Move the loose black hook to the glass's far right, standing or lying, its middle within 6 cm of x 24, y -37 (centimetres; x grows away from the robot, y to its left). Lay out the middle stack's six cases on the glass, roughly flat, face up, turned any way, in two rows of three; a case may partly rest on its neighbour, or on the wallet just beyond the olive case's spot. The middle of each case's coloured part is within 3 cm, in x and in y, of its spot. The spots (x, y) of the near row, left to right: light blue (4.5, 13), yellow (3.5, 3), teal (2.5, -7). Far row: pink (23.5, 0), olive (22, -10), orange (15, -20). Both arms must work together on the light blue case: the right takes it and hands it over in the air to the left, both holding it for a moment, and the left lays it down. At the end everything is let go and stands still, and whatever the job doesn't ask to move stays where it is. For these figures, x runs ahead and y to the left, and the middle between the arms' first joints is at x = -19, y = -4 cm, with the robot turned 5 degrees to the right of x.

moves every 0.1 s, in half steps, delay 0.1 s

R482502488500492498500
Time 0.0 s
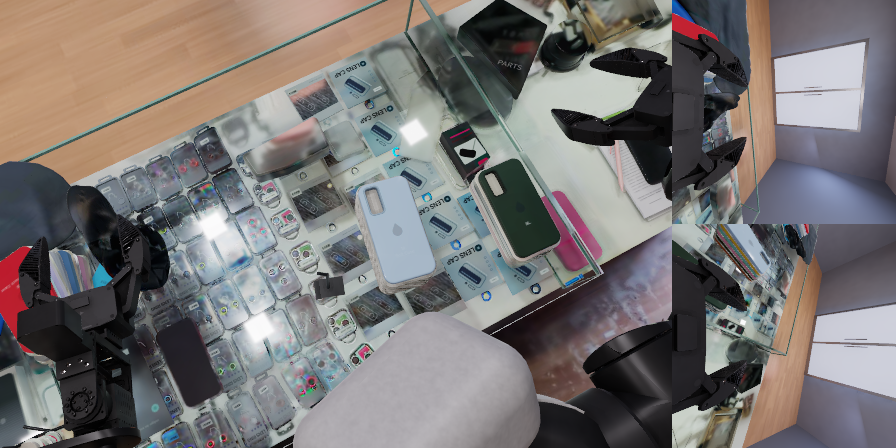C574 R579690353437559551564501577093e620701264 L418686304471525592595500530092e460717191

R467502474501484496500
R436506448499468494500
R414508430498458491500e525484490
R402510421498450489500e531476497
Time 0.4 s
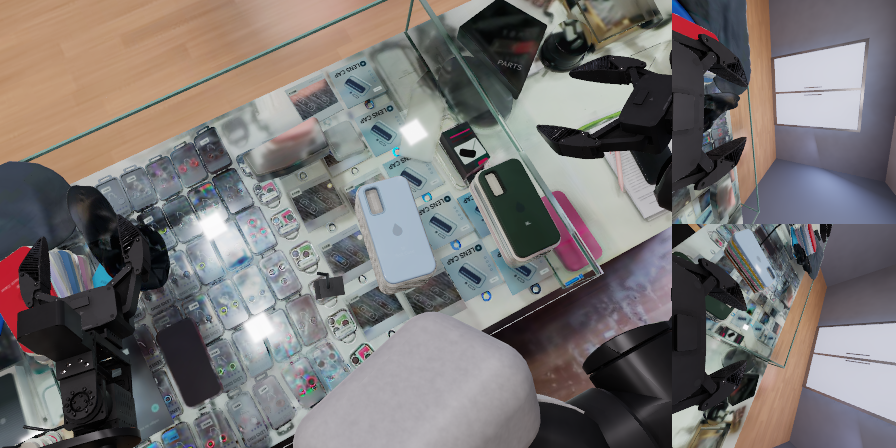C574 R570690346431560541551500586093e621700263 L418686304471525592595500530092e460717191

R402510417501450488500
R399512416501450488500
R395510413500448490500
R395508415500446490500e516462553
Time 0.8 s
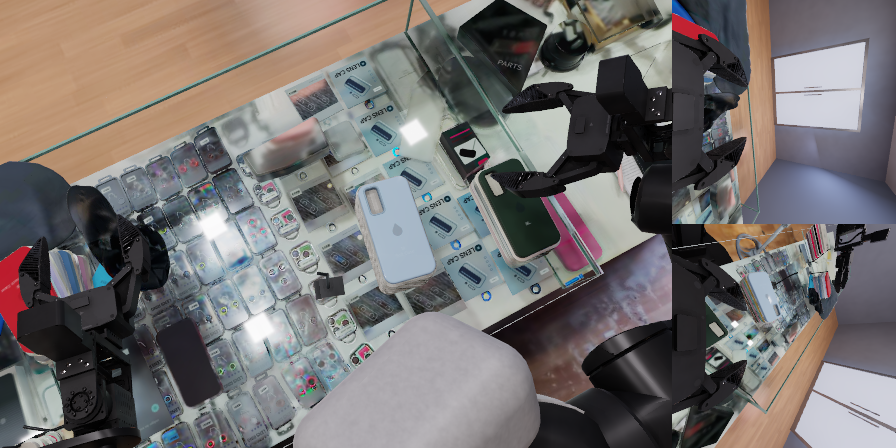C574 R550692330426566515518497598093e625696266 L418686304471525592595500530092e460717191

R395508415501446488500e514452571
R401508417501448488500
R399508416500448490500
R398508418500448490500
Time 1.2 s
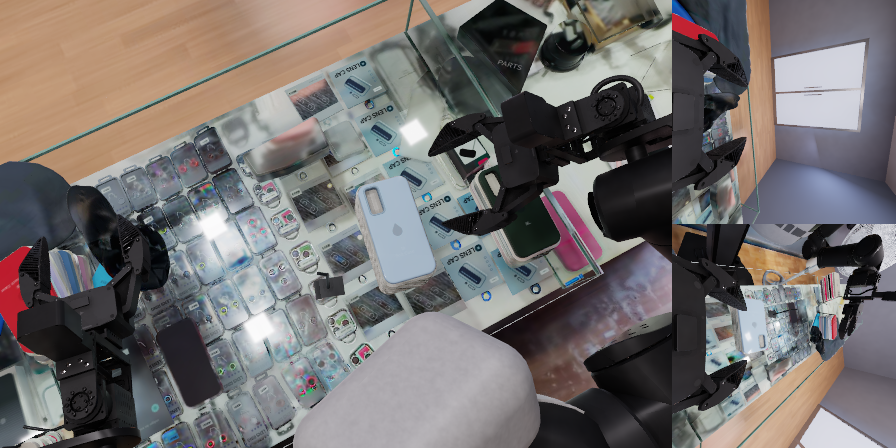C574 R529694313431571488481498598093e624689280 L418686304471525592595500530092e460717191

R398508418501448488500e439450609
R417504433502456490500e437456592
R436502450502466492500
R460502470501480496500
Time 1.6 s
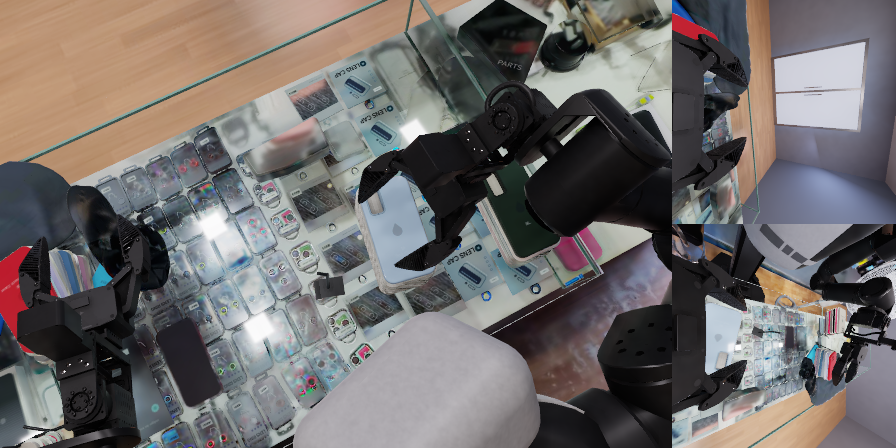C574 R510696298443576467450500587093e614681297 L418686304471525592595500530092e460717191

R479500485500490498500
R493500496
hold
hold
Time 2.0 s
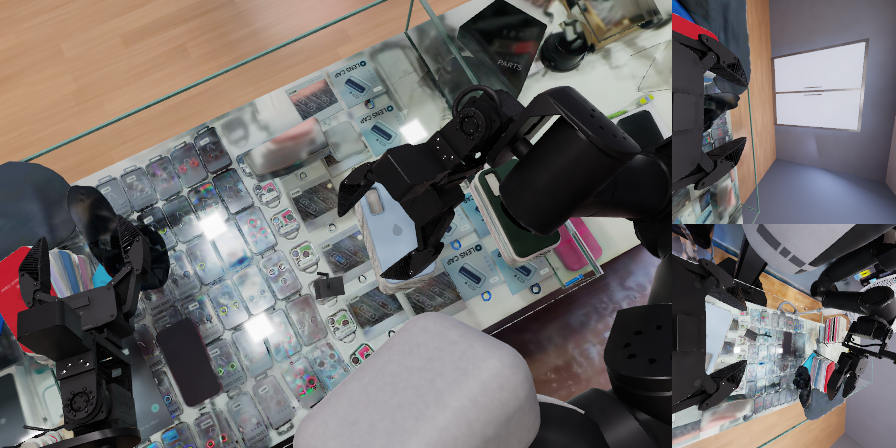C574 R506696295447576463444501583093e608680302 L418686304471525592595500530092e460717191

hold
R489514493500500500467
R479530485500500500467
R473544475500498500460
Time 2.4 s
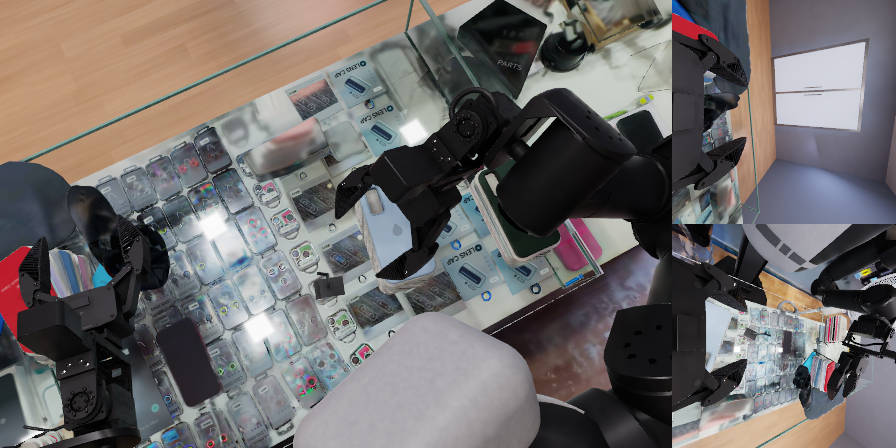C574 R505697295446576464445500583081e608681301 L418686304471525592595500530092e460717191

R470550470500498500460
R469552468499498498474
R468552470499498498485
R475540478498500500495
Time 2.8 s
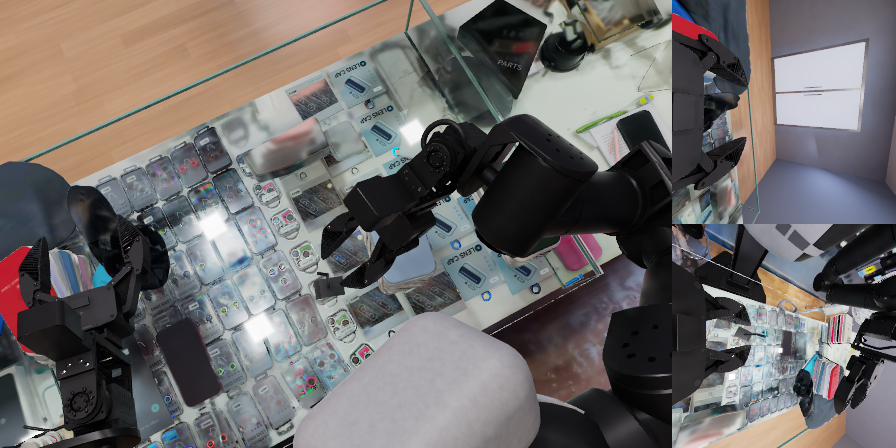C574 R498707290447577464444500583037e604686300 L418686304471525592595500530092e460717191

R482530481
R492516490498500500465
R499506496500498500465
R500500500500500500474
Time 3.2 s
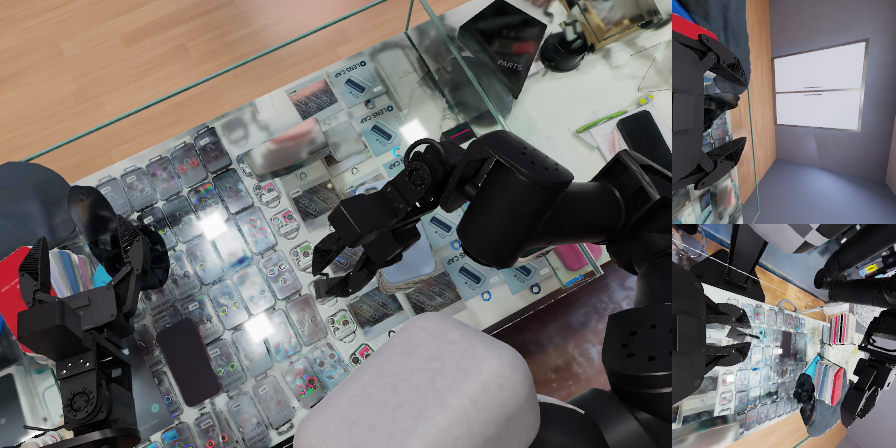C574 R495712287447576463444501583016e602688299 L418686304471525592595500530092e460717191

R502502500500500498494
hold
hold
hold
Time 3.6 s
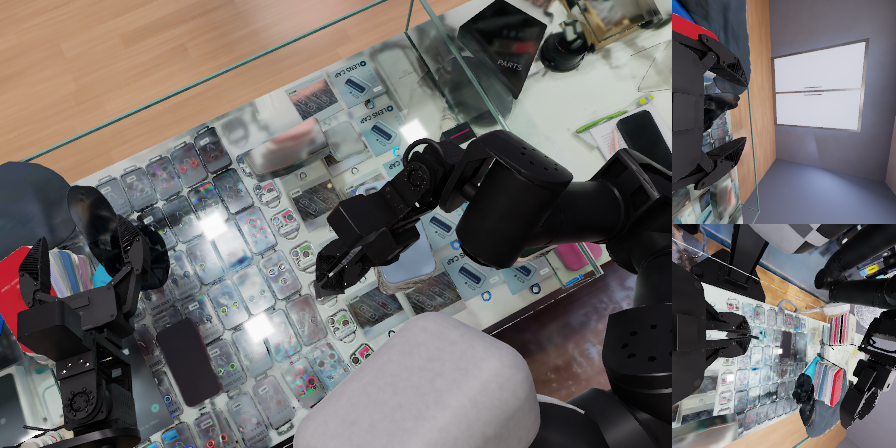C574 R495712287447577464444500583005e601688299 L418686304471525592595500530092e460717191

hold
R500476500
R500450500498498500496
R496406501501492504496
R499378506501490502496
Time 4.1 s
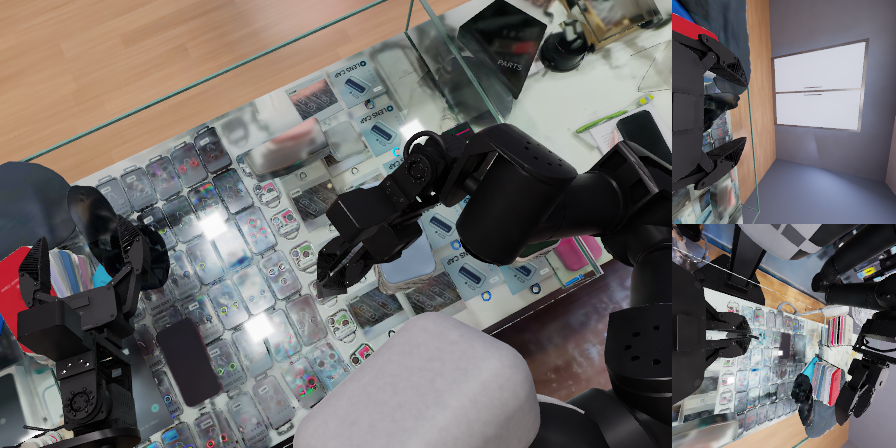C574 R496706287449577462443503582005e599685302 L418686304471525592595500530092e460717191

R516380539503492503496
R533398569505494505496
R553444599
R564480612502500500496e585454487
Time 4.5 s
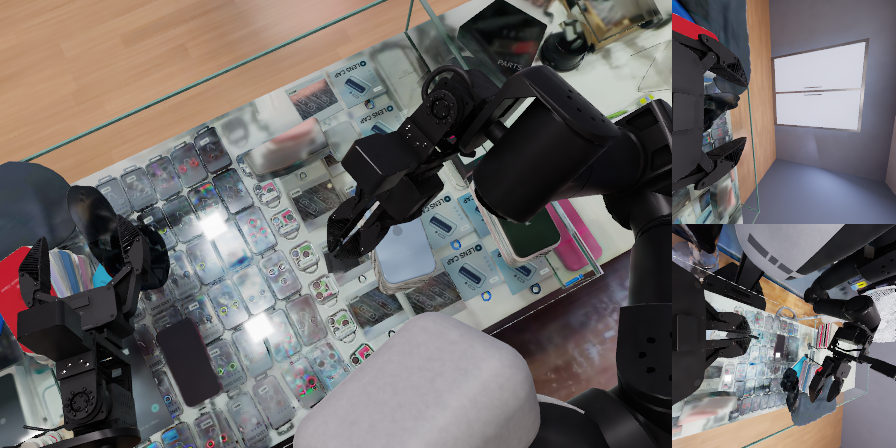C574 R501685295450576459437501578005e599674309 L418686304471525592595500530092e460717191

R571500616e585454479
R573502618
R574502614498500500496
R574504614
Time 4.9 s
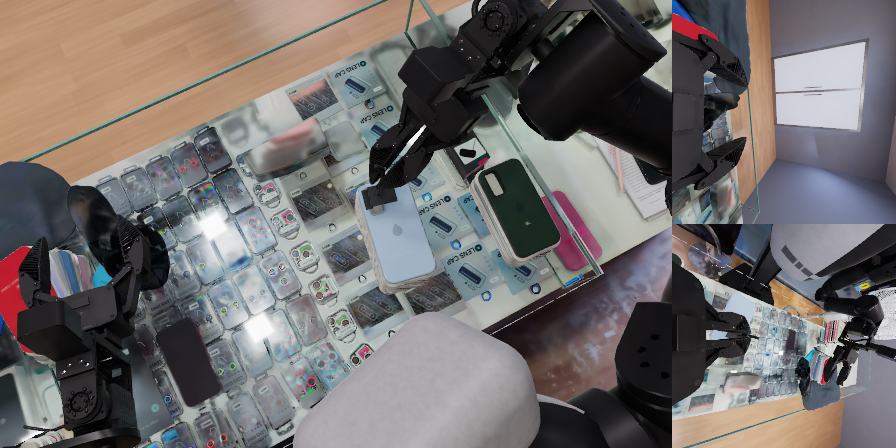C574 R515684317451577459436501577005e613666306 L418686304471525592595500530092e460717191

R571504616e521468497
R571504616e511468505
R570518611500502500496
R565536606
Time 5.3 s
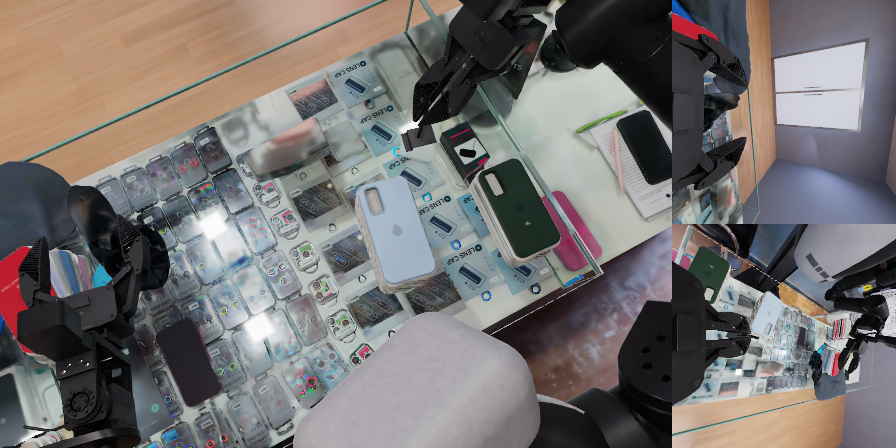C574 R530686340451577458436501577005e616662306 L418686304471525592595500530092e460717191

R540576567
R520606536
R506606508e501514494
R502588499e503506497
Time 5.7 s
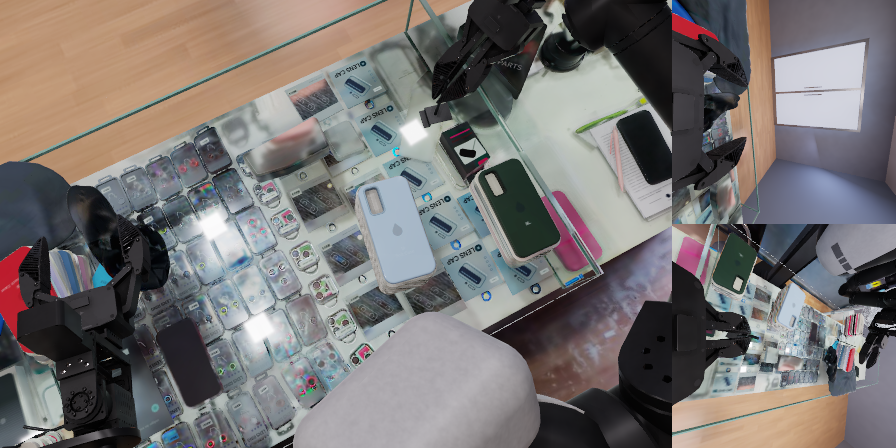C574 R537701352451577459436500577005e615664306 L418686304471525592595500530092e460717191

R504554499
R500534498
R498514500500498502534
R498504500500498502534
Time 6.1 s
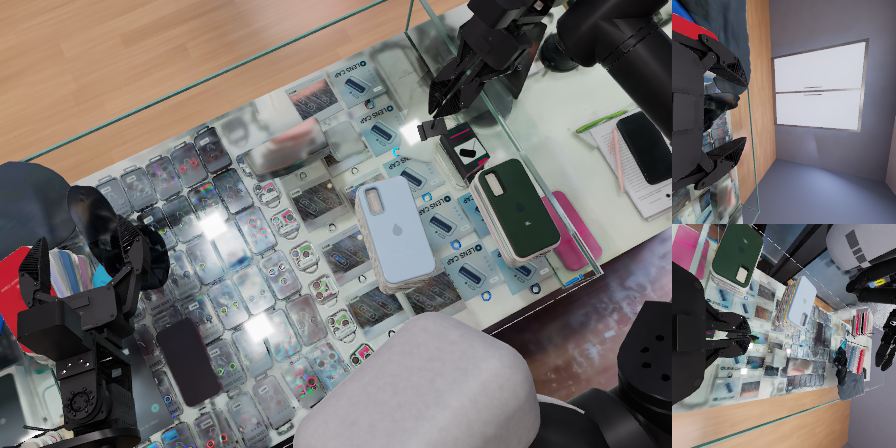C574 R538711352451577459436501577007e615665306 L418686304471525592595500530092e460717191

R498502500500500500528e503486503
R499500498500500500511e503486503
hold
R498498500
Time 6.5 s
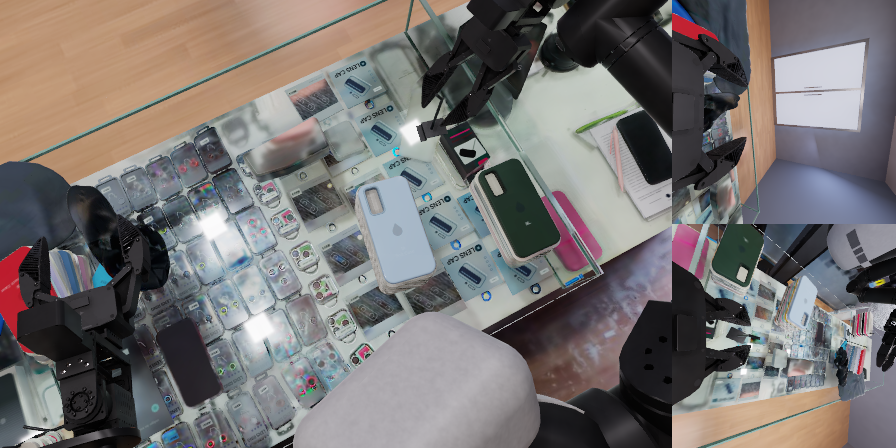C574 R538712352451577458437501577037e615663306 L418686304471525592595500530092e460717191

R496498499
R496498499
R496498499
R498498500
R498498500
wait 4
R500476500500488500540
R503454503498476501540
R501426504498462501540
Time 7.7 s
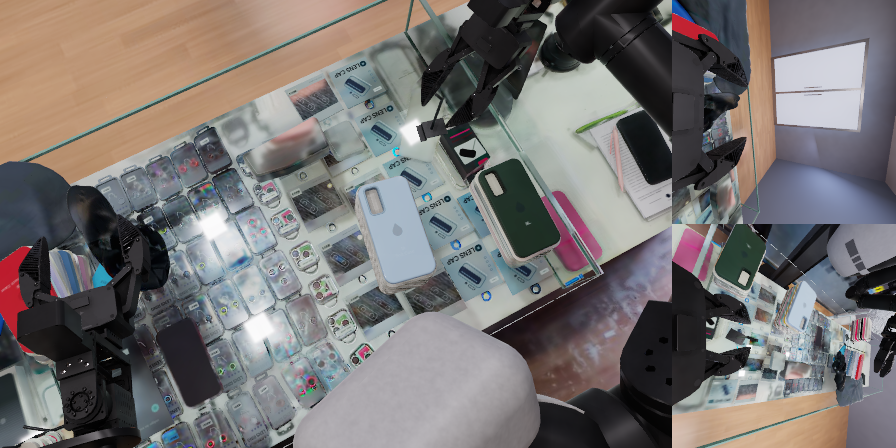C574 R538709351454576454431502573054e613662308 L418686304471525592595500530092e460717191

R502412500498452501529
R495426470498440500517e422332551
R490440440499430498509e400326542
R484458418501420496500e373330534
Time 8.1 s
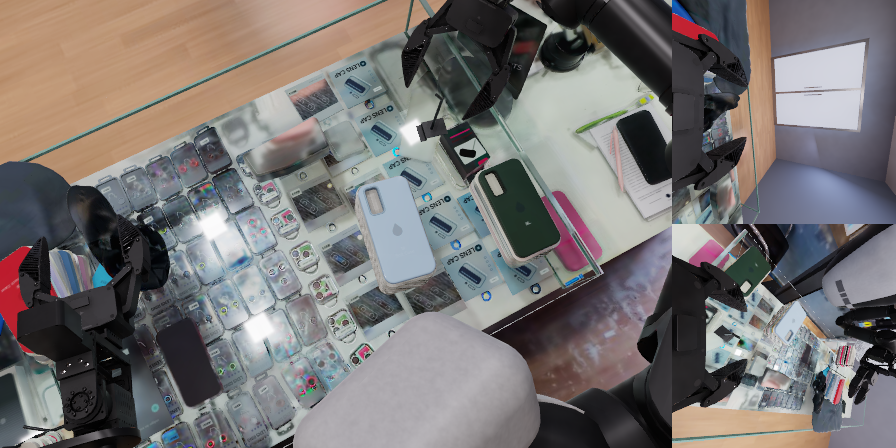C574 R534700347465572440414501551091e603650315 L418686304471525592595500530092e460717191

R484472404501412496500e344334525
R484490393503410495500e344364514
R484506387506410493500e353396506
R484520393506420493500e373430499
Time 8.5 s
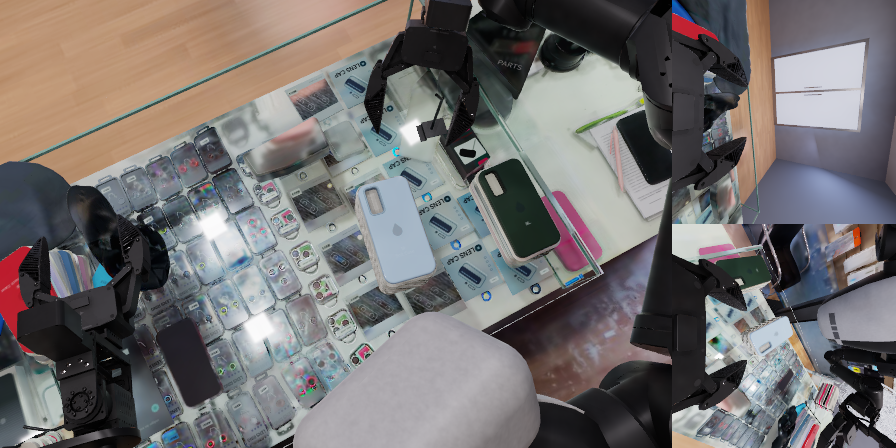C574 R526698329491570429401498511092e586636319 L418686304471525592595500530092e460717191

R481532407502440492500e407472494
R485528441499468496500
R486518462498480500500
R494508484498490500500
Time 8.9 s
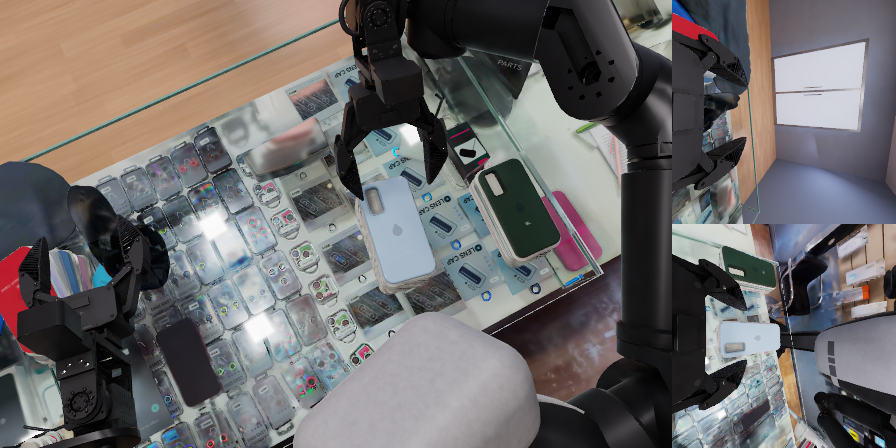C574 R522703314519571432403501474092e569629319 L418686304471525592595500530092e460717191

R498504491
hold
hold
hold
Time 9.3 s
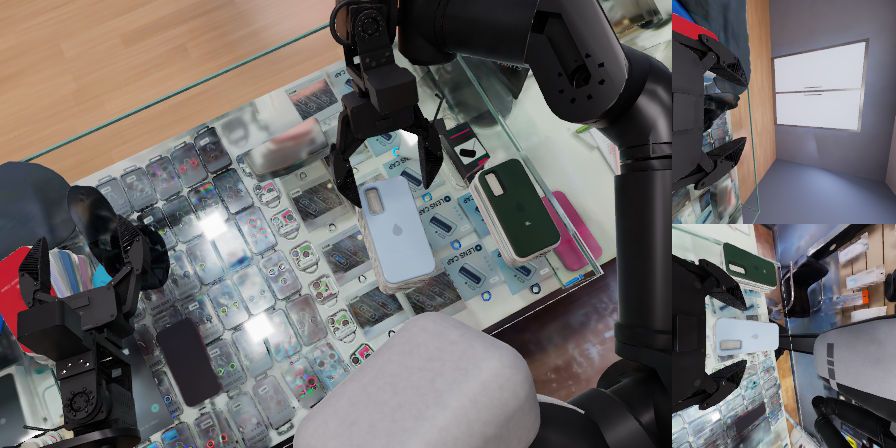C574 R521703312521570432404501471092e567630319 L418686304471525592595500530092e460717191

R500516498
R499528498
R499536496
R499538496
R500536498500502500500
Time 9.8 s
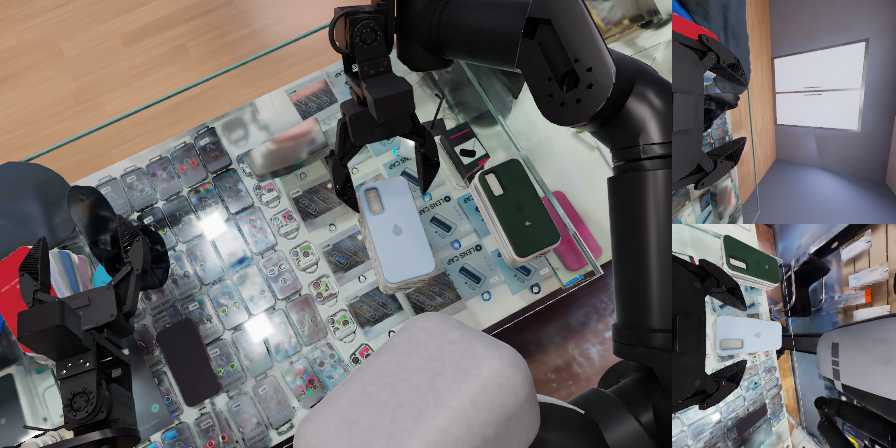C574 R521708312521570432404501471092e566632319 L418686304471525592595500530092e460717191

R500532498
R502518499500500500460e486502499
R500506498500500500460e484494496
R503500503502500499460
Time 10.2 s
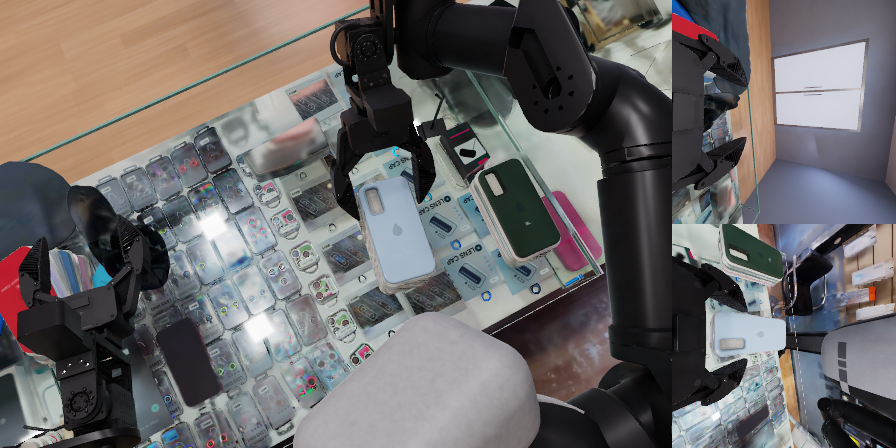C574 R520713311520570432404500472081e564635319 L418686304471525592595500530092e460717191

R501500504502500500460
R501500502500500500460
R500500500500500500460
hold
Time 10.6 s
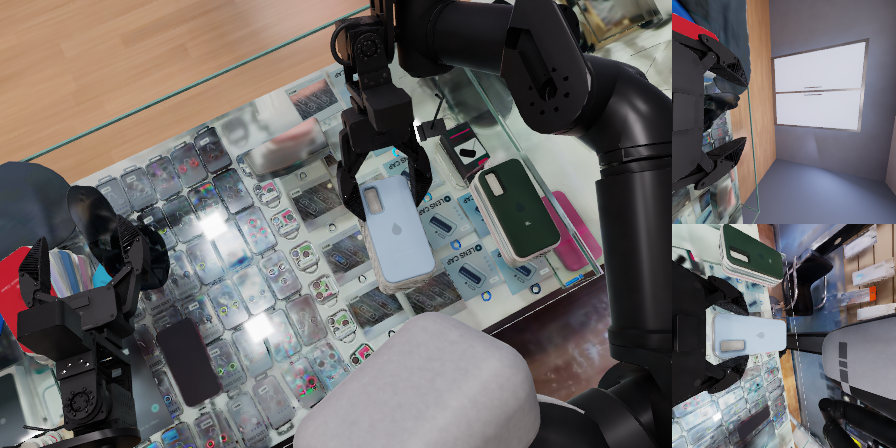C574 R521713311520571432404501472074e563634319 L418686304471525592595500530092e459717191

R500492500 L510500492493514504500
R502484500 L518500484488530509500
R500472500 L521494464479552520500
R498464500 L530498452469568526500
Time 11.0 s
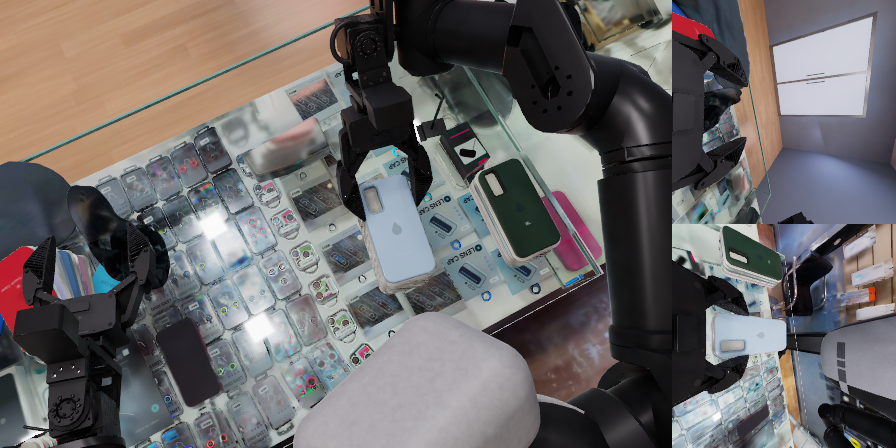C574 R521711311520571432404501472074e564632319 L423686302487530594599505512092e450712187

R481470493500502500490 L526498442464576531500e309354397
R466478486500504500490 L532498442464582531500e328316402
R452490476500506500490 L532508436460582532500
R446496475 L544512436460582532500
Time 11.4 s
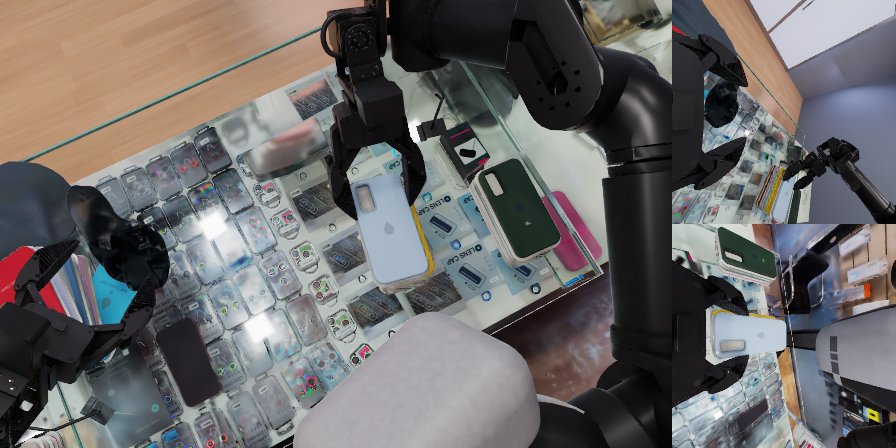C574 R516706309519571432403501474074e562629318 L434685292532553579586519453092e417686172

R447500473500504500490 L548516444460584532500
R445500473500506502490 L536514459467570525500
R469500484 L516516467473548520500
R467498484500504500490 L535514467470564522500e486538618
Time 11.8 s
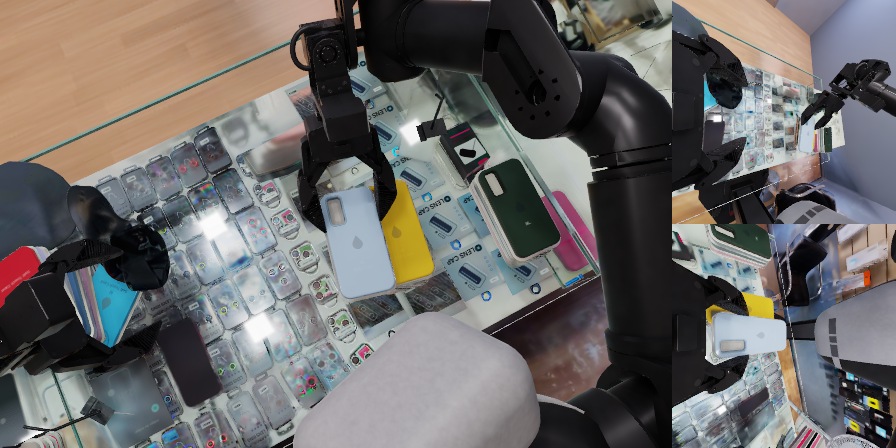C574 R506706304516571431402501478074e557628317 L443687282552575541547515413092e403656175

R456500479500506500490 L554508470465584525500e492548663
R445500473500506500490e484510498 L564508480484594531500e497524641
R446500475500506500490e488516499 L558508491509594533500
R443498470498506501490 L545514490519592531500
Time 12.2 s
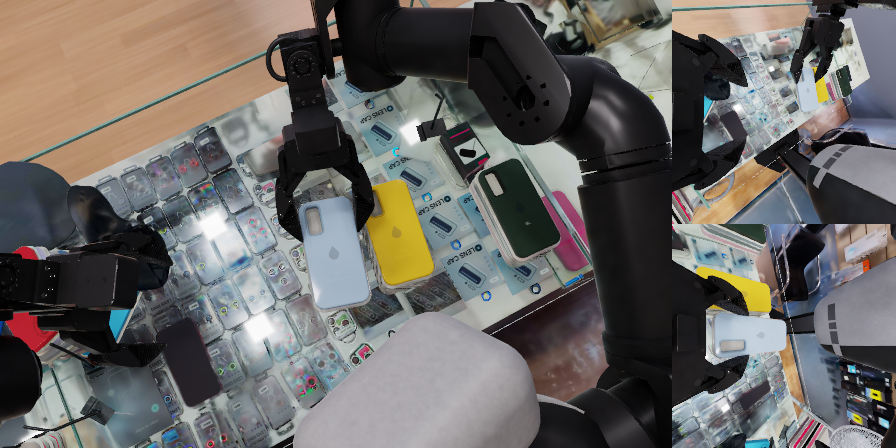C574 R497706300514571431402502482074e554628316 L452689276545589501490506401092e401660197

R445500471498506501490 L544516496524590530500
R447502473500506502490 L543518500524590530500
R452502478 L547520501524590530500
R459500482500504500490e492522500 L552524504524590530500
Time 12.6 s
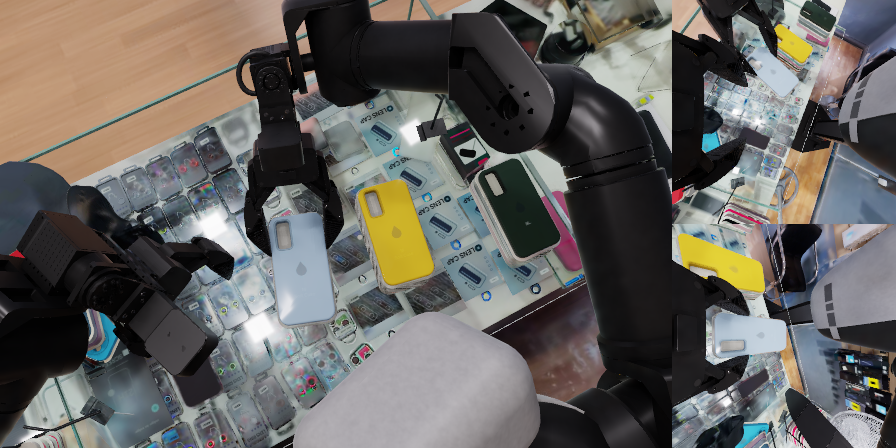C574 R486707295510571430401501486074e549629314 L462692275522597495430512430092e402657210

R465502483e499524504 L558524508526592531500
R471498485498504501490 L566522509521576525500
R478500489 L569520510514558520500e531472577
R487500495 L559514510506532510500e525468559
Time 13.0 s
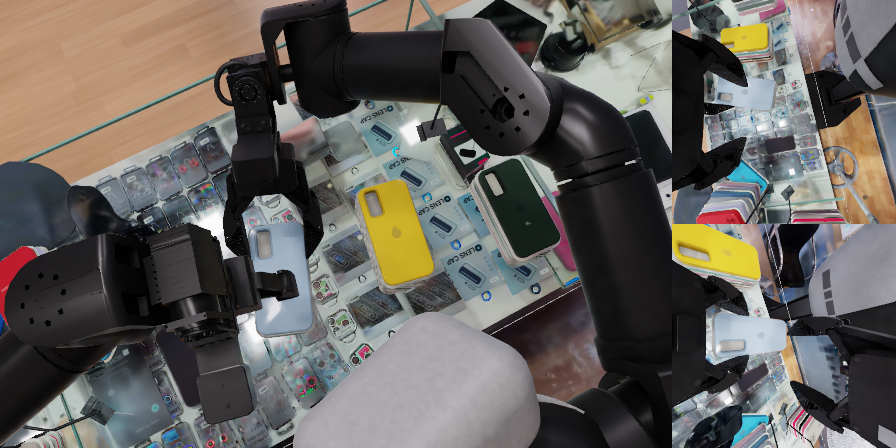C574 R480707292509571430401501489074e547632314 L473697277502600504402503481092e406653224

R491500496 L547510509501510504500
R496500499e509510504 L523506507
R499500498e511510507 L510502500e503490507
R499498498 Le498490500
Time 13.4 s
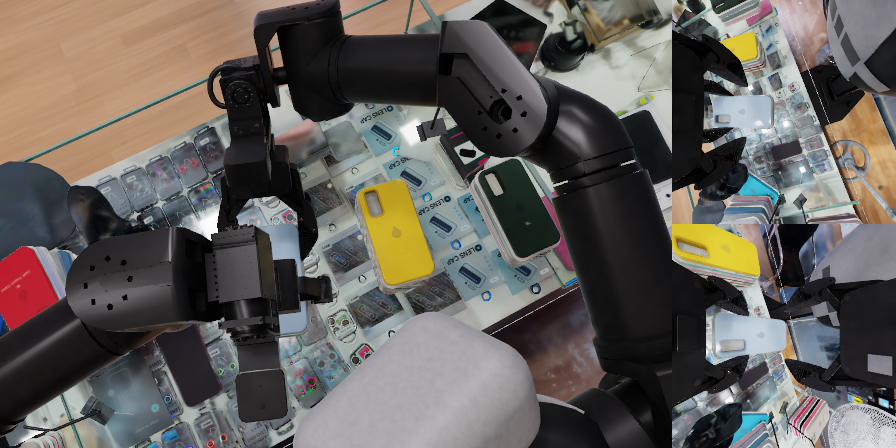C574 R479707292509571430401502489074e547633314 L481699278500600506401500490092e410649232

hold
hold
hold
L498516500
L498528500
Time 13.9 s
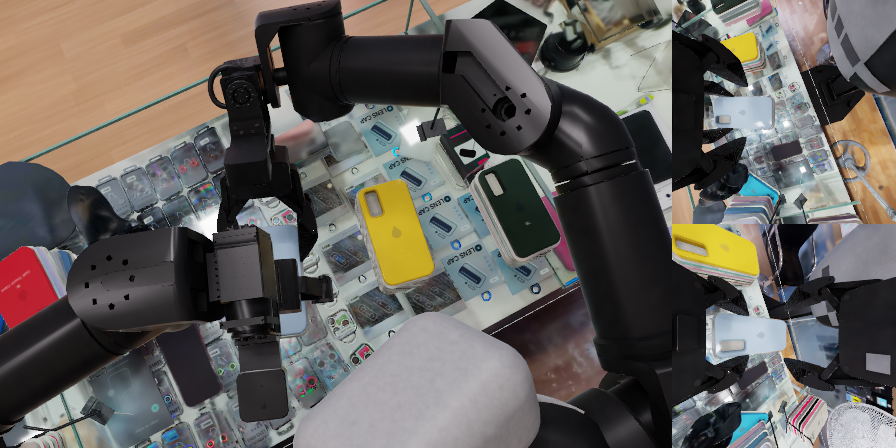C574 R479707291509571430401501489074e547634314 L481699278499600506401500489092e410648232

L498538500e496488493
L498538500e494478492
L492534500
L494532499
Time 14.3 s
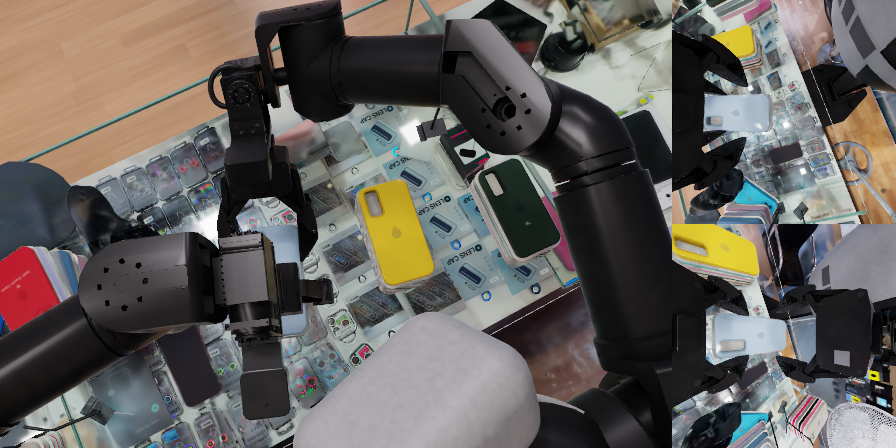C574 R479707291509571430401501489074e547634314 L481705278500600506401500490092e409647231

L496518499500500500460e497478497
L499506498500500500460e497466497
L494498501501500502460
L498502500500500502460
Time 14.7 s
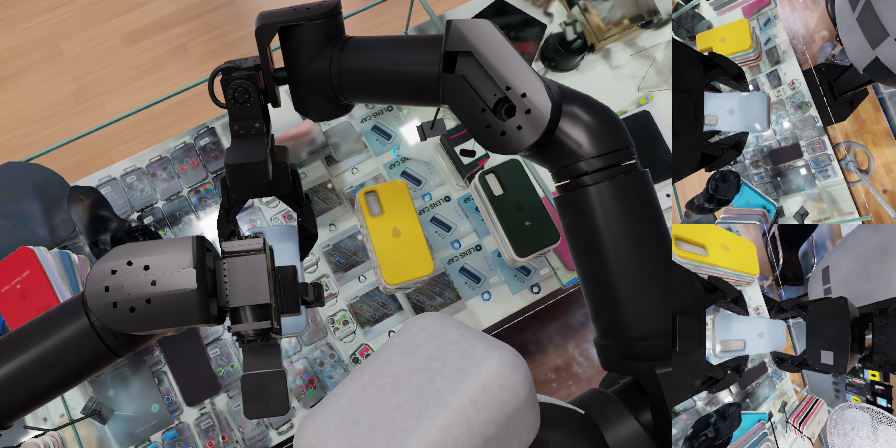C574 R479707291509571430401501489074e547634314 L481708278500600506401501489073e409644230

L498502500500500502460
L498502500500500500460
hold
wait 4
R500498500500500500519
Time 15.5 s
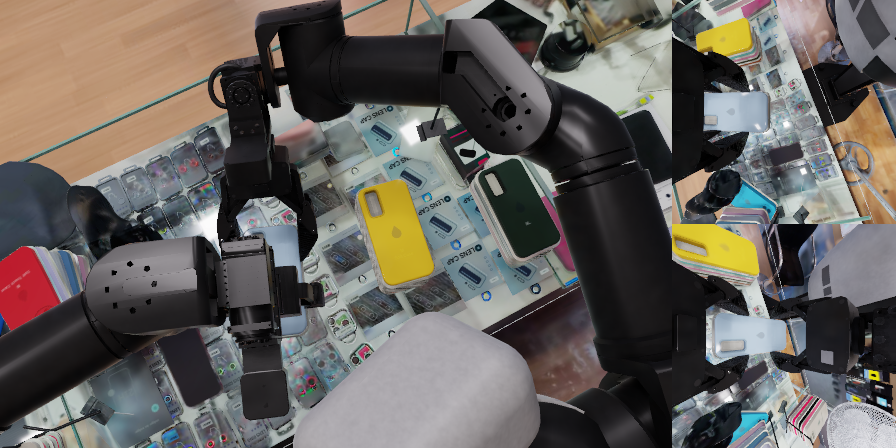C574 R479707291508571430401501489074e547634314 L481708278500600506401500490073e409643230

R500498500500500500519
R500496500500500500517
R500494500500500502509 Le501472502
R505478505 L495518486500494502490e495478488
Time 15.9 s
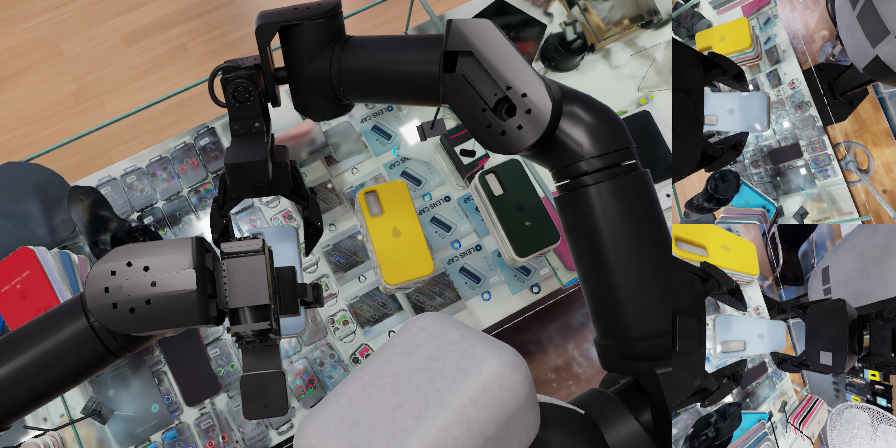C574 R479707291508571430401501489091e548633314 L481709278500600506401501489074e408643229

R509466512502500500500 L486534474500488502490
R545478525519496505500e560460514 L471540430498482500490
R580498533535490508500e595440516 L458536398498478500490
R601502534541486510500 L454532380500476500490
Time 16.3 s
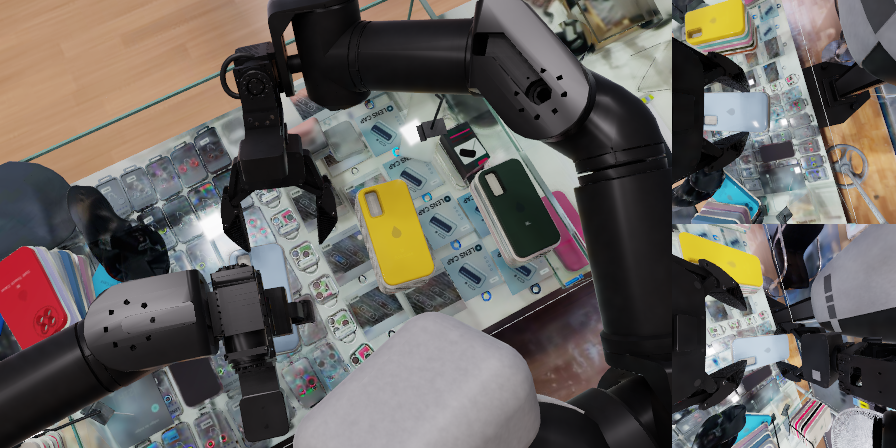C574 R486704296508577437401501488092e555628316 L476715270498600506402500479074e405643221

R603504533541486508500 L453532378500474500490
R609508536541488508500 L453534376498476500490
R609510536541488508500e626466487 L455534378497476497490
R596508529535488506500e618488487 L471542415499482498490
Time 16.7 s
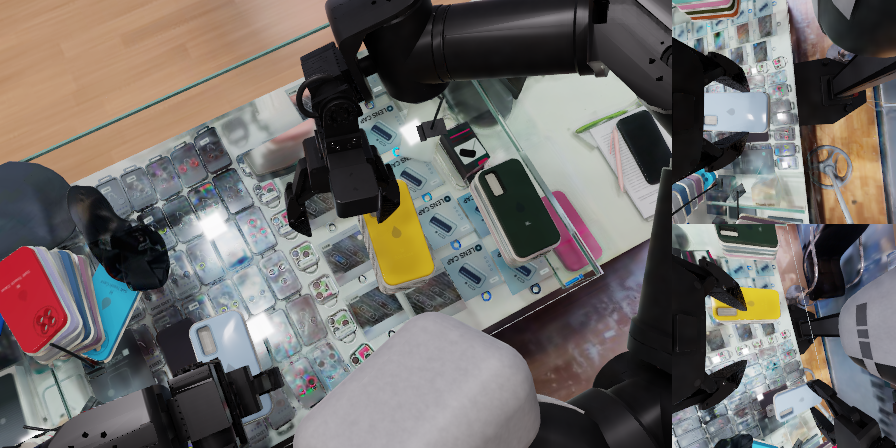C574 R507707304508593464402500479092e576615315 L466721247497600506407499463074e399647194

R576504518529488509500 L487550452498490500490
R547502511519492507500 L499544477
R530502505512496503500 L502532490
R512500503 L500516498
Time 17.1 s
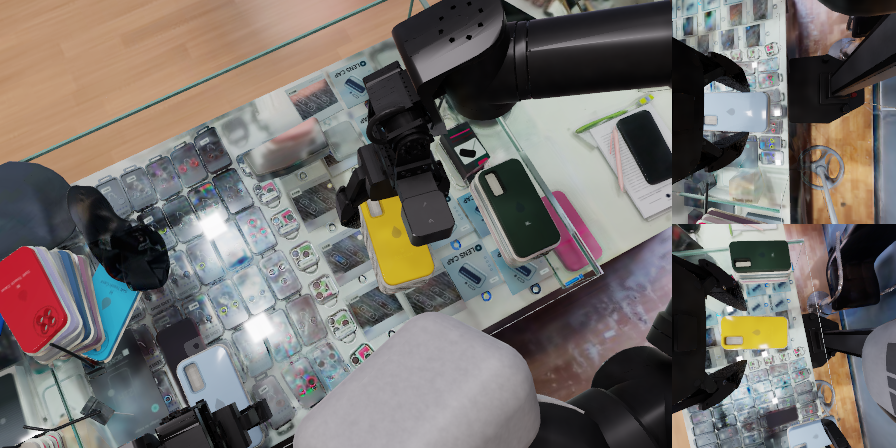C574 R521708308506598482404501473092e594613313 L462730238496600506410499457074e400649179

L502506499
hold
hold
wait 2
R499514498 L501498502500500498519
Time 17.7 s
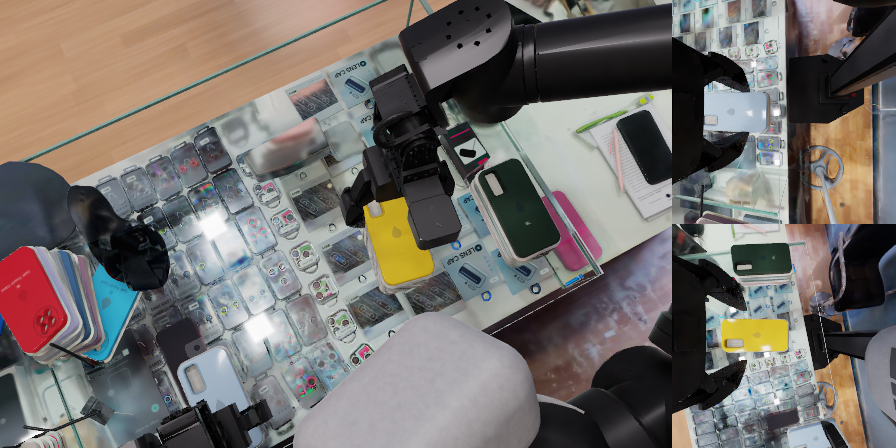C574 R522708309506598483404501472092e595613312 L462731238497600505410499457074e400649179

R500526500 L501498502500500498519
R502536499 L500498502500500500517
R502538499 L498498501502498500509
R502534499
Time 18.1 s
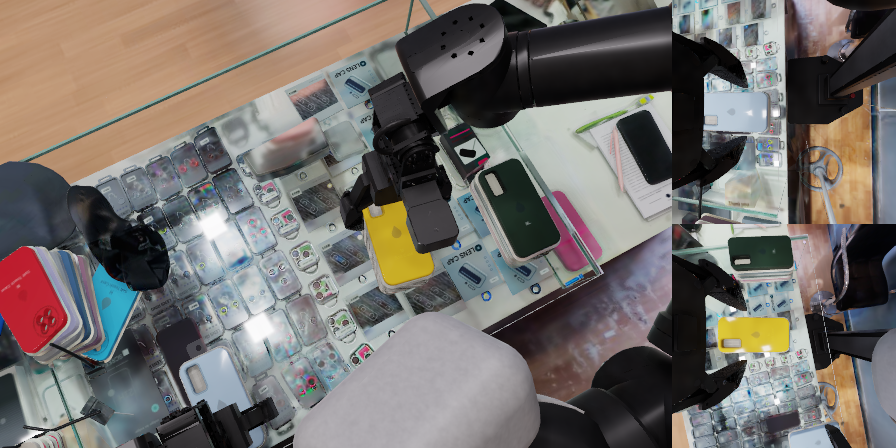C574 R521713309505599484404500472092e595615313 L463731238498600505410500457091e401649179

R502530499
R500516500498500500460e501518506
R500506500498500500460e503514505
R498502500500500500460
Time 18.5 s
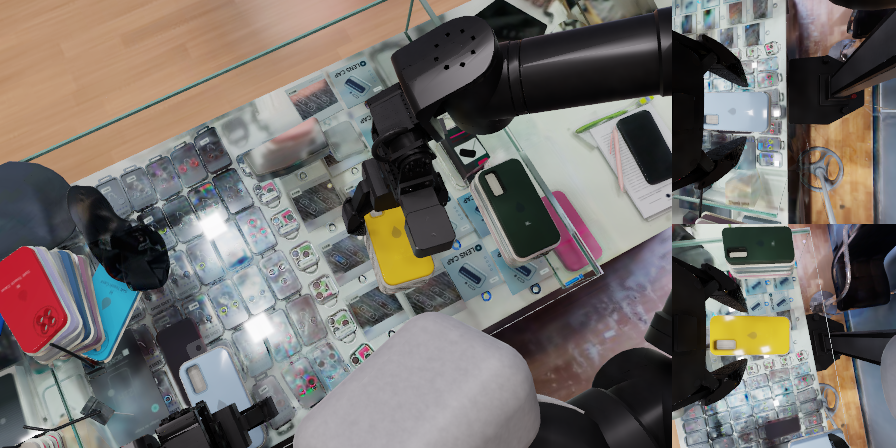C574 R522717308506598483404501472081e594617314 L463731238497600506410500456092e401649178

R500502500500500500460
R500500500500500500460
R500500500500500500460
R499474498 L499480504498500500500
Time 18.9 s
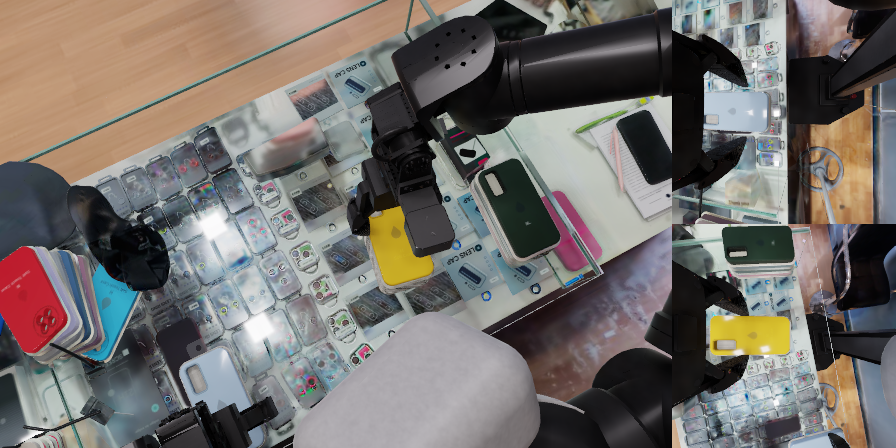C574 R522717309505598483404501472074e594617314 L463731238497600506410500456092e401649178

R495448495 L497458503496498499500
R461460458501496502490 L481428510498496500500
R432488422501492502490 L471408512496496499500
R420506395500486500490e418506516 L442406517498494500500
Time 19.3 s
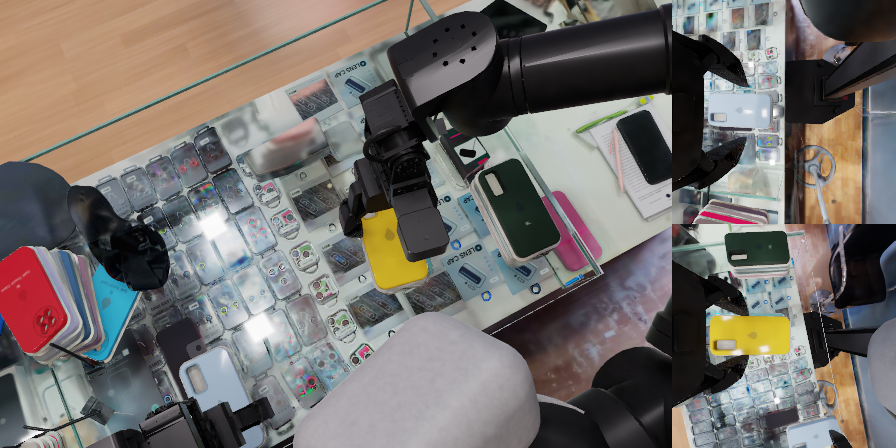C574 R517711304505599484404500472074e591614314 L462721237500600500411500454092e401646177

R420512395499488498490e408518517 L424410517498492500500
R418516388496488499490 L413414512498490500500
R417518390498488500490 L413418512499490498500
R419516392500488500490 L422430510499492498500
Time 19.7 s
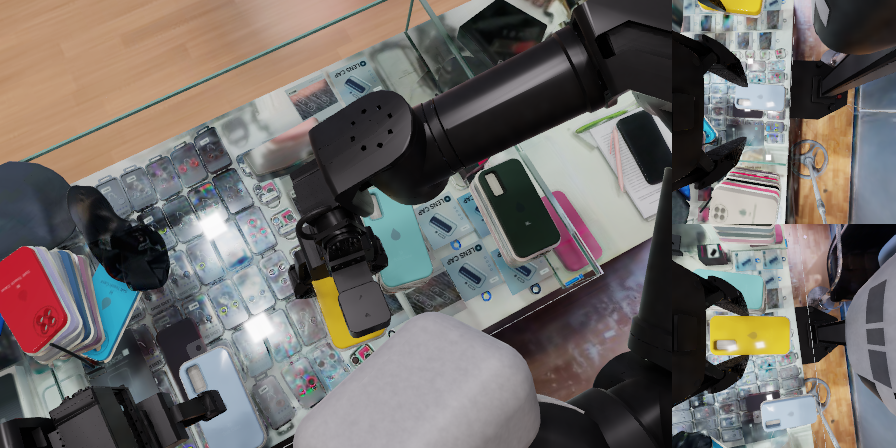C574 R500713283507598484406501465074e572616315 L448704238502600496413500451092e402643170

R418516394500488500490e389542492 L430438508498492500500
R423530401500490500490e395564492 L453458505
R425546400496490501490 L470474505
R457560438496494501490 L487488501
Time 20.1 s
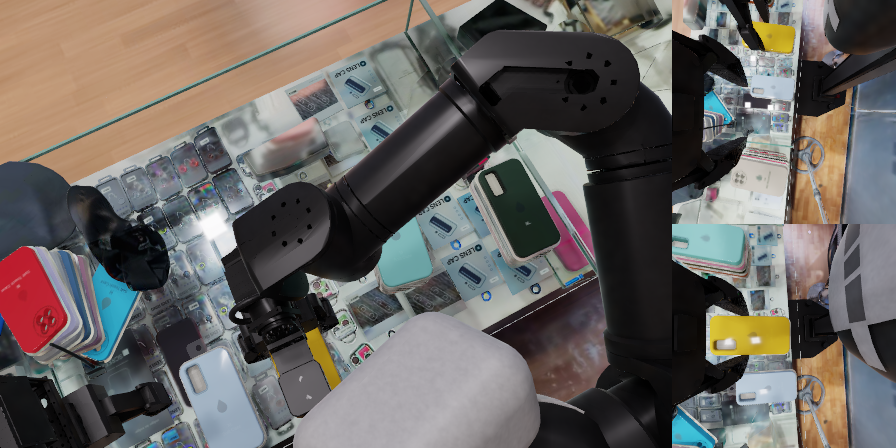C574 R484719264508599485409501459074e551622313 L437693239503600495415500448092e403642168

R485566478e473568502 L494494501
R502554500e496566509
R504536493
R499514498500500500514
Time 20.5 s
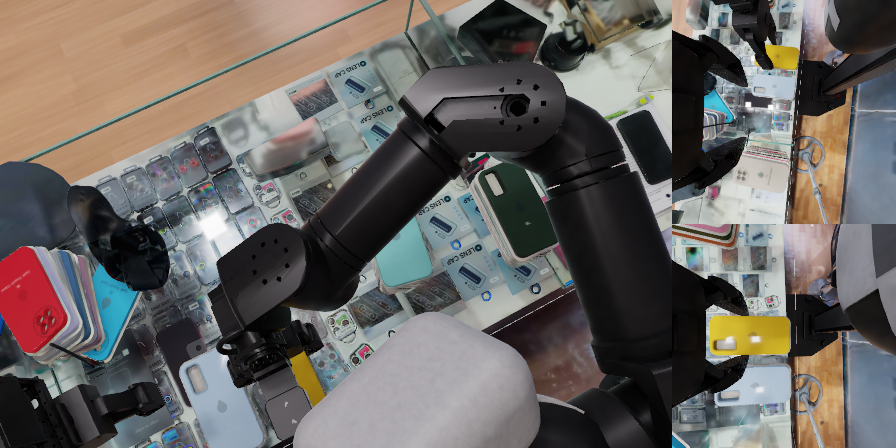C574 R481729258508598484410500457074e543633312 L436693239503600495415500447092e403642167

R498506500500500500510
R498502500500500500508e503522503
Re503522505
R499500496
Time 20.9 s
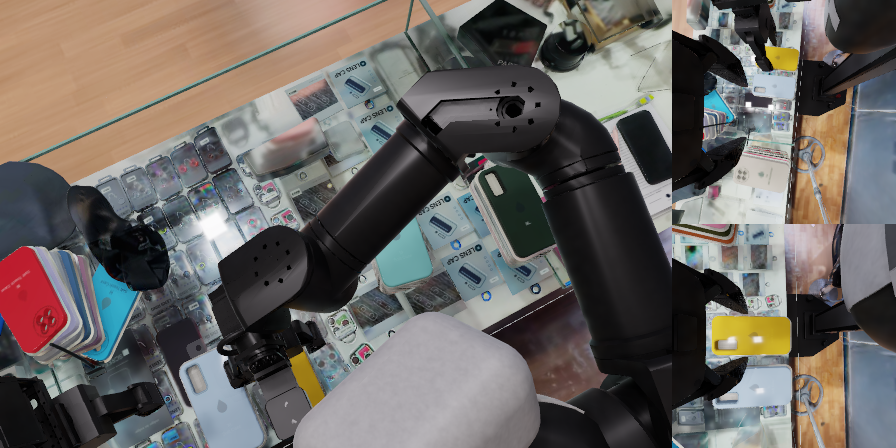C574 R481731259508599485410501457083e544635313 L436692239503600495415500447092e403642167

hold
hold
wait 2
R500474500
R500448500
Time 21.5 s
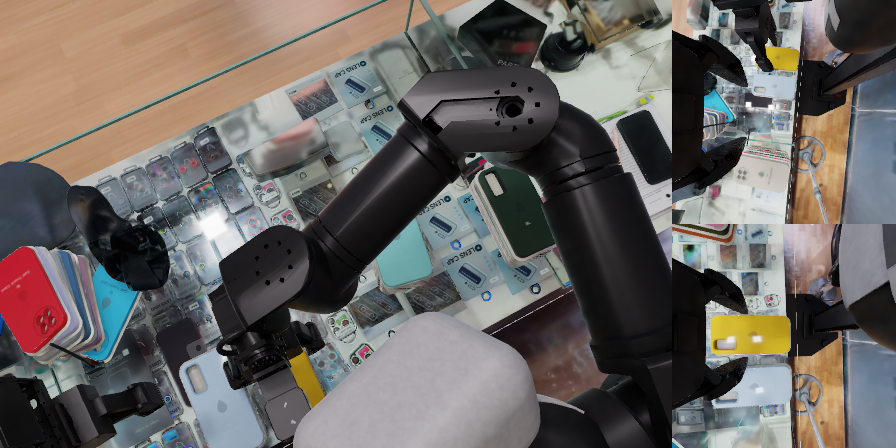C574 R481730258508598484410501457083e544636313 L436692239503600495415500447092e403642167

R504412509500504500510
R510390519500508500510e543480516
R534418555500508502508e581500530
R557460579497508503500
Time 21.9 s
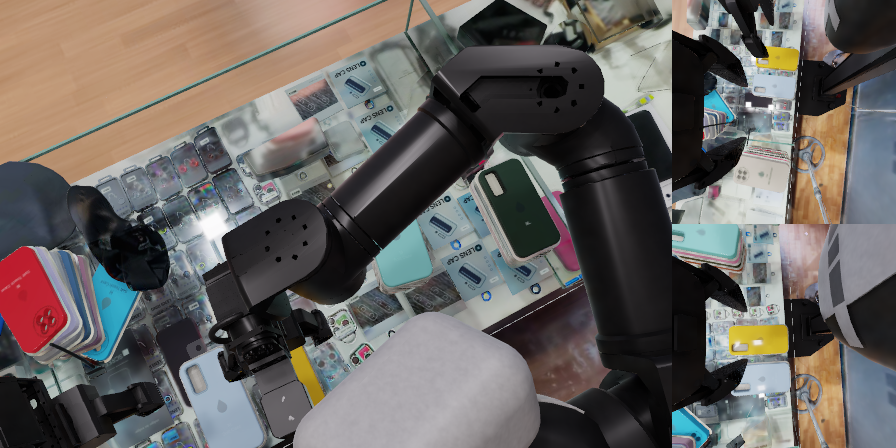C574 R484713262509598484408502460090e551632315 L436692239503600495415500447092e403642167

R575490598498510500500
R579500601498508500500
R580504603498508500500e619528510
R580504603498508500500e613532500
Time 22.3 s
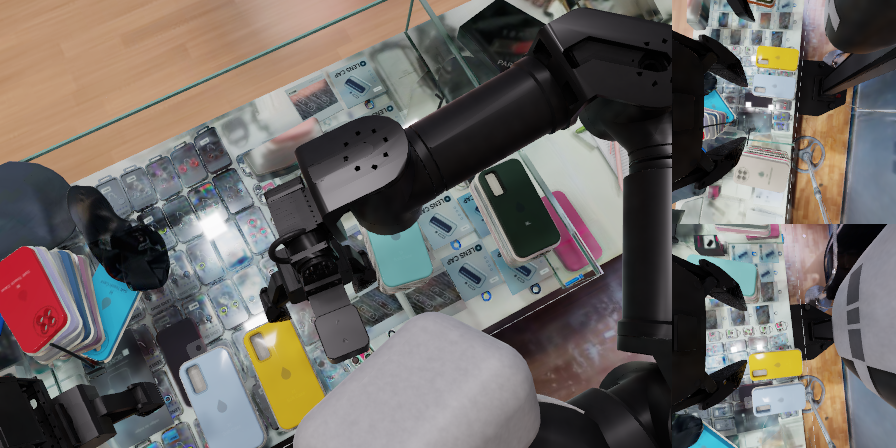C574 R498710281507598482407501464092e574633320 L436692239503600495415500447092e403642167

R577504599498510500500
R576504602498510500500
R569504590498508500500
R560504578499510498500
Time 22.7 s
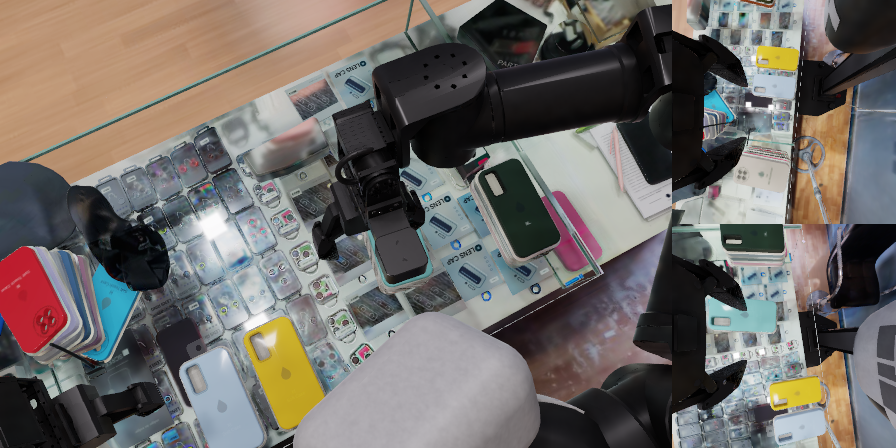C574 R514711301507598481405500468092e593637318 L436692239503600495415500447092e403642167

R538504548500506498500
R520504529
R508502510
R503500505
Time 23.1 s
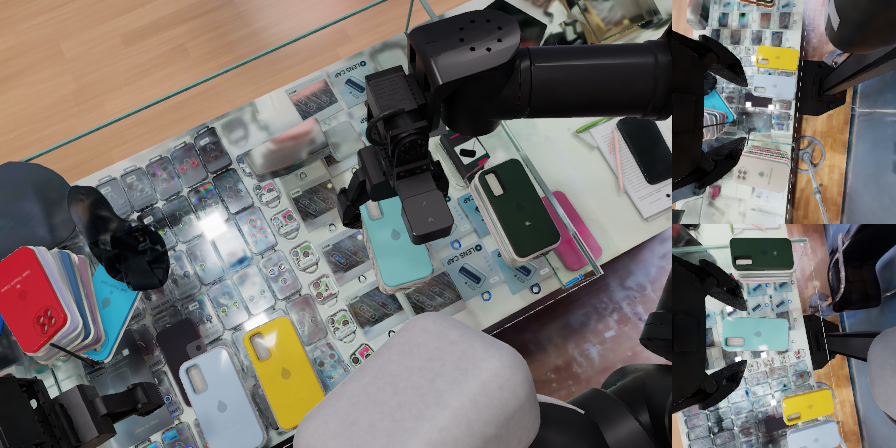C574 R521711309507598480404501471092e600638317 L436692239503600495415500447092e403642167

hold
hold
R502514500
R501528502
R502536500
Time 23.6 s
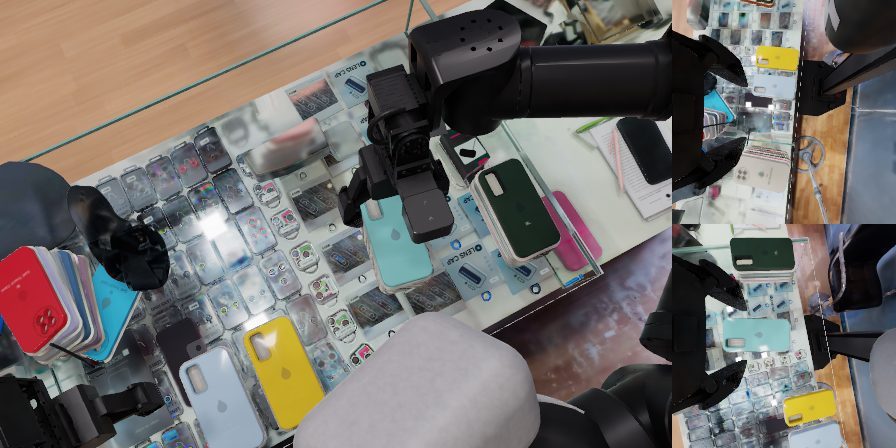C574 R521713310507598481404501472092e600639317 L436692239503600495415500447092e403642167

R500536500
R500532498
R500530498
R500516500498500501460
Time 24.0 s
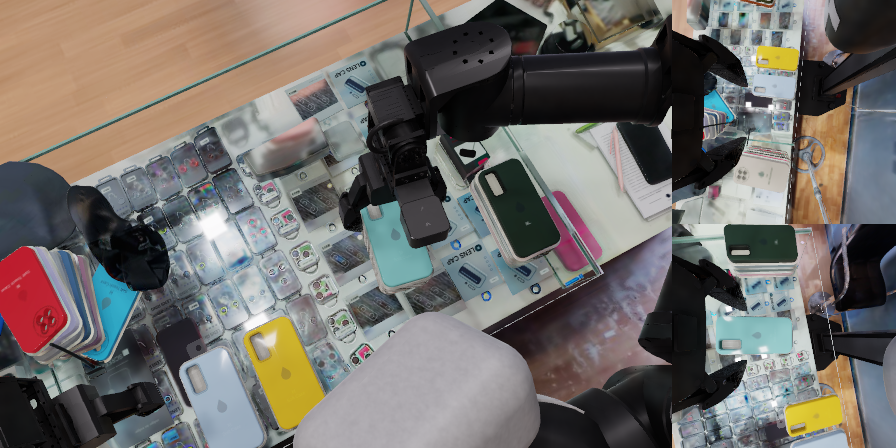C574 R521719310507598481404501472092e600641317 L436692239503600495415500447092e403642167

R500506500498500500460
R500500500500500500460
R498500500500500500460
R498500500500500500460
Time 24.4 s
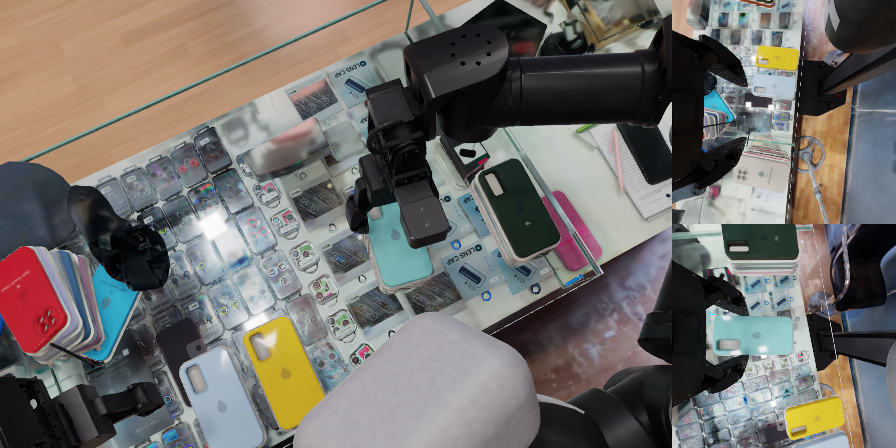C574 R521721310507598480404501472074e599642317 L436692239503600495415500447092e403642167

R498500500500500500460
hold
R499476498
R497452495
R478456456501496502490
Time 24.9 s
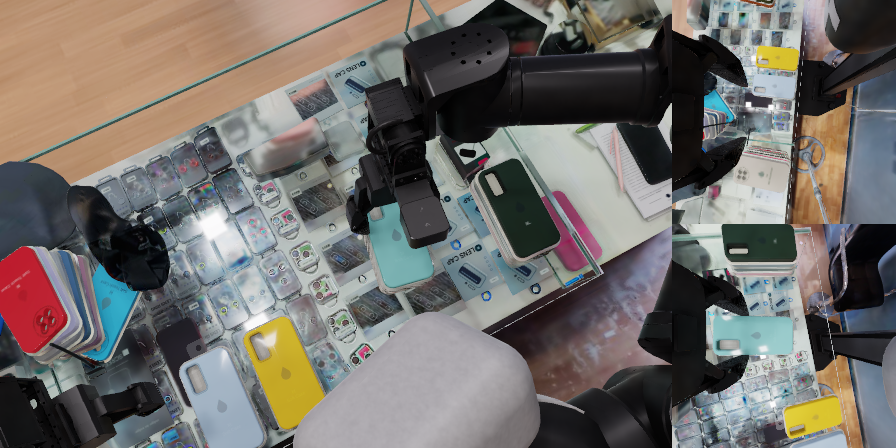C574 R521718309507598480404501472074e599641317 L436692239503600495415500447092e403642167

R463476415501490502490
R457494385500484502490
R456502383500484500490
R456506381500484500490
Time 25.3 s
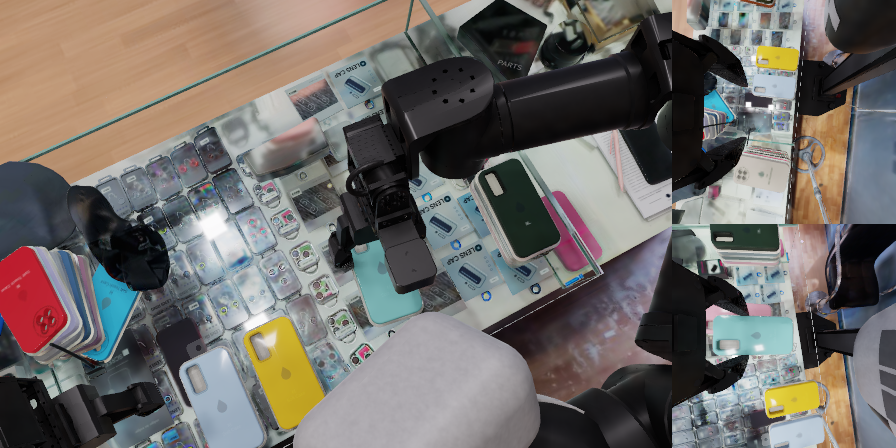C574 R514714293508598481406501467074e593639318 L436692239503600495415500447092e403642167

R455506378498484500490
R464530399498486500490
R470556419500488500490e430546502
R488568456e461554499
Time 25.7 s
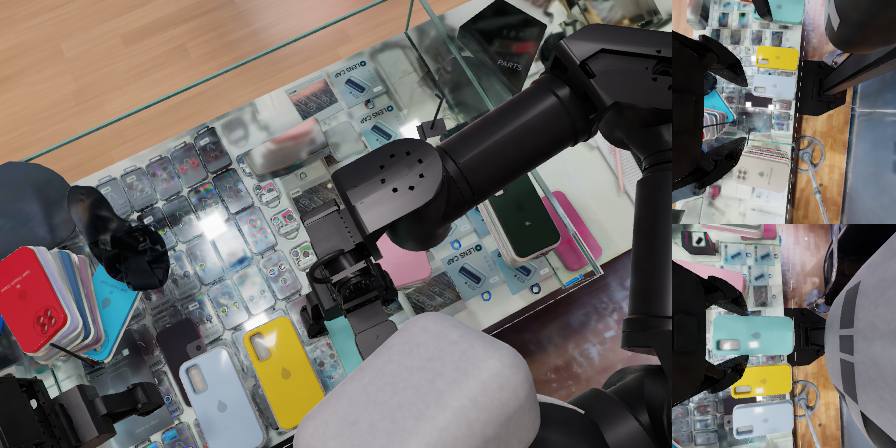C574 R506718272509598482409501459074e578640320 L436692239503600495415500447092e403642167

R499564477
R503546497
R503532497
R500516498498500500514
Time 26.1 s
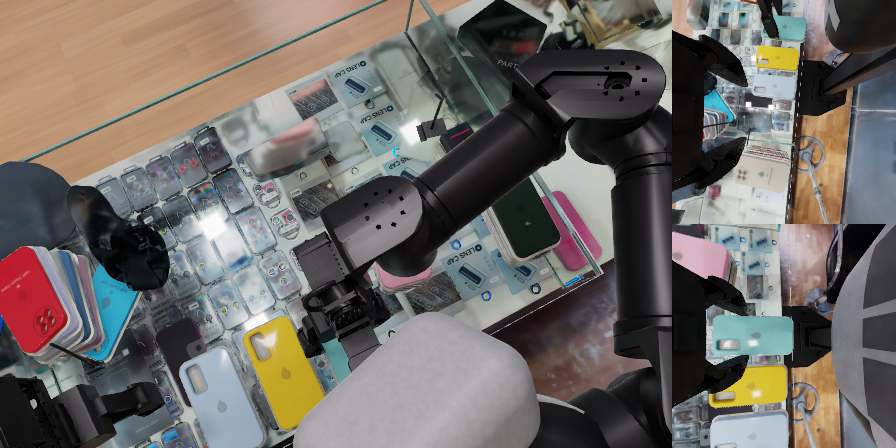C574 R505729268510598482410501457074e573647320 L436692239503600495415500447092e403642167

R500506498498500500510
R500500500500500500508
hold
hold
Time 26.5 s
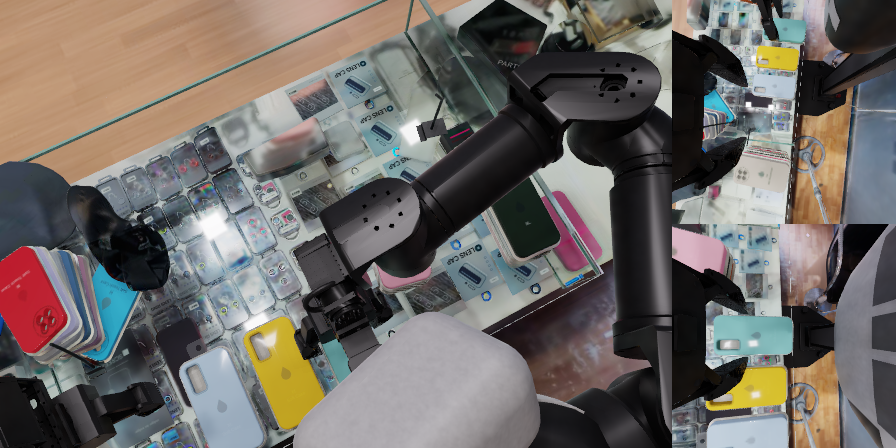C574 R505731268510598481410501457083e573648320 L436692239503600495415500447092e403642167

hold
R500474500
R500450500
R504422519505506503510
R510408537509512506510
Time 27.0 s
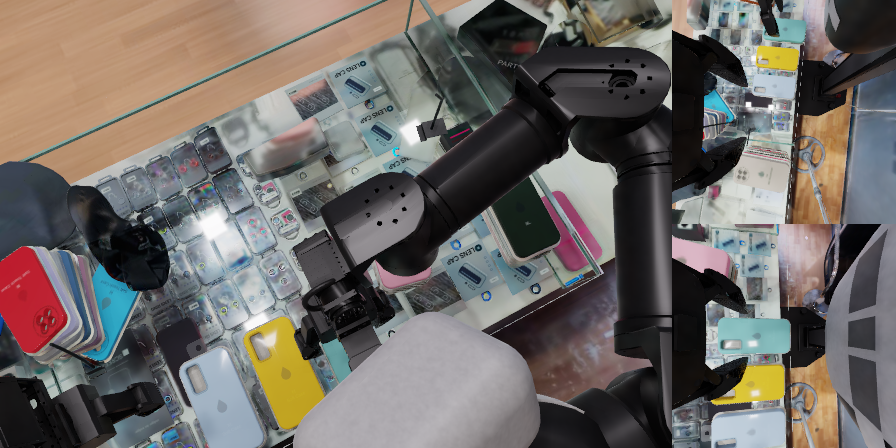C574 R506724268511598481409502458083e575646320 L436692239503600495415500447092e403642167

R526436574511512507508e579476496
R541474604509510506500e597496490
R549500614505512503500
R550504619508514502500
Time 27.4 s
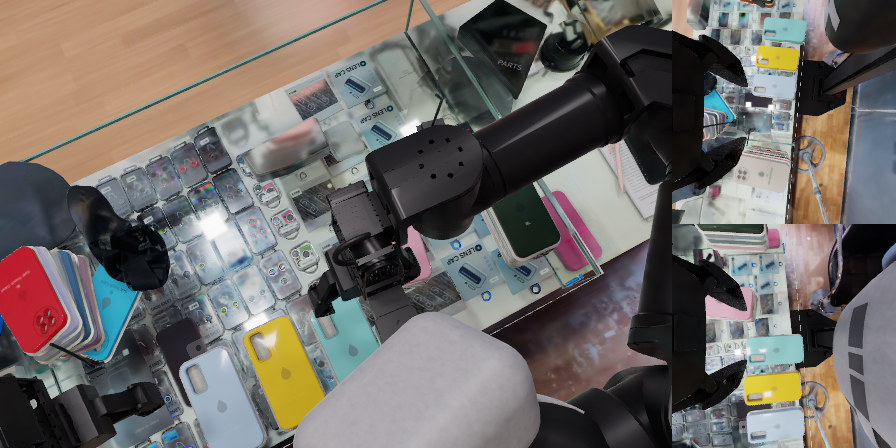C574 R512714284506599487407500464092e589641319 L436692239503600495415500447092e403642167

R546504608508512502500
R540504598506512501500
R527504566504508501500
R517502541502506500500
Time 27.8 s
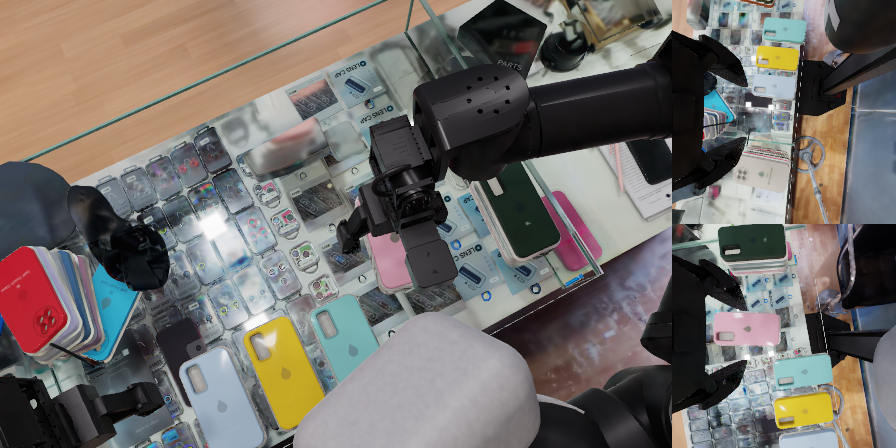C574 R520715304504599491404501471092e603641316 L436692239503600495415500447092e403642167

R508500518
R502500509
hold
hold
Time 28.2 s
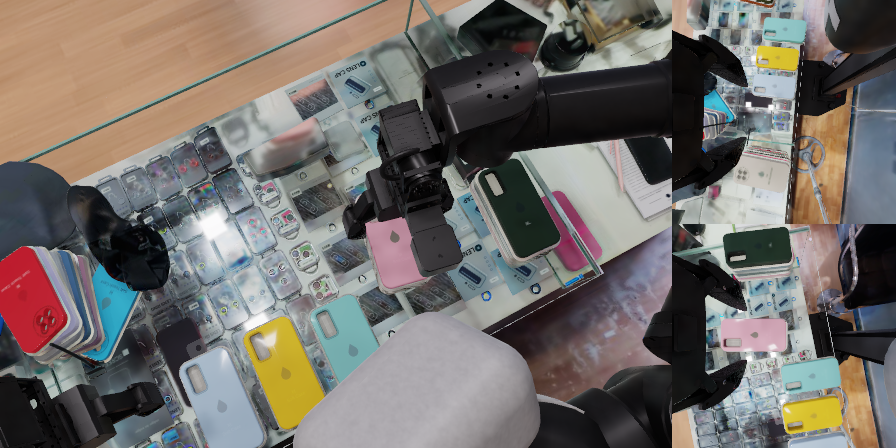C574 R522715307503600491404501472092e605641315 L436692239503600495415500447092e403642167

R500514502
R500526502
R502534499500498500500
R502536499
R500534498
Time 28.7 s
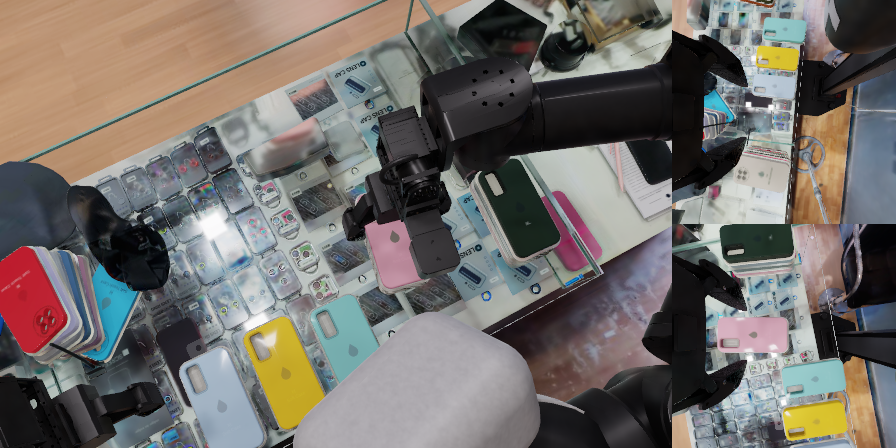C574 R522720307503600492404500472092e604643315 L436692239503600495415500447092e403642167

R500530498
R500518498500498500460
R500506500500498500460
R500500500500500500460
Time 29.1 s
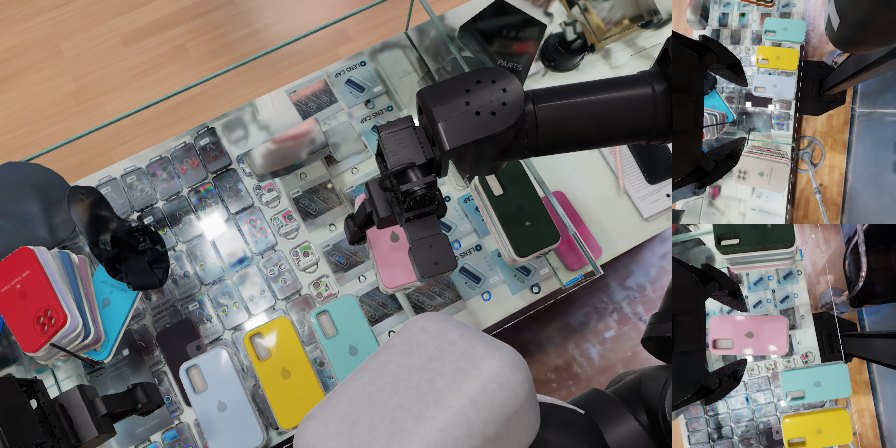C574 R522724307503600492404500471081e604644315 L436692239503600495415500447092e403642167

R500502500500500500460
R500502500500500500460
R500500498500500500460
hold
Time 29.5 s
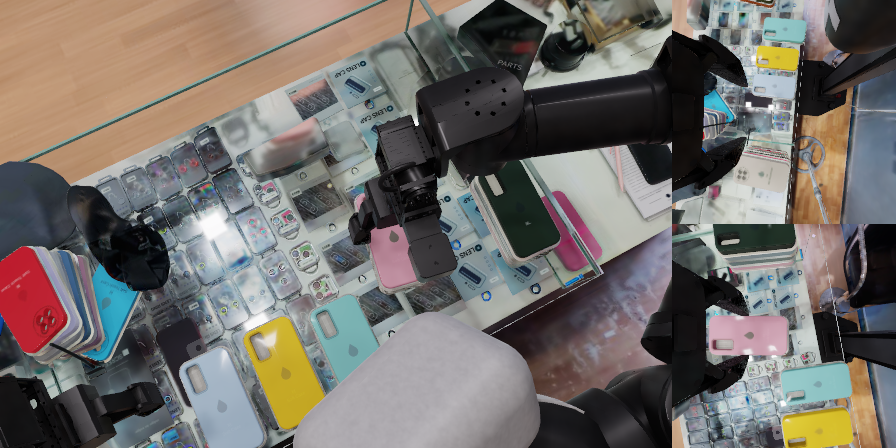C574 R522724307503600492404500471074e604644315 L436692239503600495415500447092e403642167

R498478500
R496454499
R451458499500496500490
R408478497500494500490
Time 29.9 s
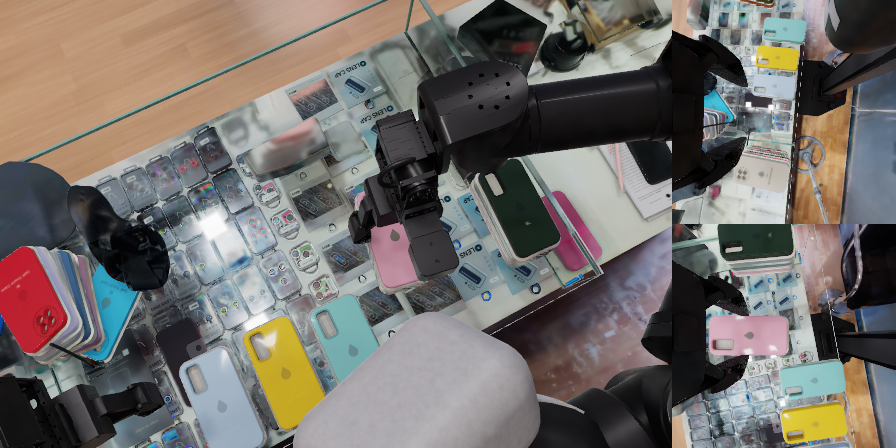C574 R520719307504600491404501471074e601643316 L436692239503600495415500447092e403642167

R383498493500492500490
R380506494501492502490
R379512492500490502490
R379512492500492500490
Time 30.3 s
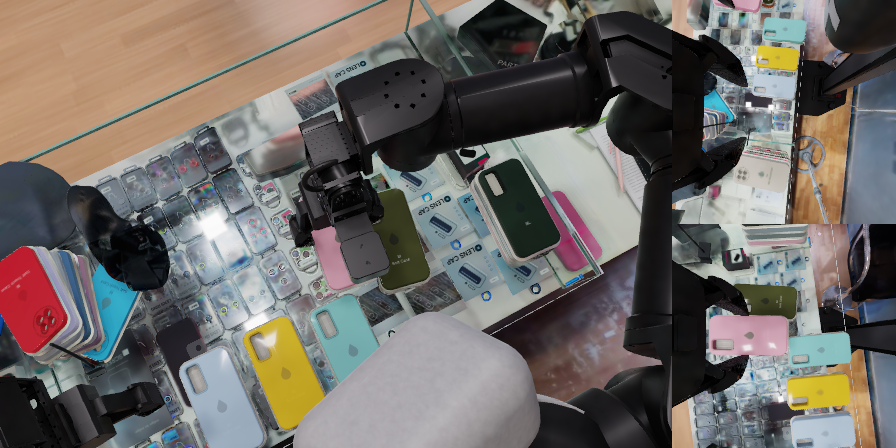C574 R498718306504600492406501465074e580643320 L436692239503600495415500447092e403642167

R377512491500492500490
R377512489498492500490
R383518493498494500490
R386522494500494500490
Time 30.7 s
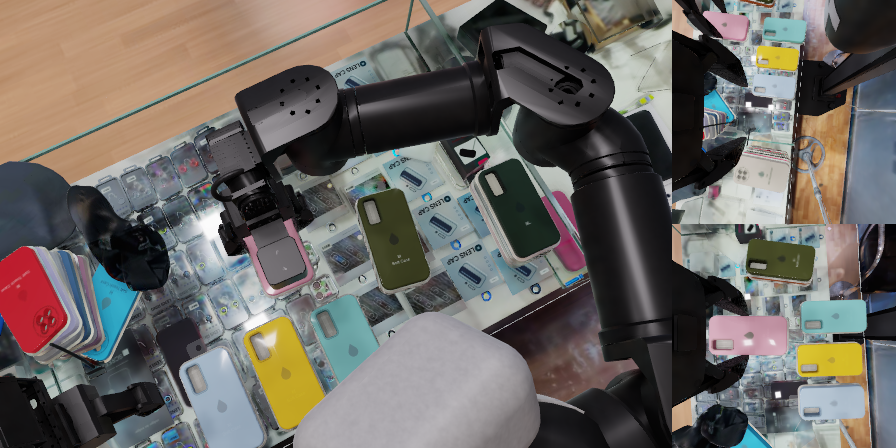C574 R474721304504600492409501459074e556645317 L436692239503600495415500447092e403642167

R427536495
R466546496
R496544501
R500532498
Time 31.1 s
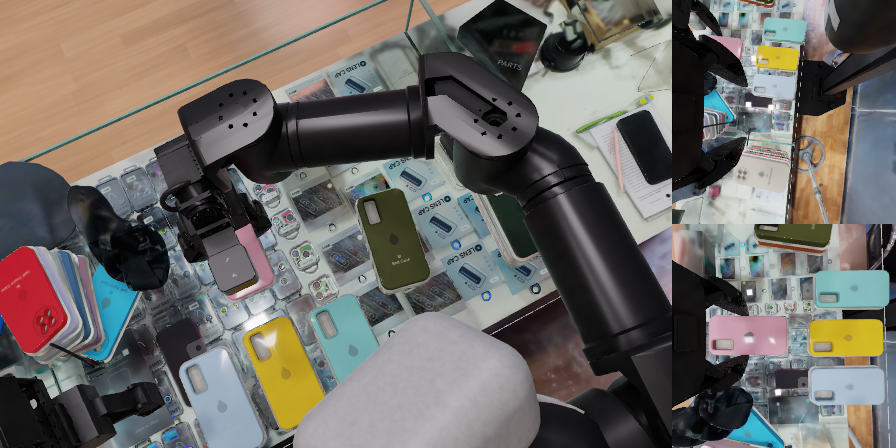C574 R461728303504600493409501458074e541649312 L436692239503600495415500447092e403642167

R500516500500498500514
R500506500500498500510
R498500500498500500508
hold
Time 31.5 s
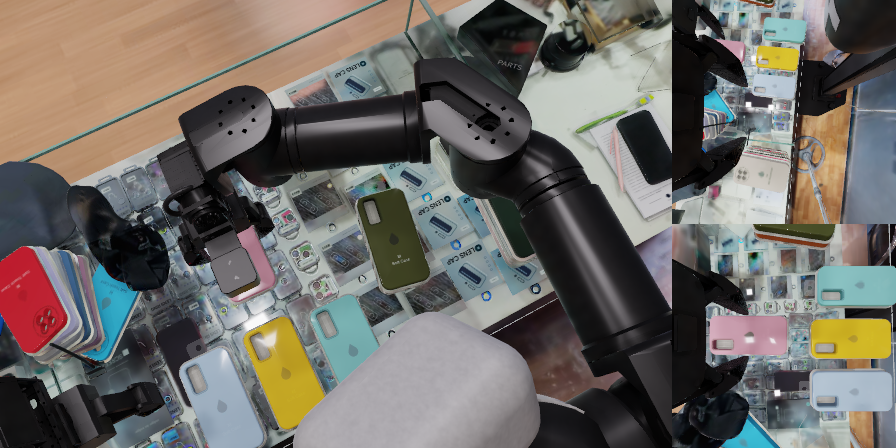C574 R461731303504600493410501457081e541650311 L436692239503600495415500447092e403642167

hold
hold
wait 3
R500472500
R500446500
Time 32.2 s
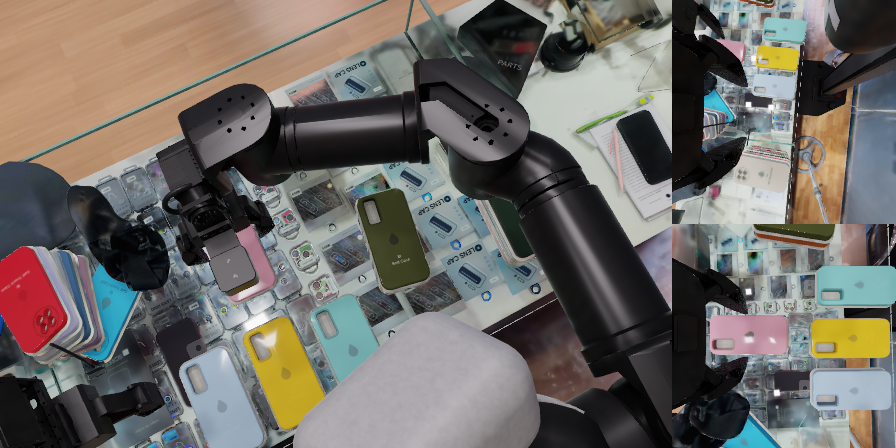C574 R461730303505600492410501457083e541650311 L436692239503600495415500447092e403642167

R532428505501504502510
R568430508501508502510
R604458510502508500508
R621486508502506500500
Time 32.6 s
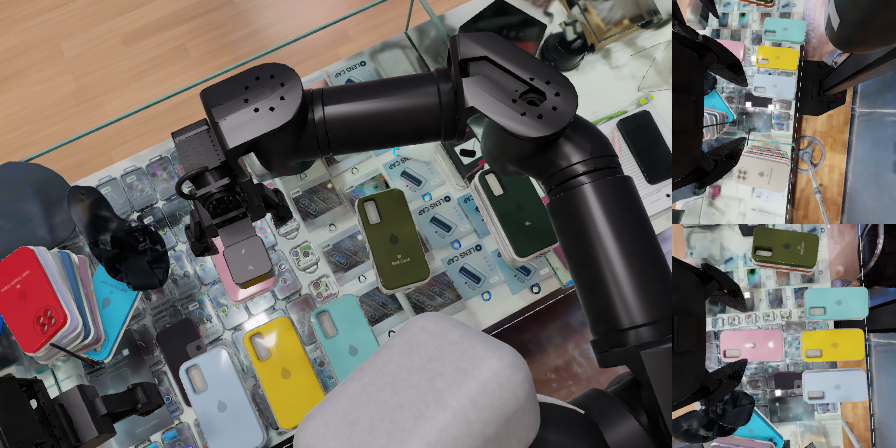C574 R470718304504600492408501461090e552645316 L436692239503600495415500447092e403642167

R634502509500506500500
R635502510500508500500
R634502509502508500500
R634504507502508500500
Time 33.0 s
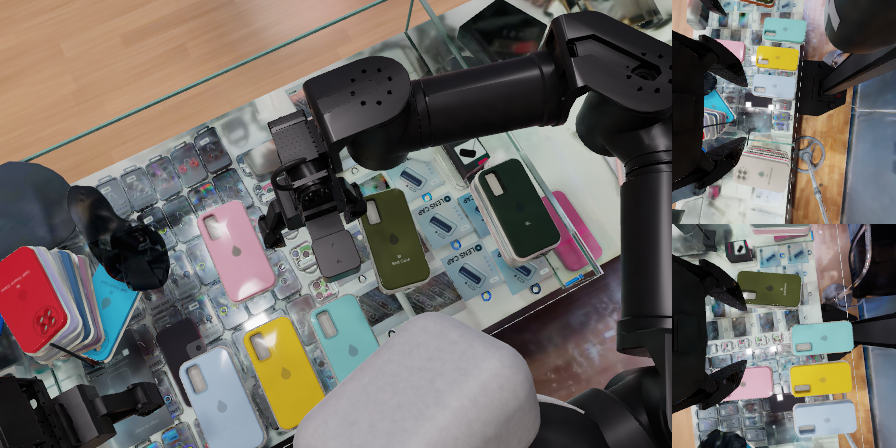C574 R496718306504600491406501466092e578643320 L436692239503600495415500447092e403642167

R618504505500506500500
R603502506500506500500
R567500504
R538500503
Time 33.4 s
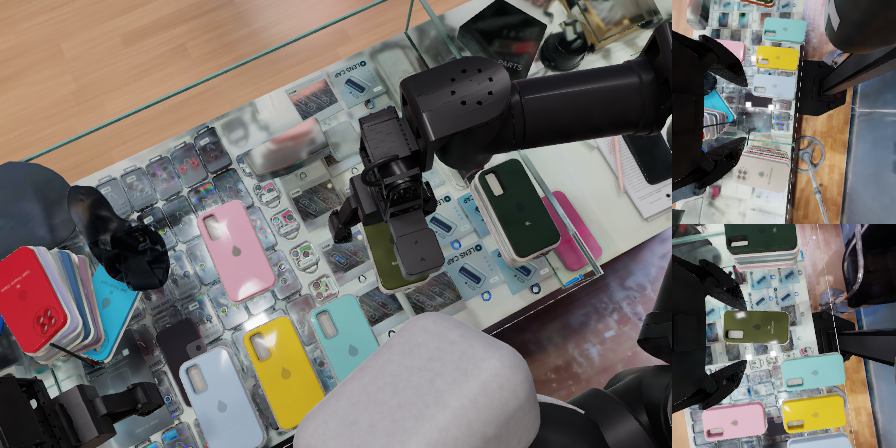C574 R518718307503600491405501470092e600642317 L436692239503600495415500447092e403642167

R516500502
R506500501
hold
hold
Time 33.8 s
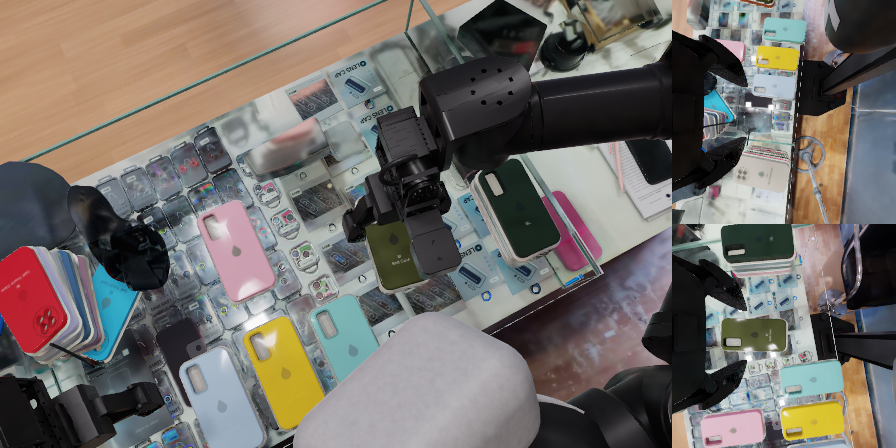C574 R522718307503600491405501470092e604642315 L436692239503600495415500447092e403642167

hold
R502512500
R502526500500502500500
R502536499
R502536499500504500500
R502532499
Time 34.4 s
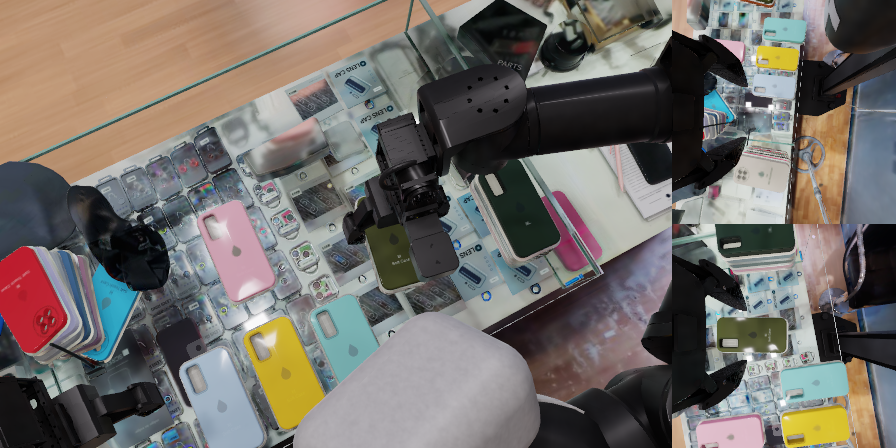C574 R522723307503600492404500471092e604644315 L436692239503600495415500447092e403642167

R503530497
R502518499498500500460
R500506498499500498460
R500500500500500500460
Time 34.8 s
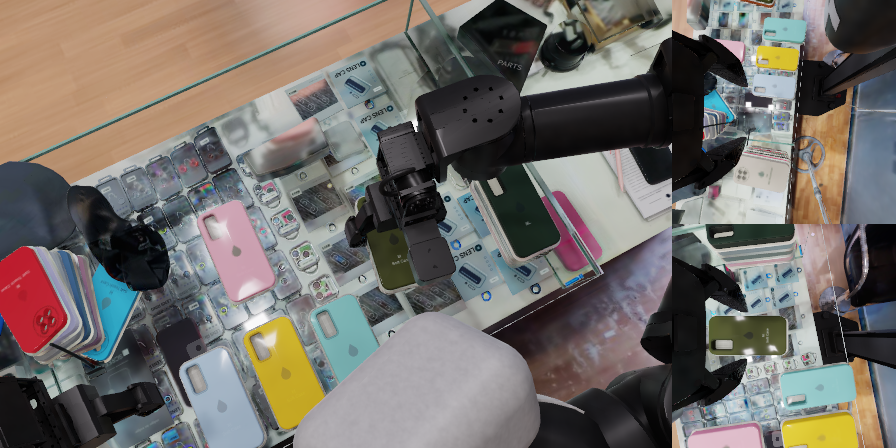C574 R522727307503600492404501472080e604645315 L436692239503600495415500447092e403642167

R498500500500500500460
R500500500500500500460
R500500500500500500460
hold
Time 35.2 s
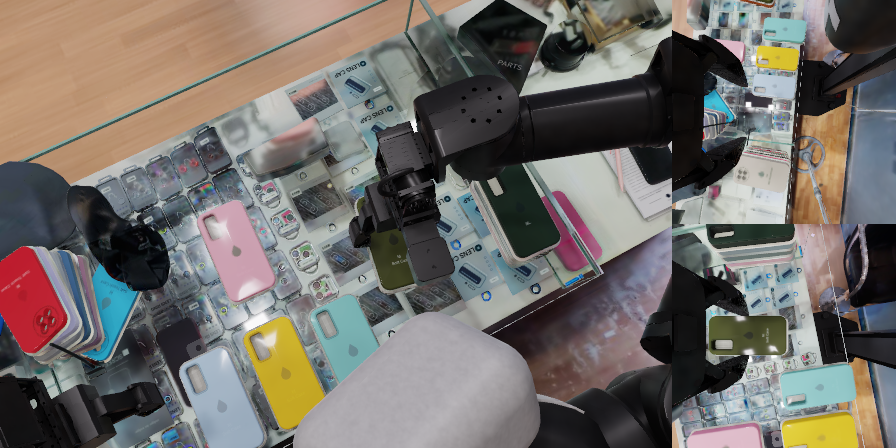C574 R522727307503600492404501472074e603645315 L436692239503600495415500447092e403642167

R498478500
R496454499
R452458505500494502490
R411474510500490502490
R387494510500486500490
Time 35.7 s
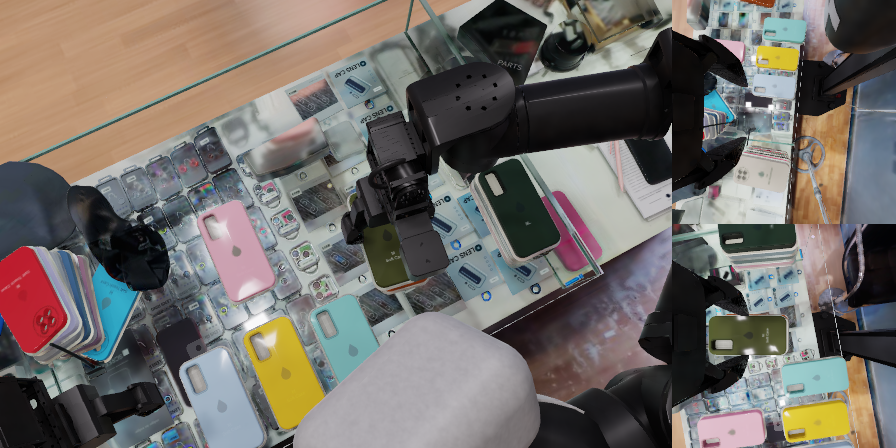C574 R516721307503600491405500470074e598643317 L436692239503600495415500447092e403642167

R380502511502486500490
R383512507500486500490
R388518506500486500490
R429534506500492500490
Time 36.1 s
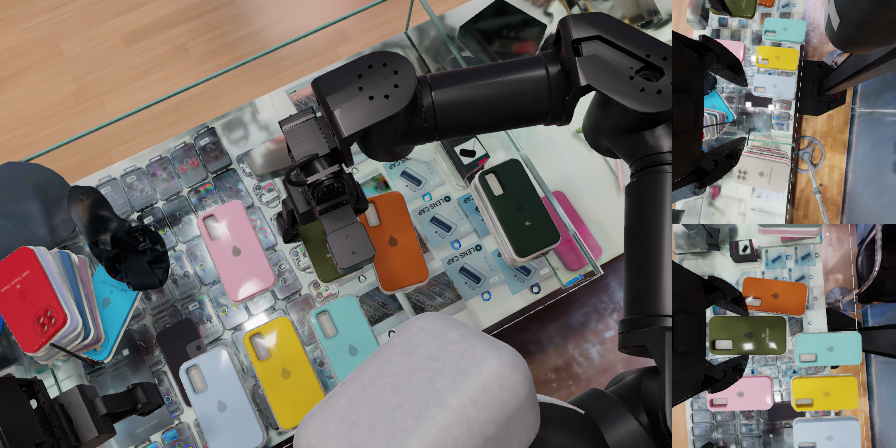C574 R493722309504600492409501460074e576644320 L436692239503600495415500447092e403642167

R470546503
R498542501
R500530498
R500514498500500500514
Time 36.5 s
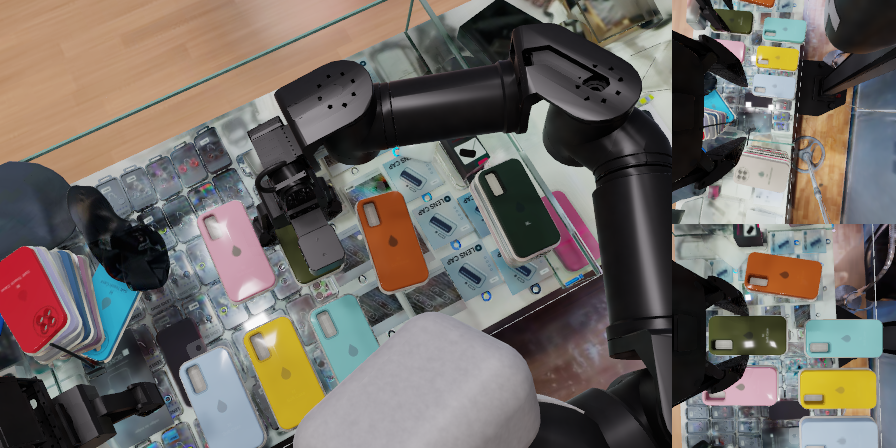C574 R487729310504600492409501458074e567648320 L436692239503600495415500447092e403642167

R500506498500500500510
R499502498500500500508
hold
hold
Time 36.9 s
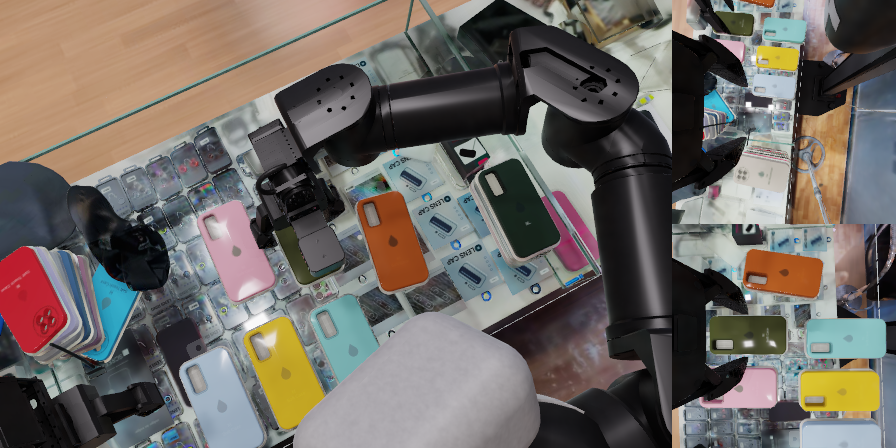C574 R487730310504600493409501458083e567648320 L436692239503600495415500447092e403642167

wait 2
R500476500
R500450500
R535442500500508502510
R574452499500514502510
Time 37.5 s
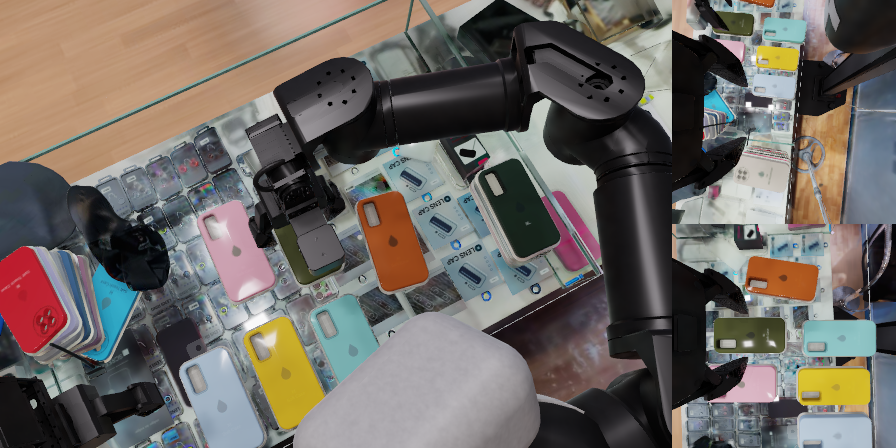C574 R488725309505600492409501459083e569646320 L436692239503600495415500447092e403642167

R610478495500514500508
R619494491500512500500
R615504490500510500500
R603502491500510500500
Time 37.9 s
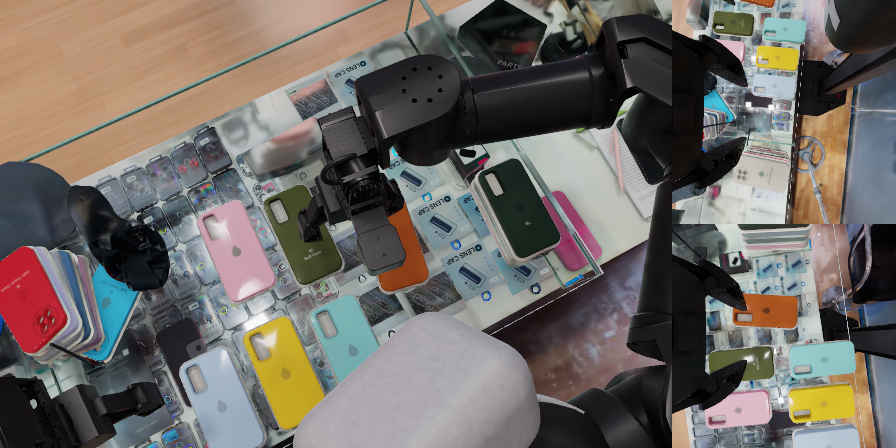C574 R509721308504600492405501468092e590643319 L436692239503600495415500447092e403642167

R570500492500508500500
R544500496
R519500498
R506500499
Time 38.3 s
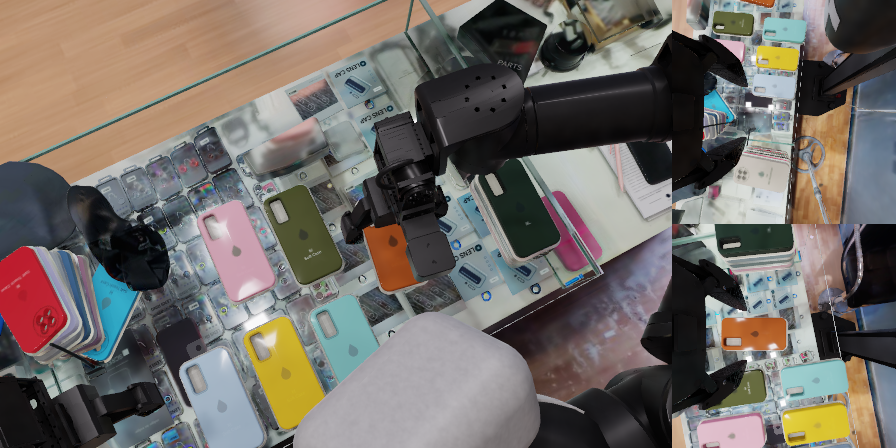C574 R522722307503600491404501472092e604643315 L436692239503600495415500447092e403642167

hold
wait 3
R500512502
R500524500
R501534496
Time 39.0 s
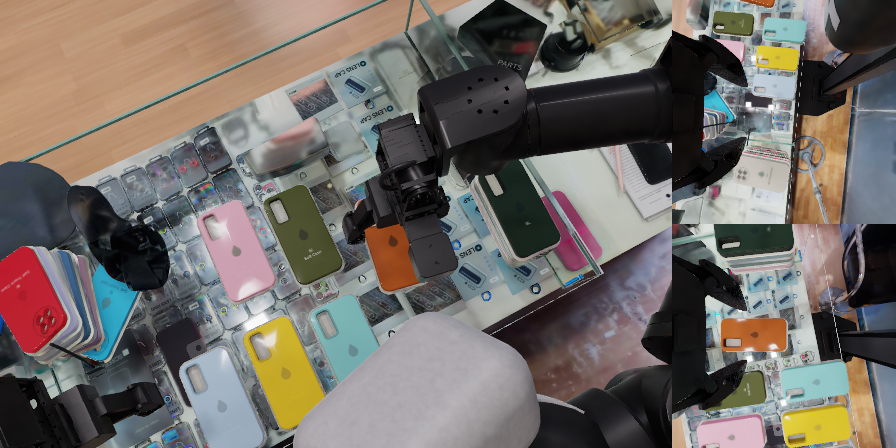C574 R522723307503600492404500472092e604644315 L436692239503600495415500447092e403642167

R501536496
R500534498
R500530498
R500516498500500500460
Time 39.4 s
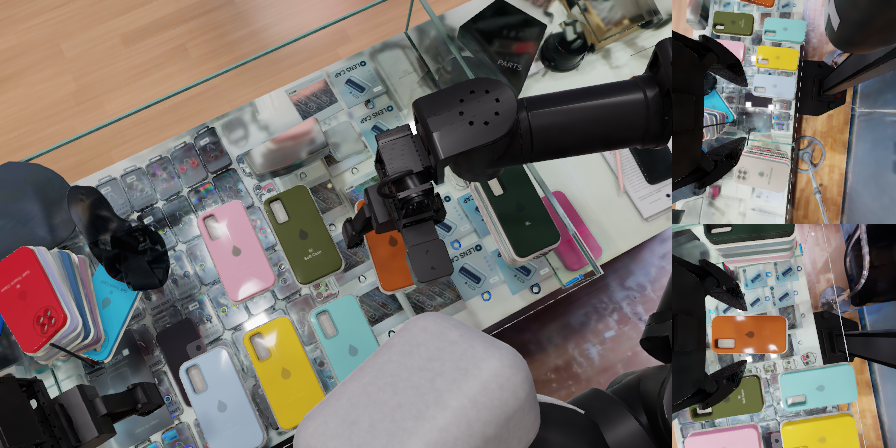C574 R522729307503600492404500472092e603646315 L436692239503600495415500447092e403642167

R500506498500500500460
R500500498500500500460
R500502498498500500460
R500502498498500500460
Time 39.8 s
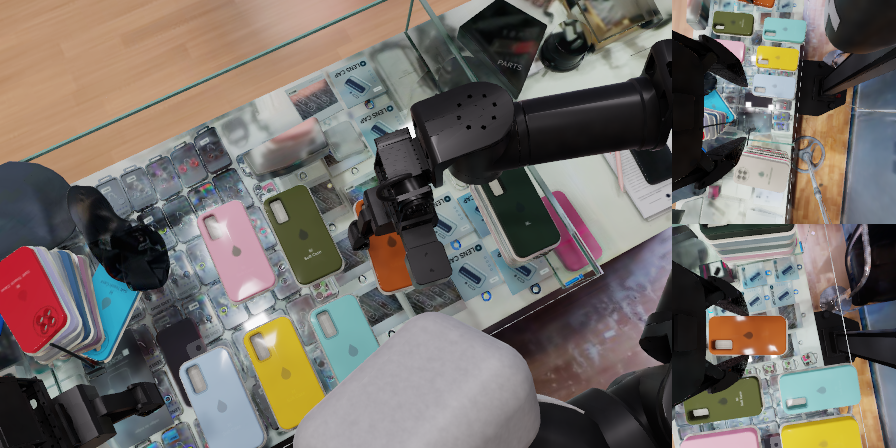C574 R522731307503600492404500472074e603647315 L436692239503600495415500447092e403642167

R500502498500502500460
hold
hold
R500478500
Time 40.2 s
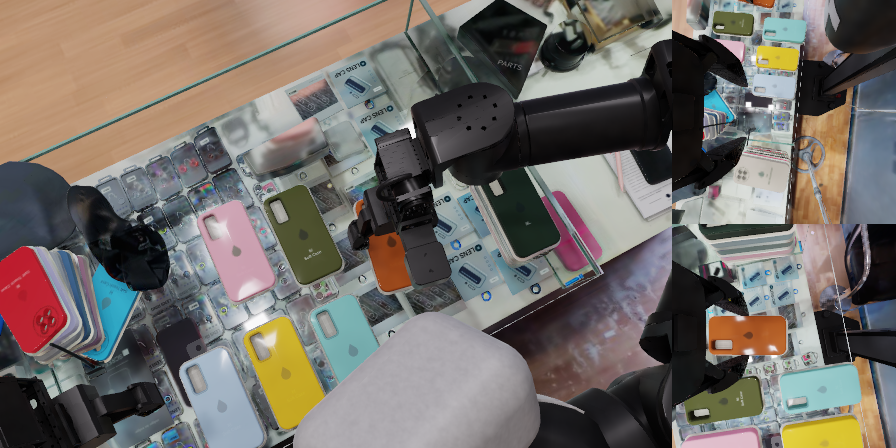C574 R522731307503600492404500473074e603646315 L436692239503600495415500447092e403642167

R500456500
R472456524500480500490
R447470541500460500490
R456506537502476500490
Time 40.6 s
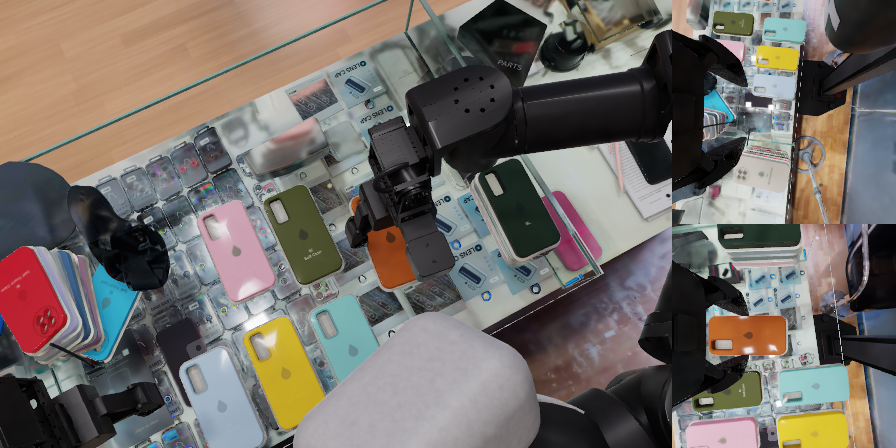C574 R519725308504600491407501462074e601645316 L436692239503600495415500447092e403642167

R479534520
R500540502
R500530498
R500514500500500500514
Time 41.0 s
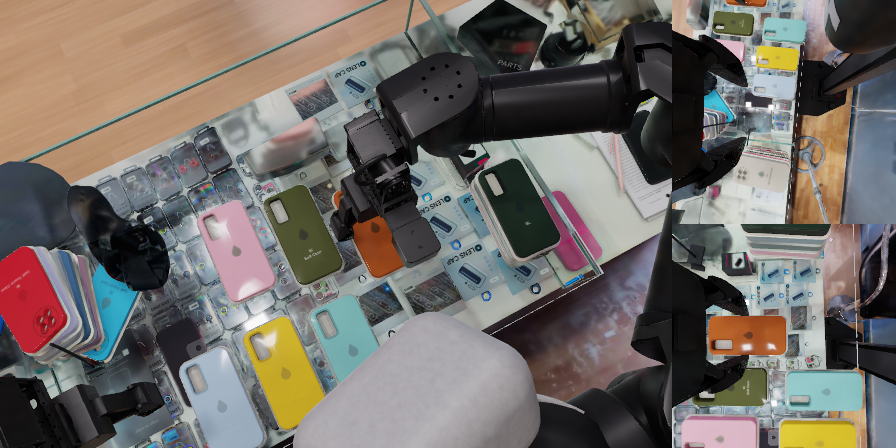C574 R515730312504600493410501457074e594646318 L436692239503600495415500447092e403642167

R500504500500500500510
R500500500500500500508
hold
hold
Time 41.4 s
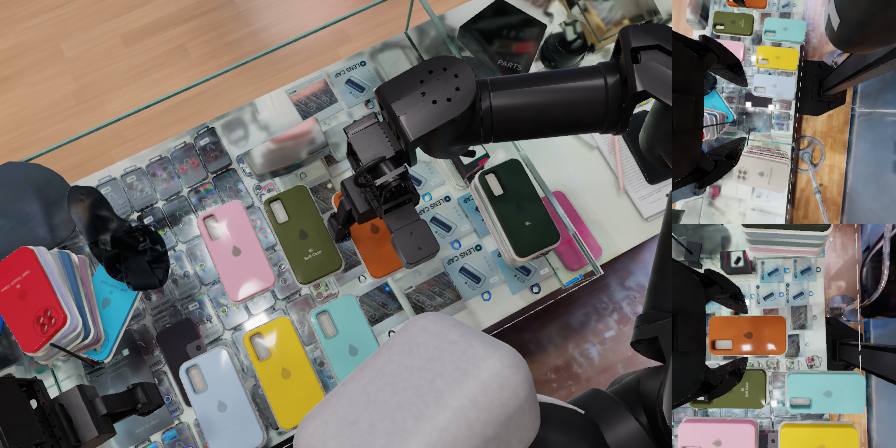C574 R515731312505600493410501457083e594646318 L436692239503600495415500447092e403642167

hold
R500476500
R500452500
R512422495500500502510
R528408486500500502510
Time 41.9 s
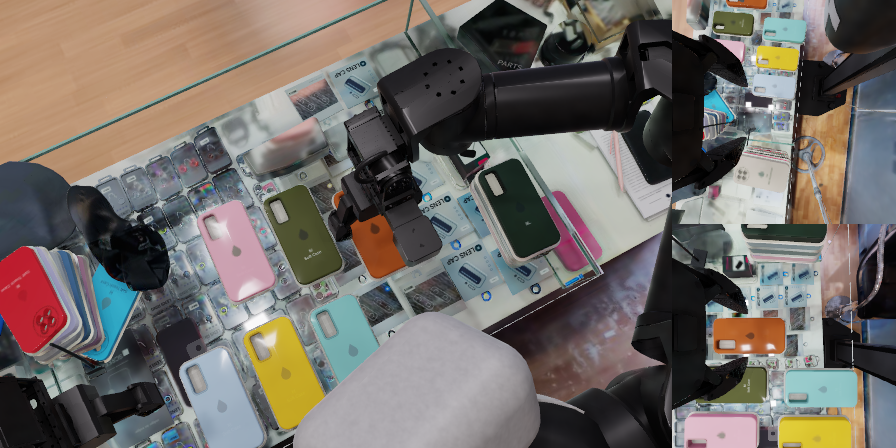C574 R516725311505600492410501457083e596644318 L436692239503600495415500447092e403642167

R558420471501500502508
R582440456
R590454451
R580458457
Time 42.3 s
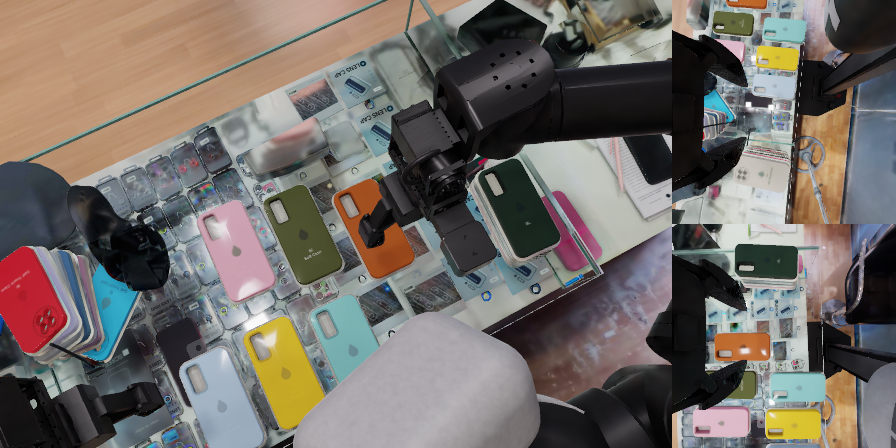C574 R529711304505600492410500457092e609639313 L436692239503600495415500447092e403642167

R554470472
R533482481
R514492491
R503496497
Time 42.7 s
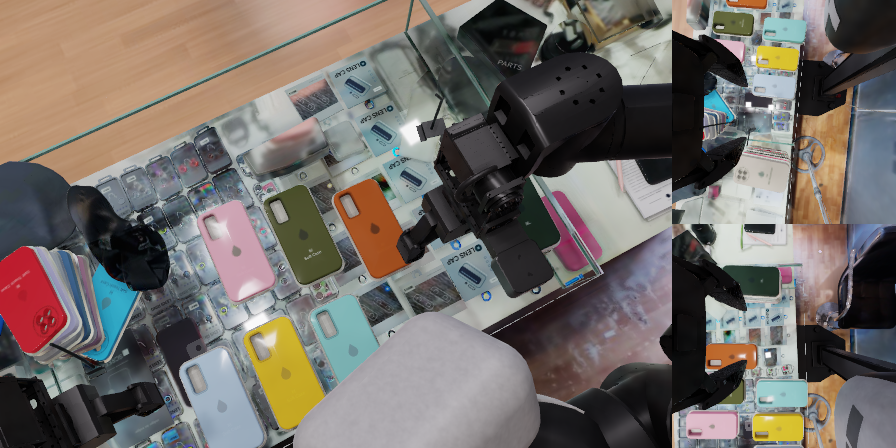C574 R539706299504600492410500457092e620638307 L436692239503600495415500447092e403642167

hold
hold
hold
hold
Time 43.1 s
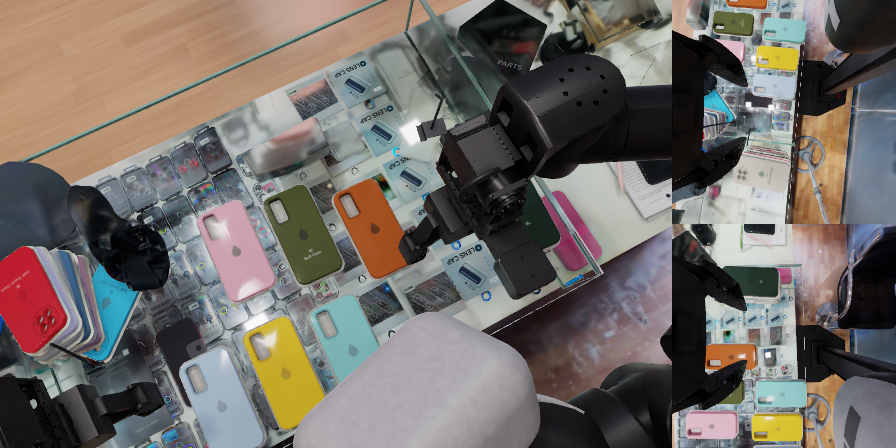C574 R539706299504600492410500457092e620638306 L436692239503600495415500447092e403642167

hold
hold
hold
hold
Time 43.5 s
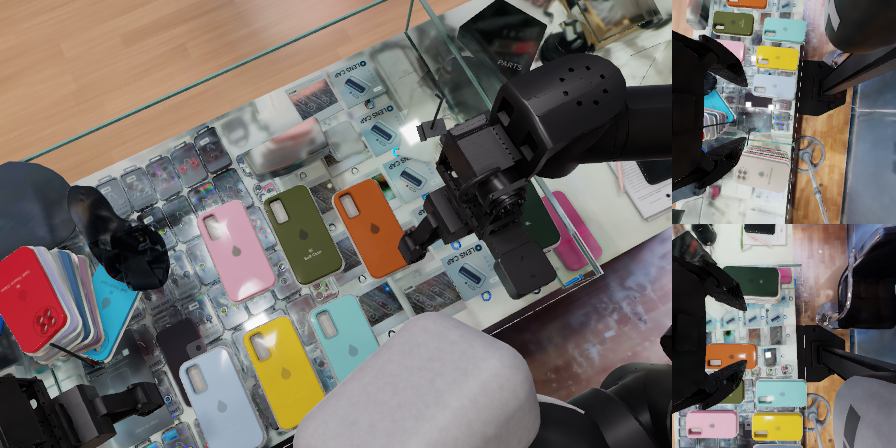C574 R539706299504600492410500457092e620638306 L436692239503600495415500447092e403642167

hold
hold
hold
hold
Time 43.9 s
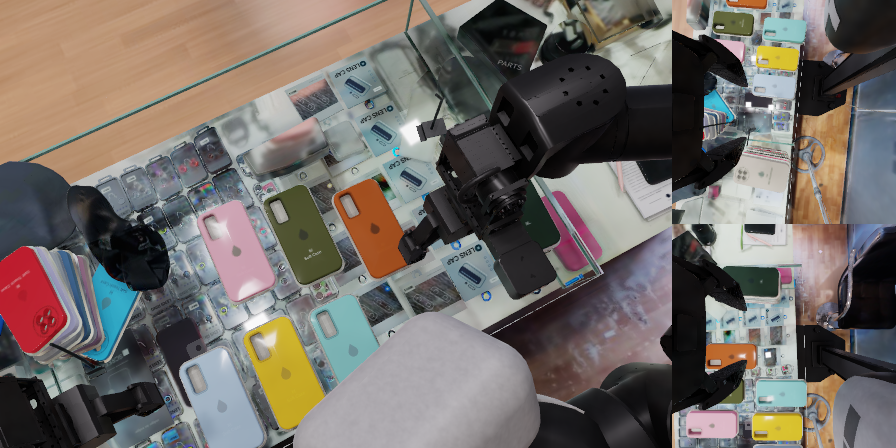C574 R539706299504600492410500457092e620638306 L436692239503600495415500447092e403642167

done
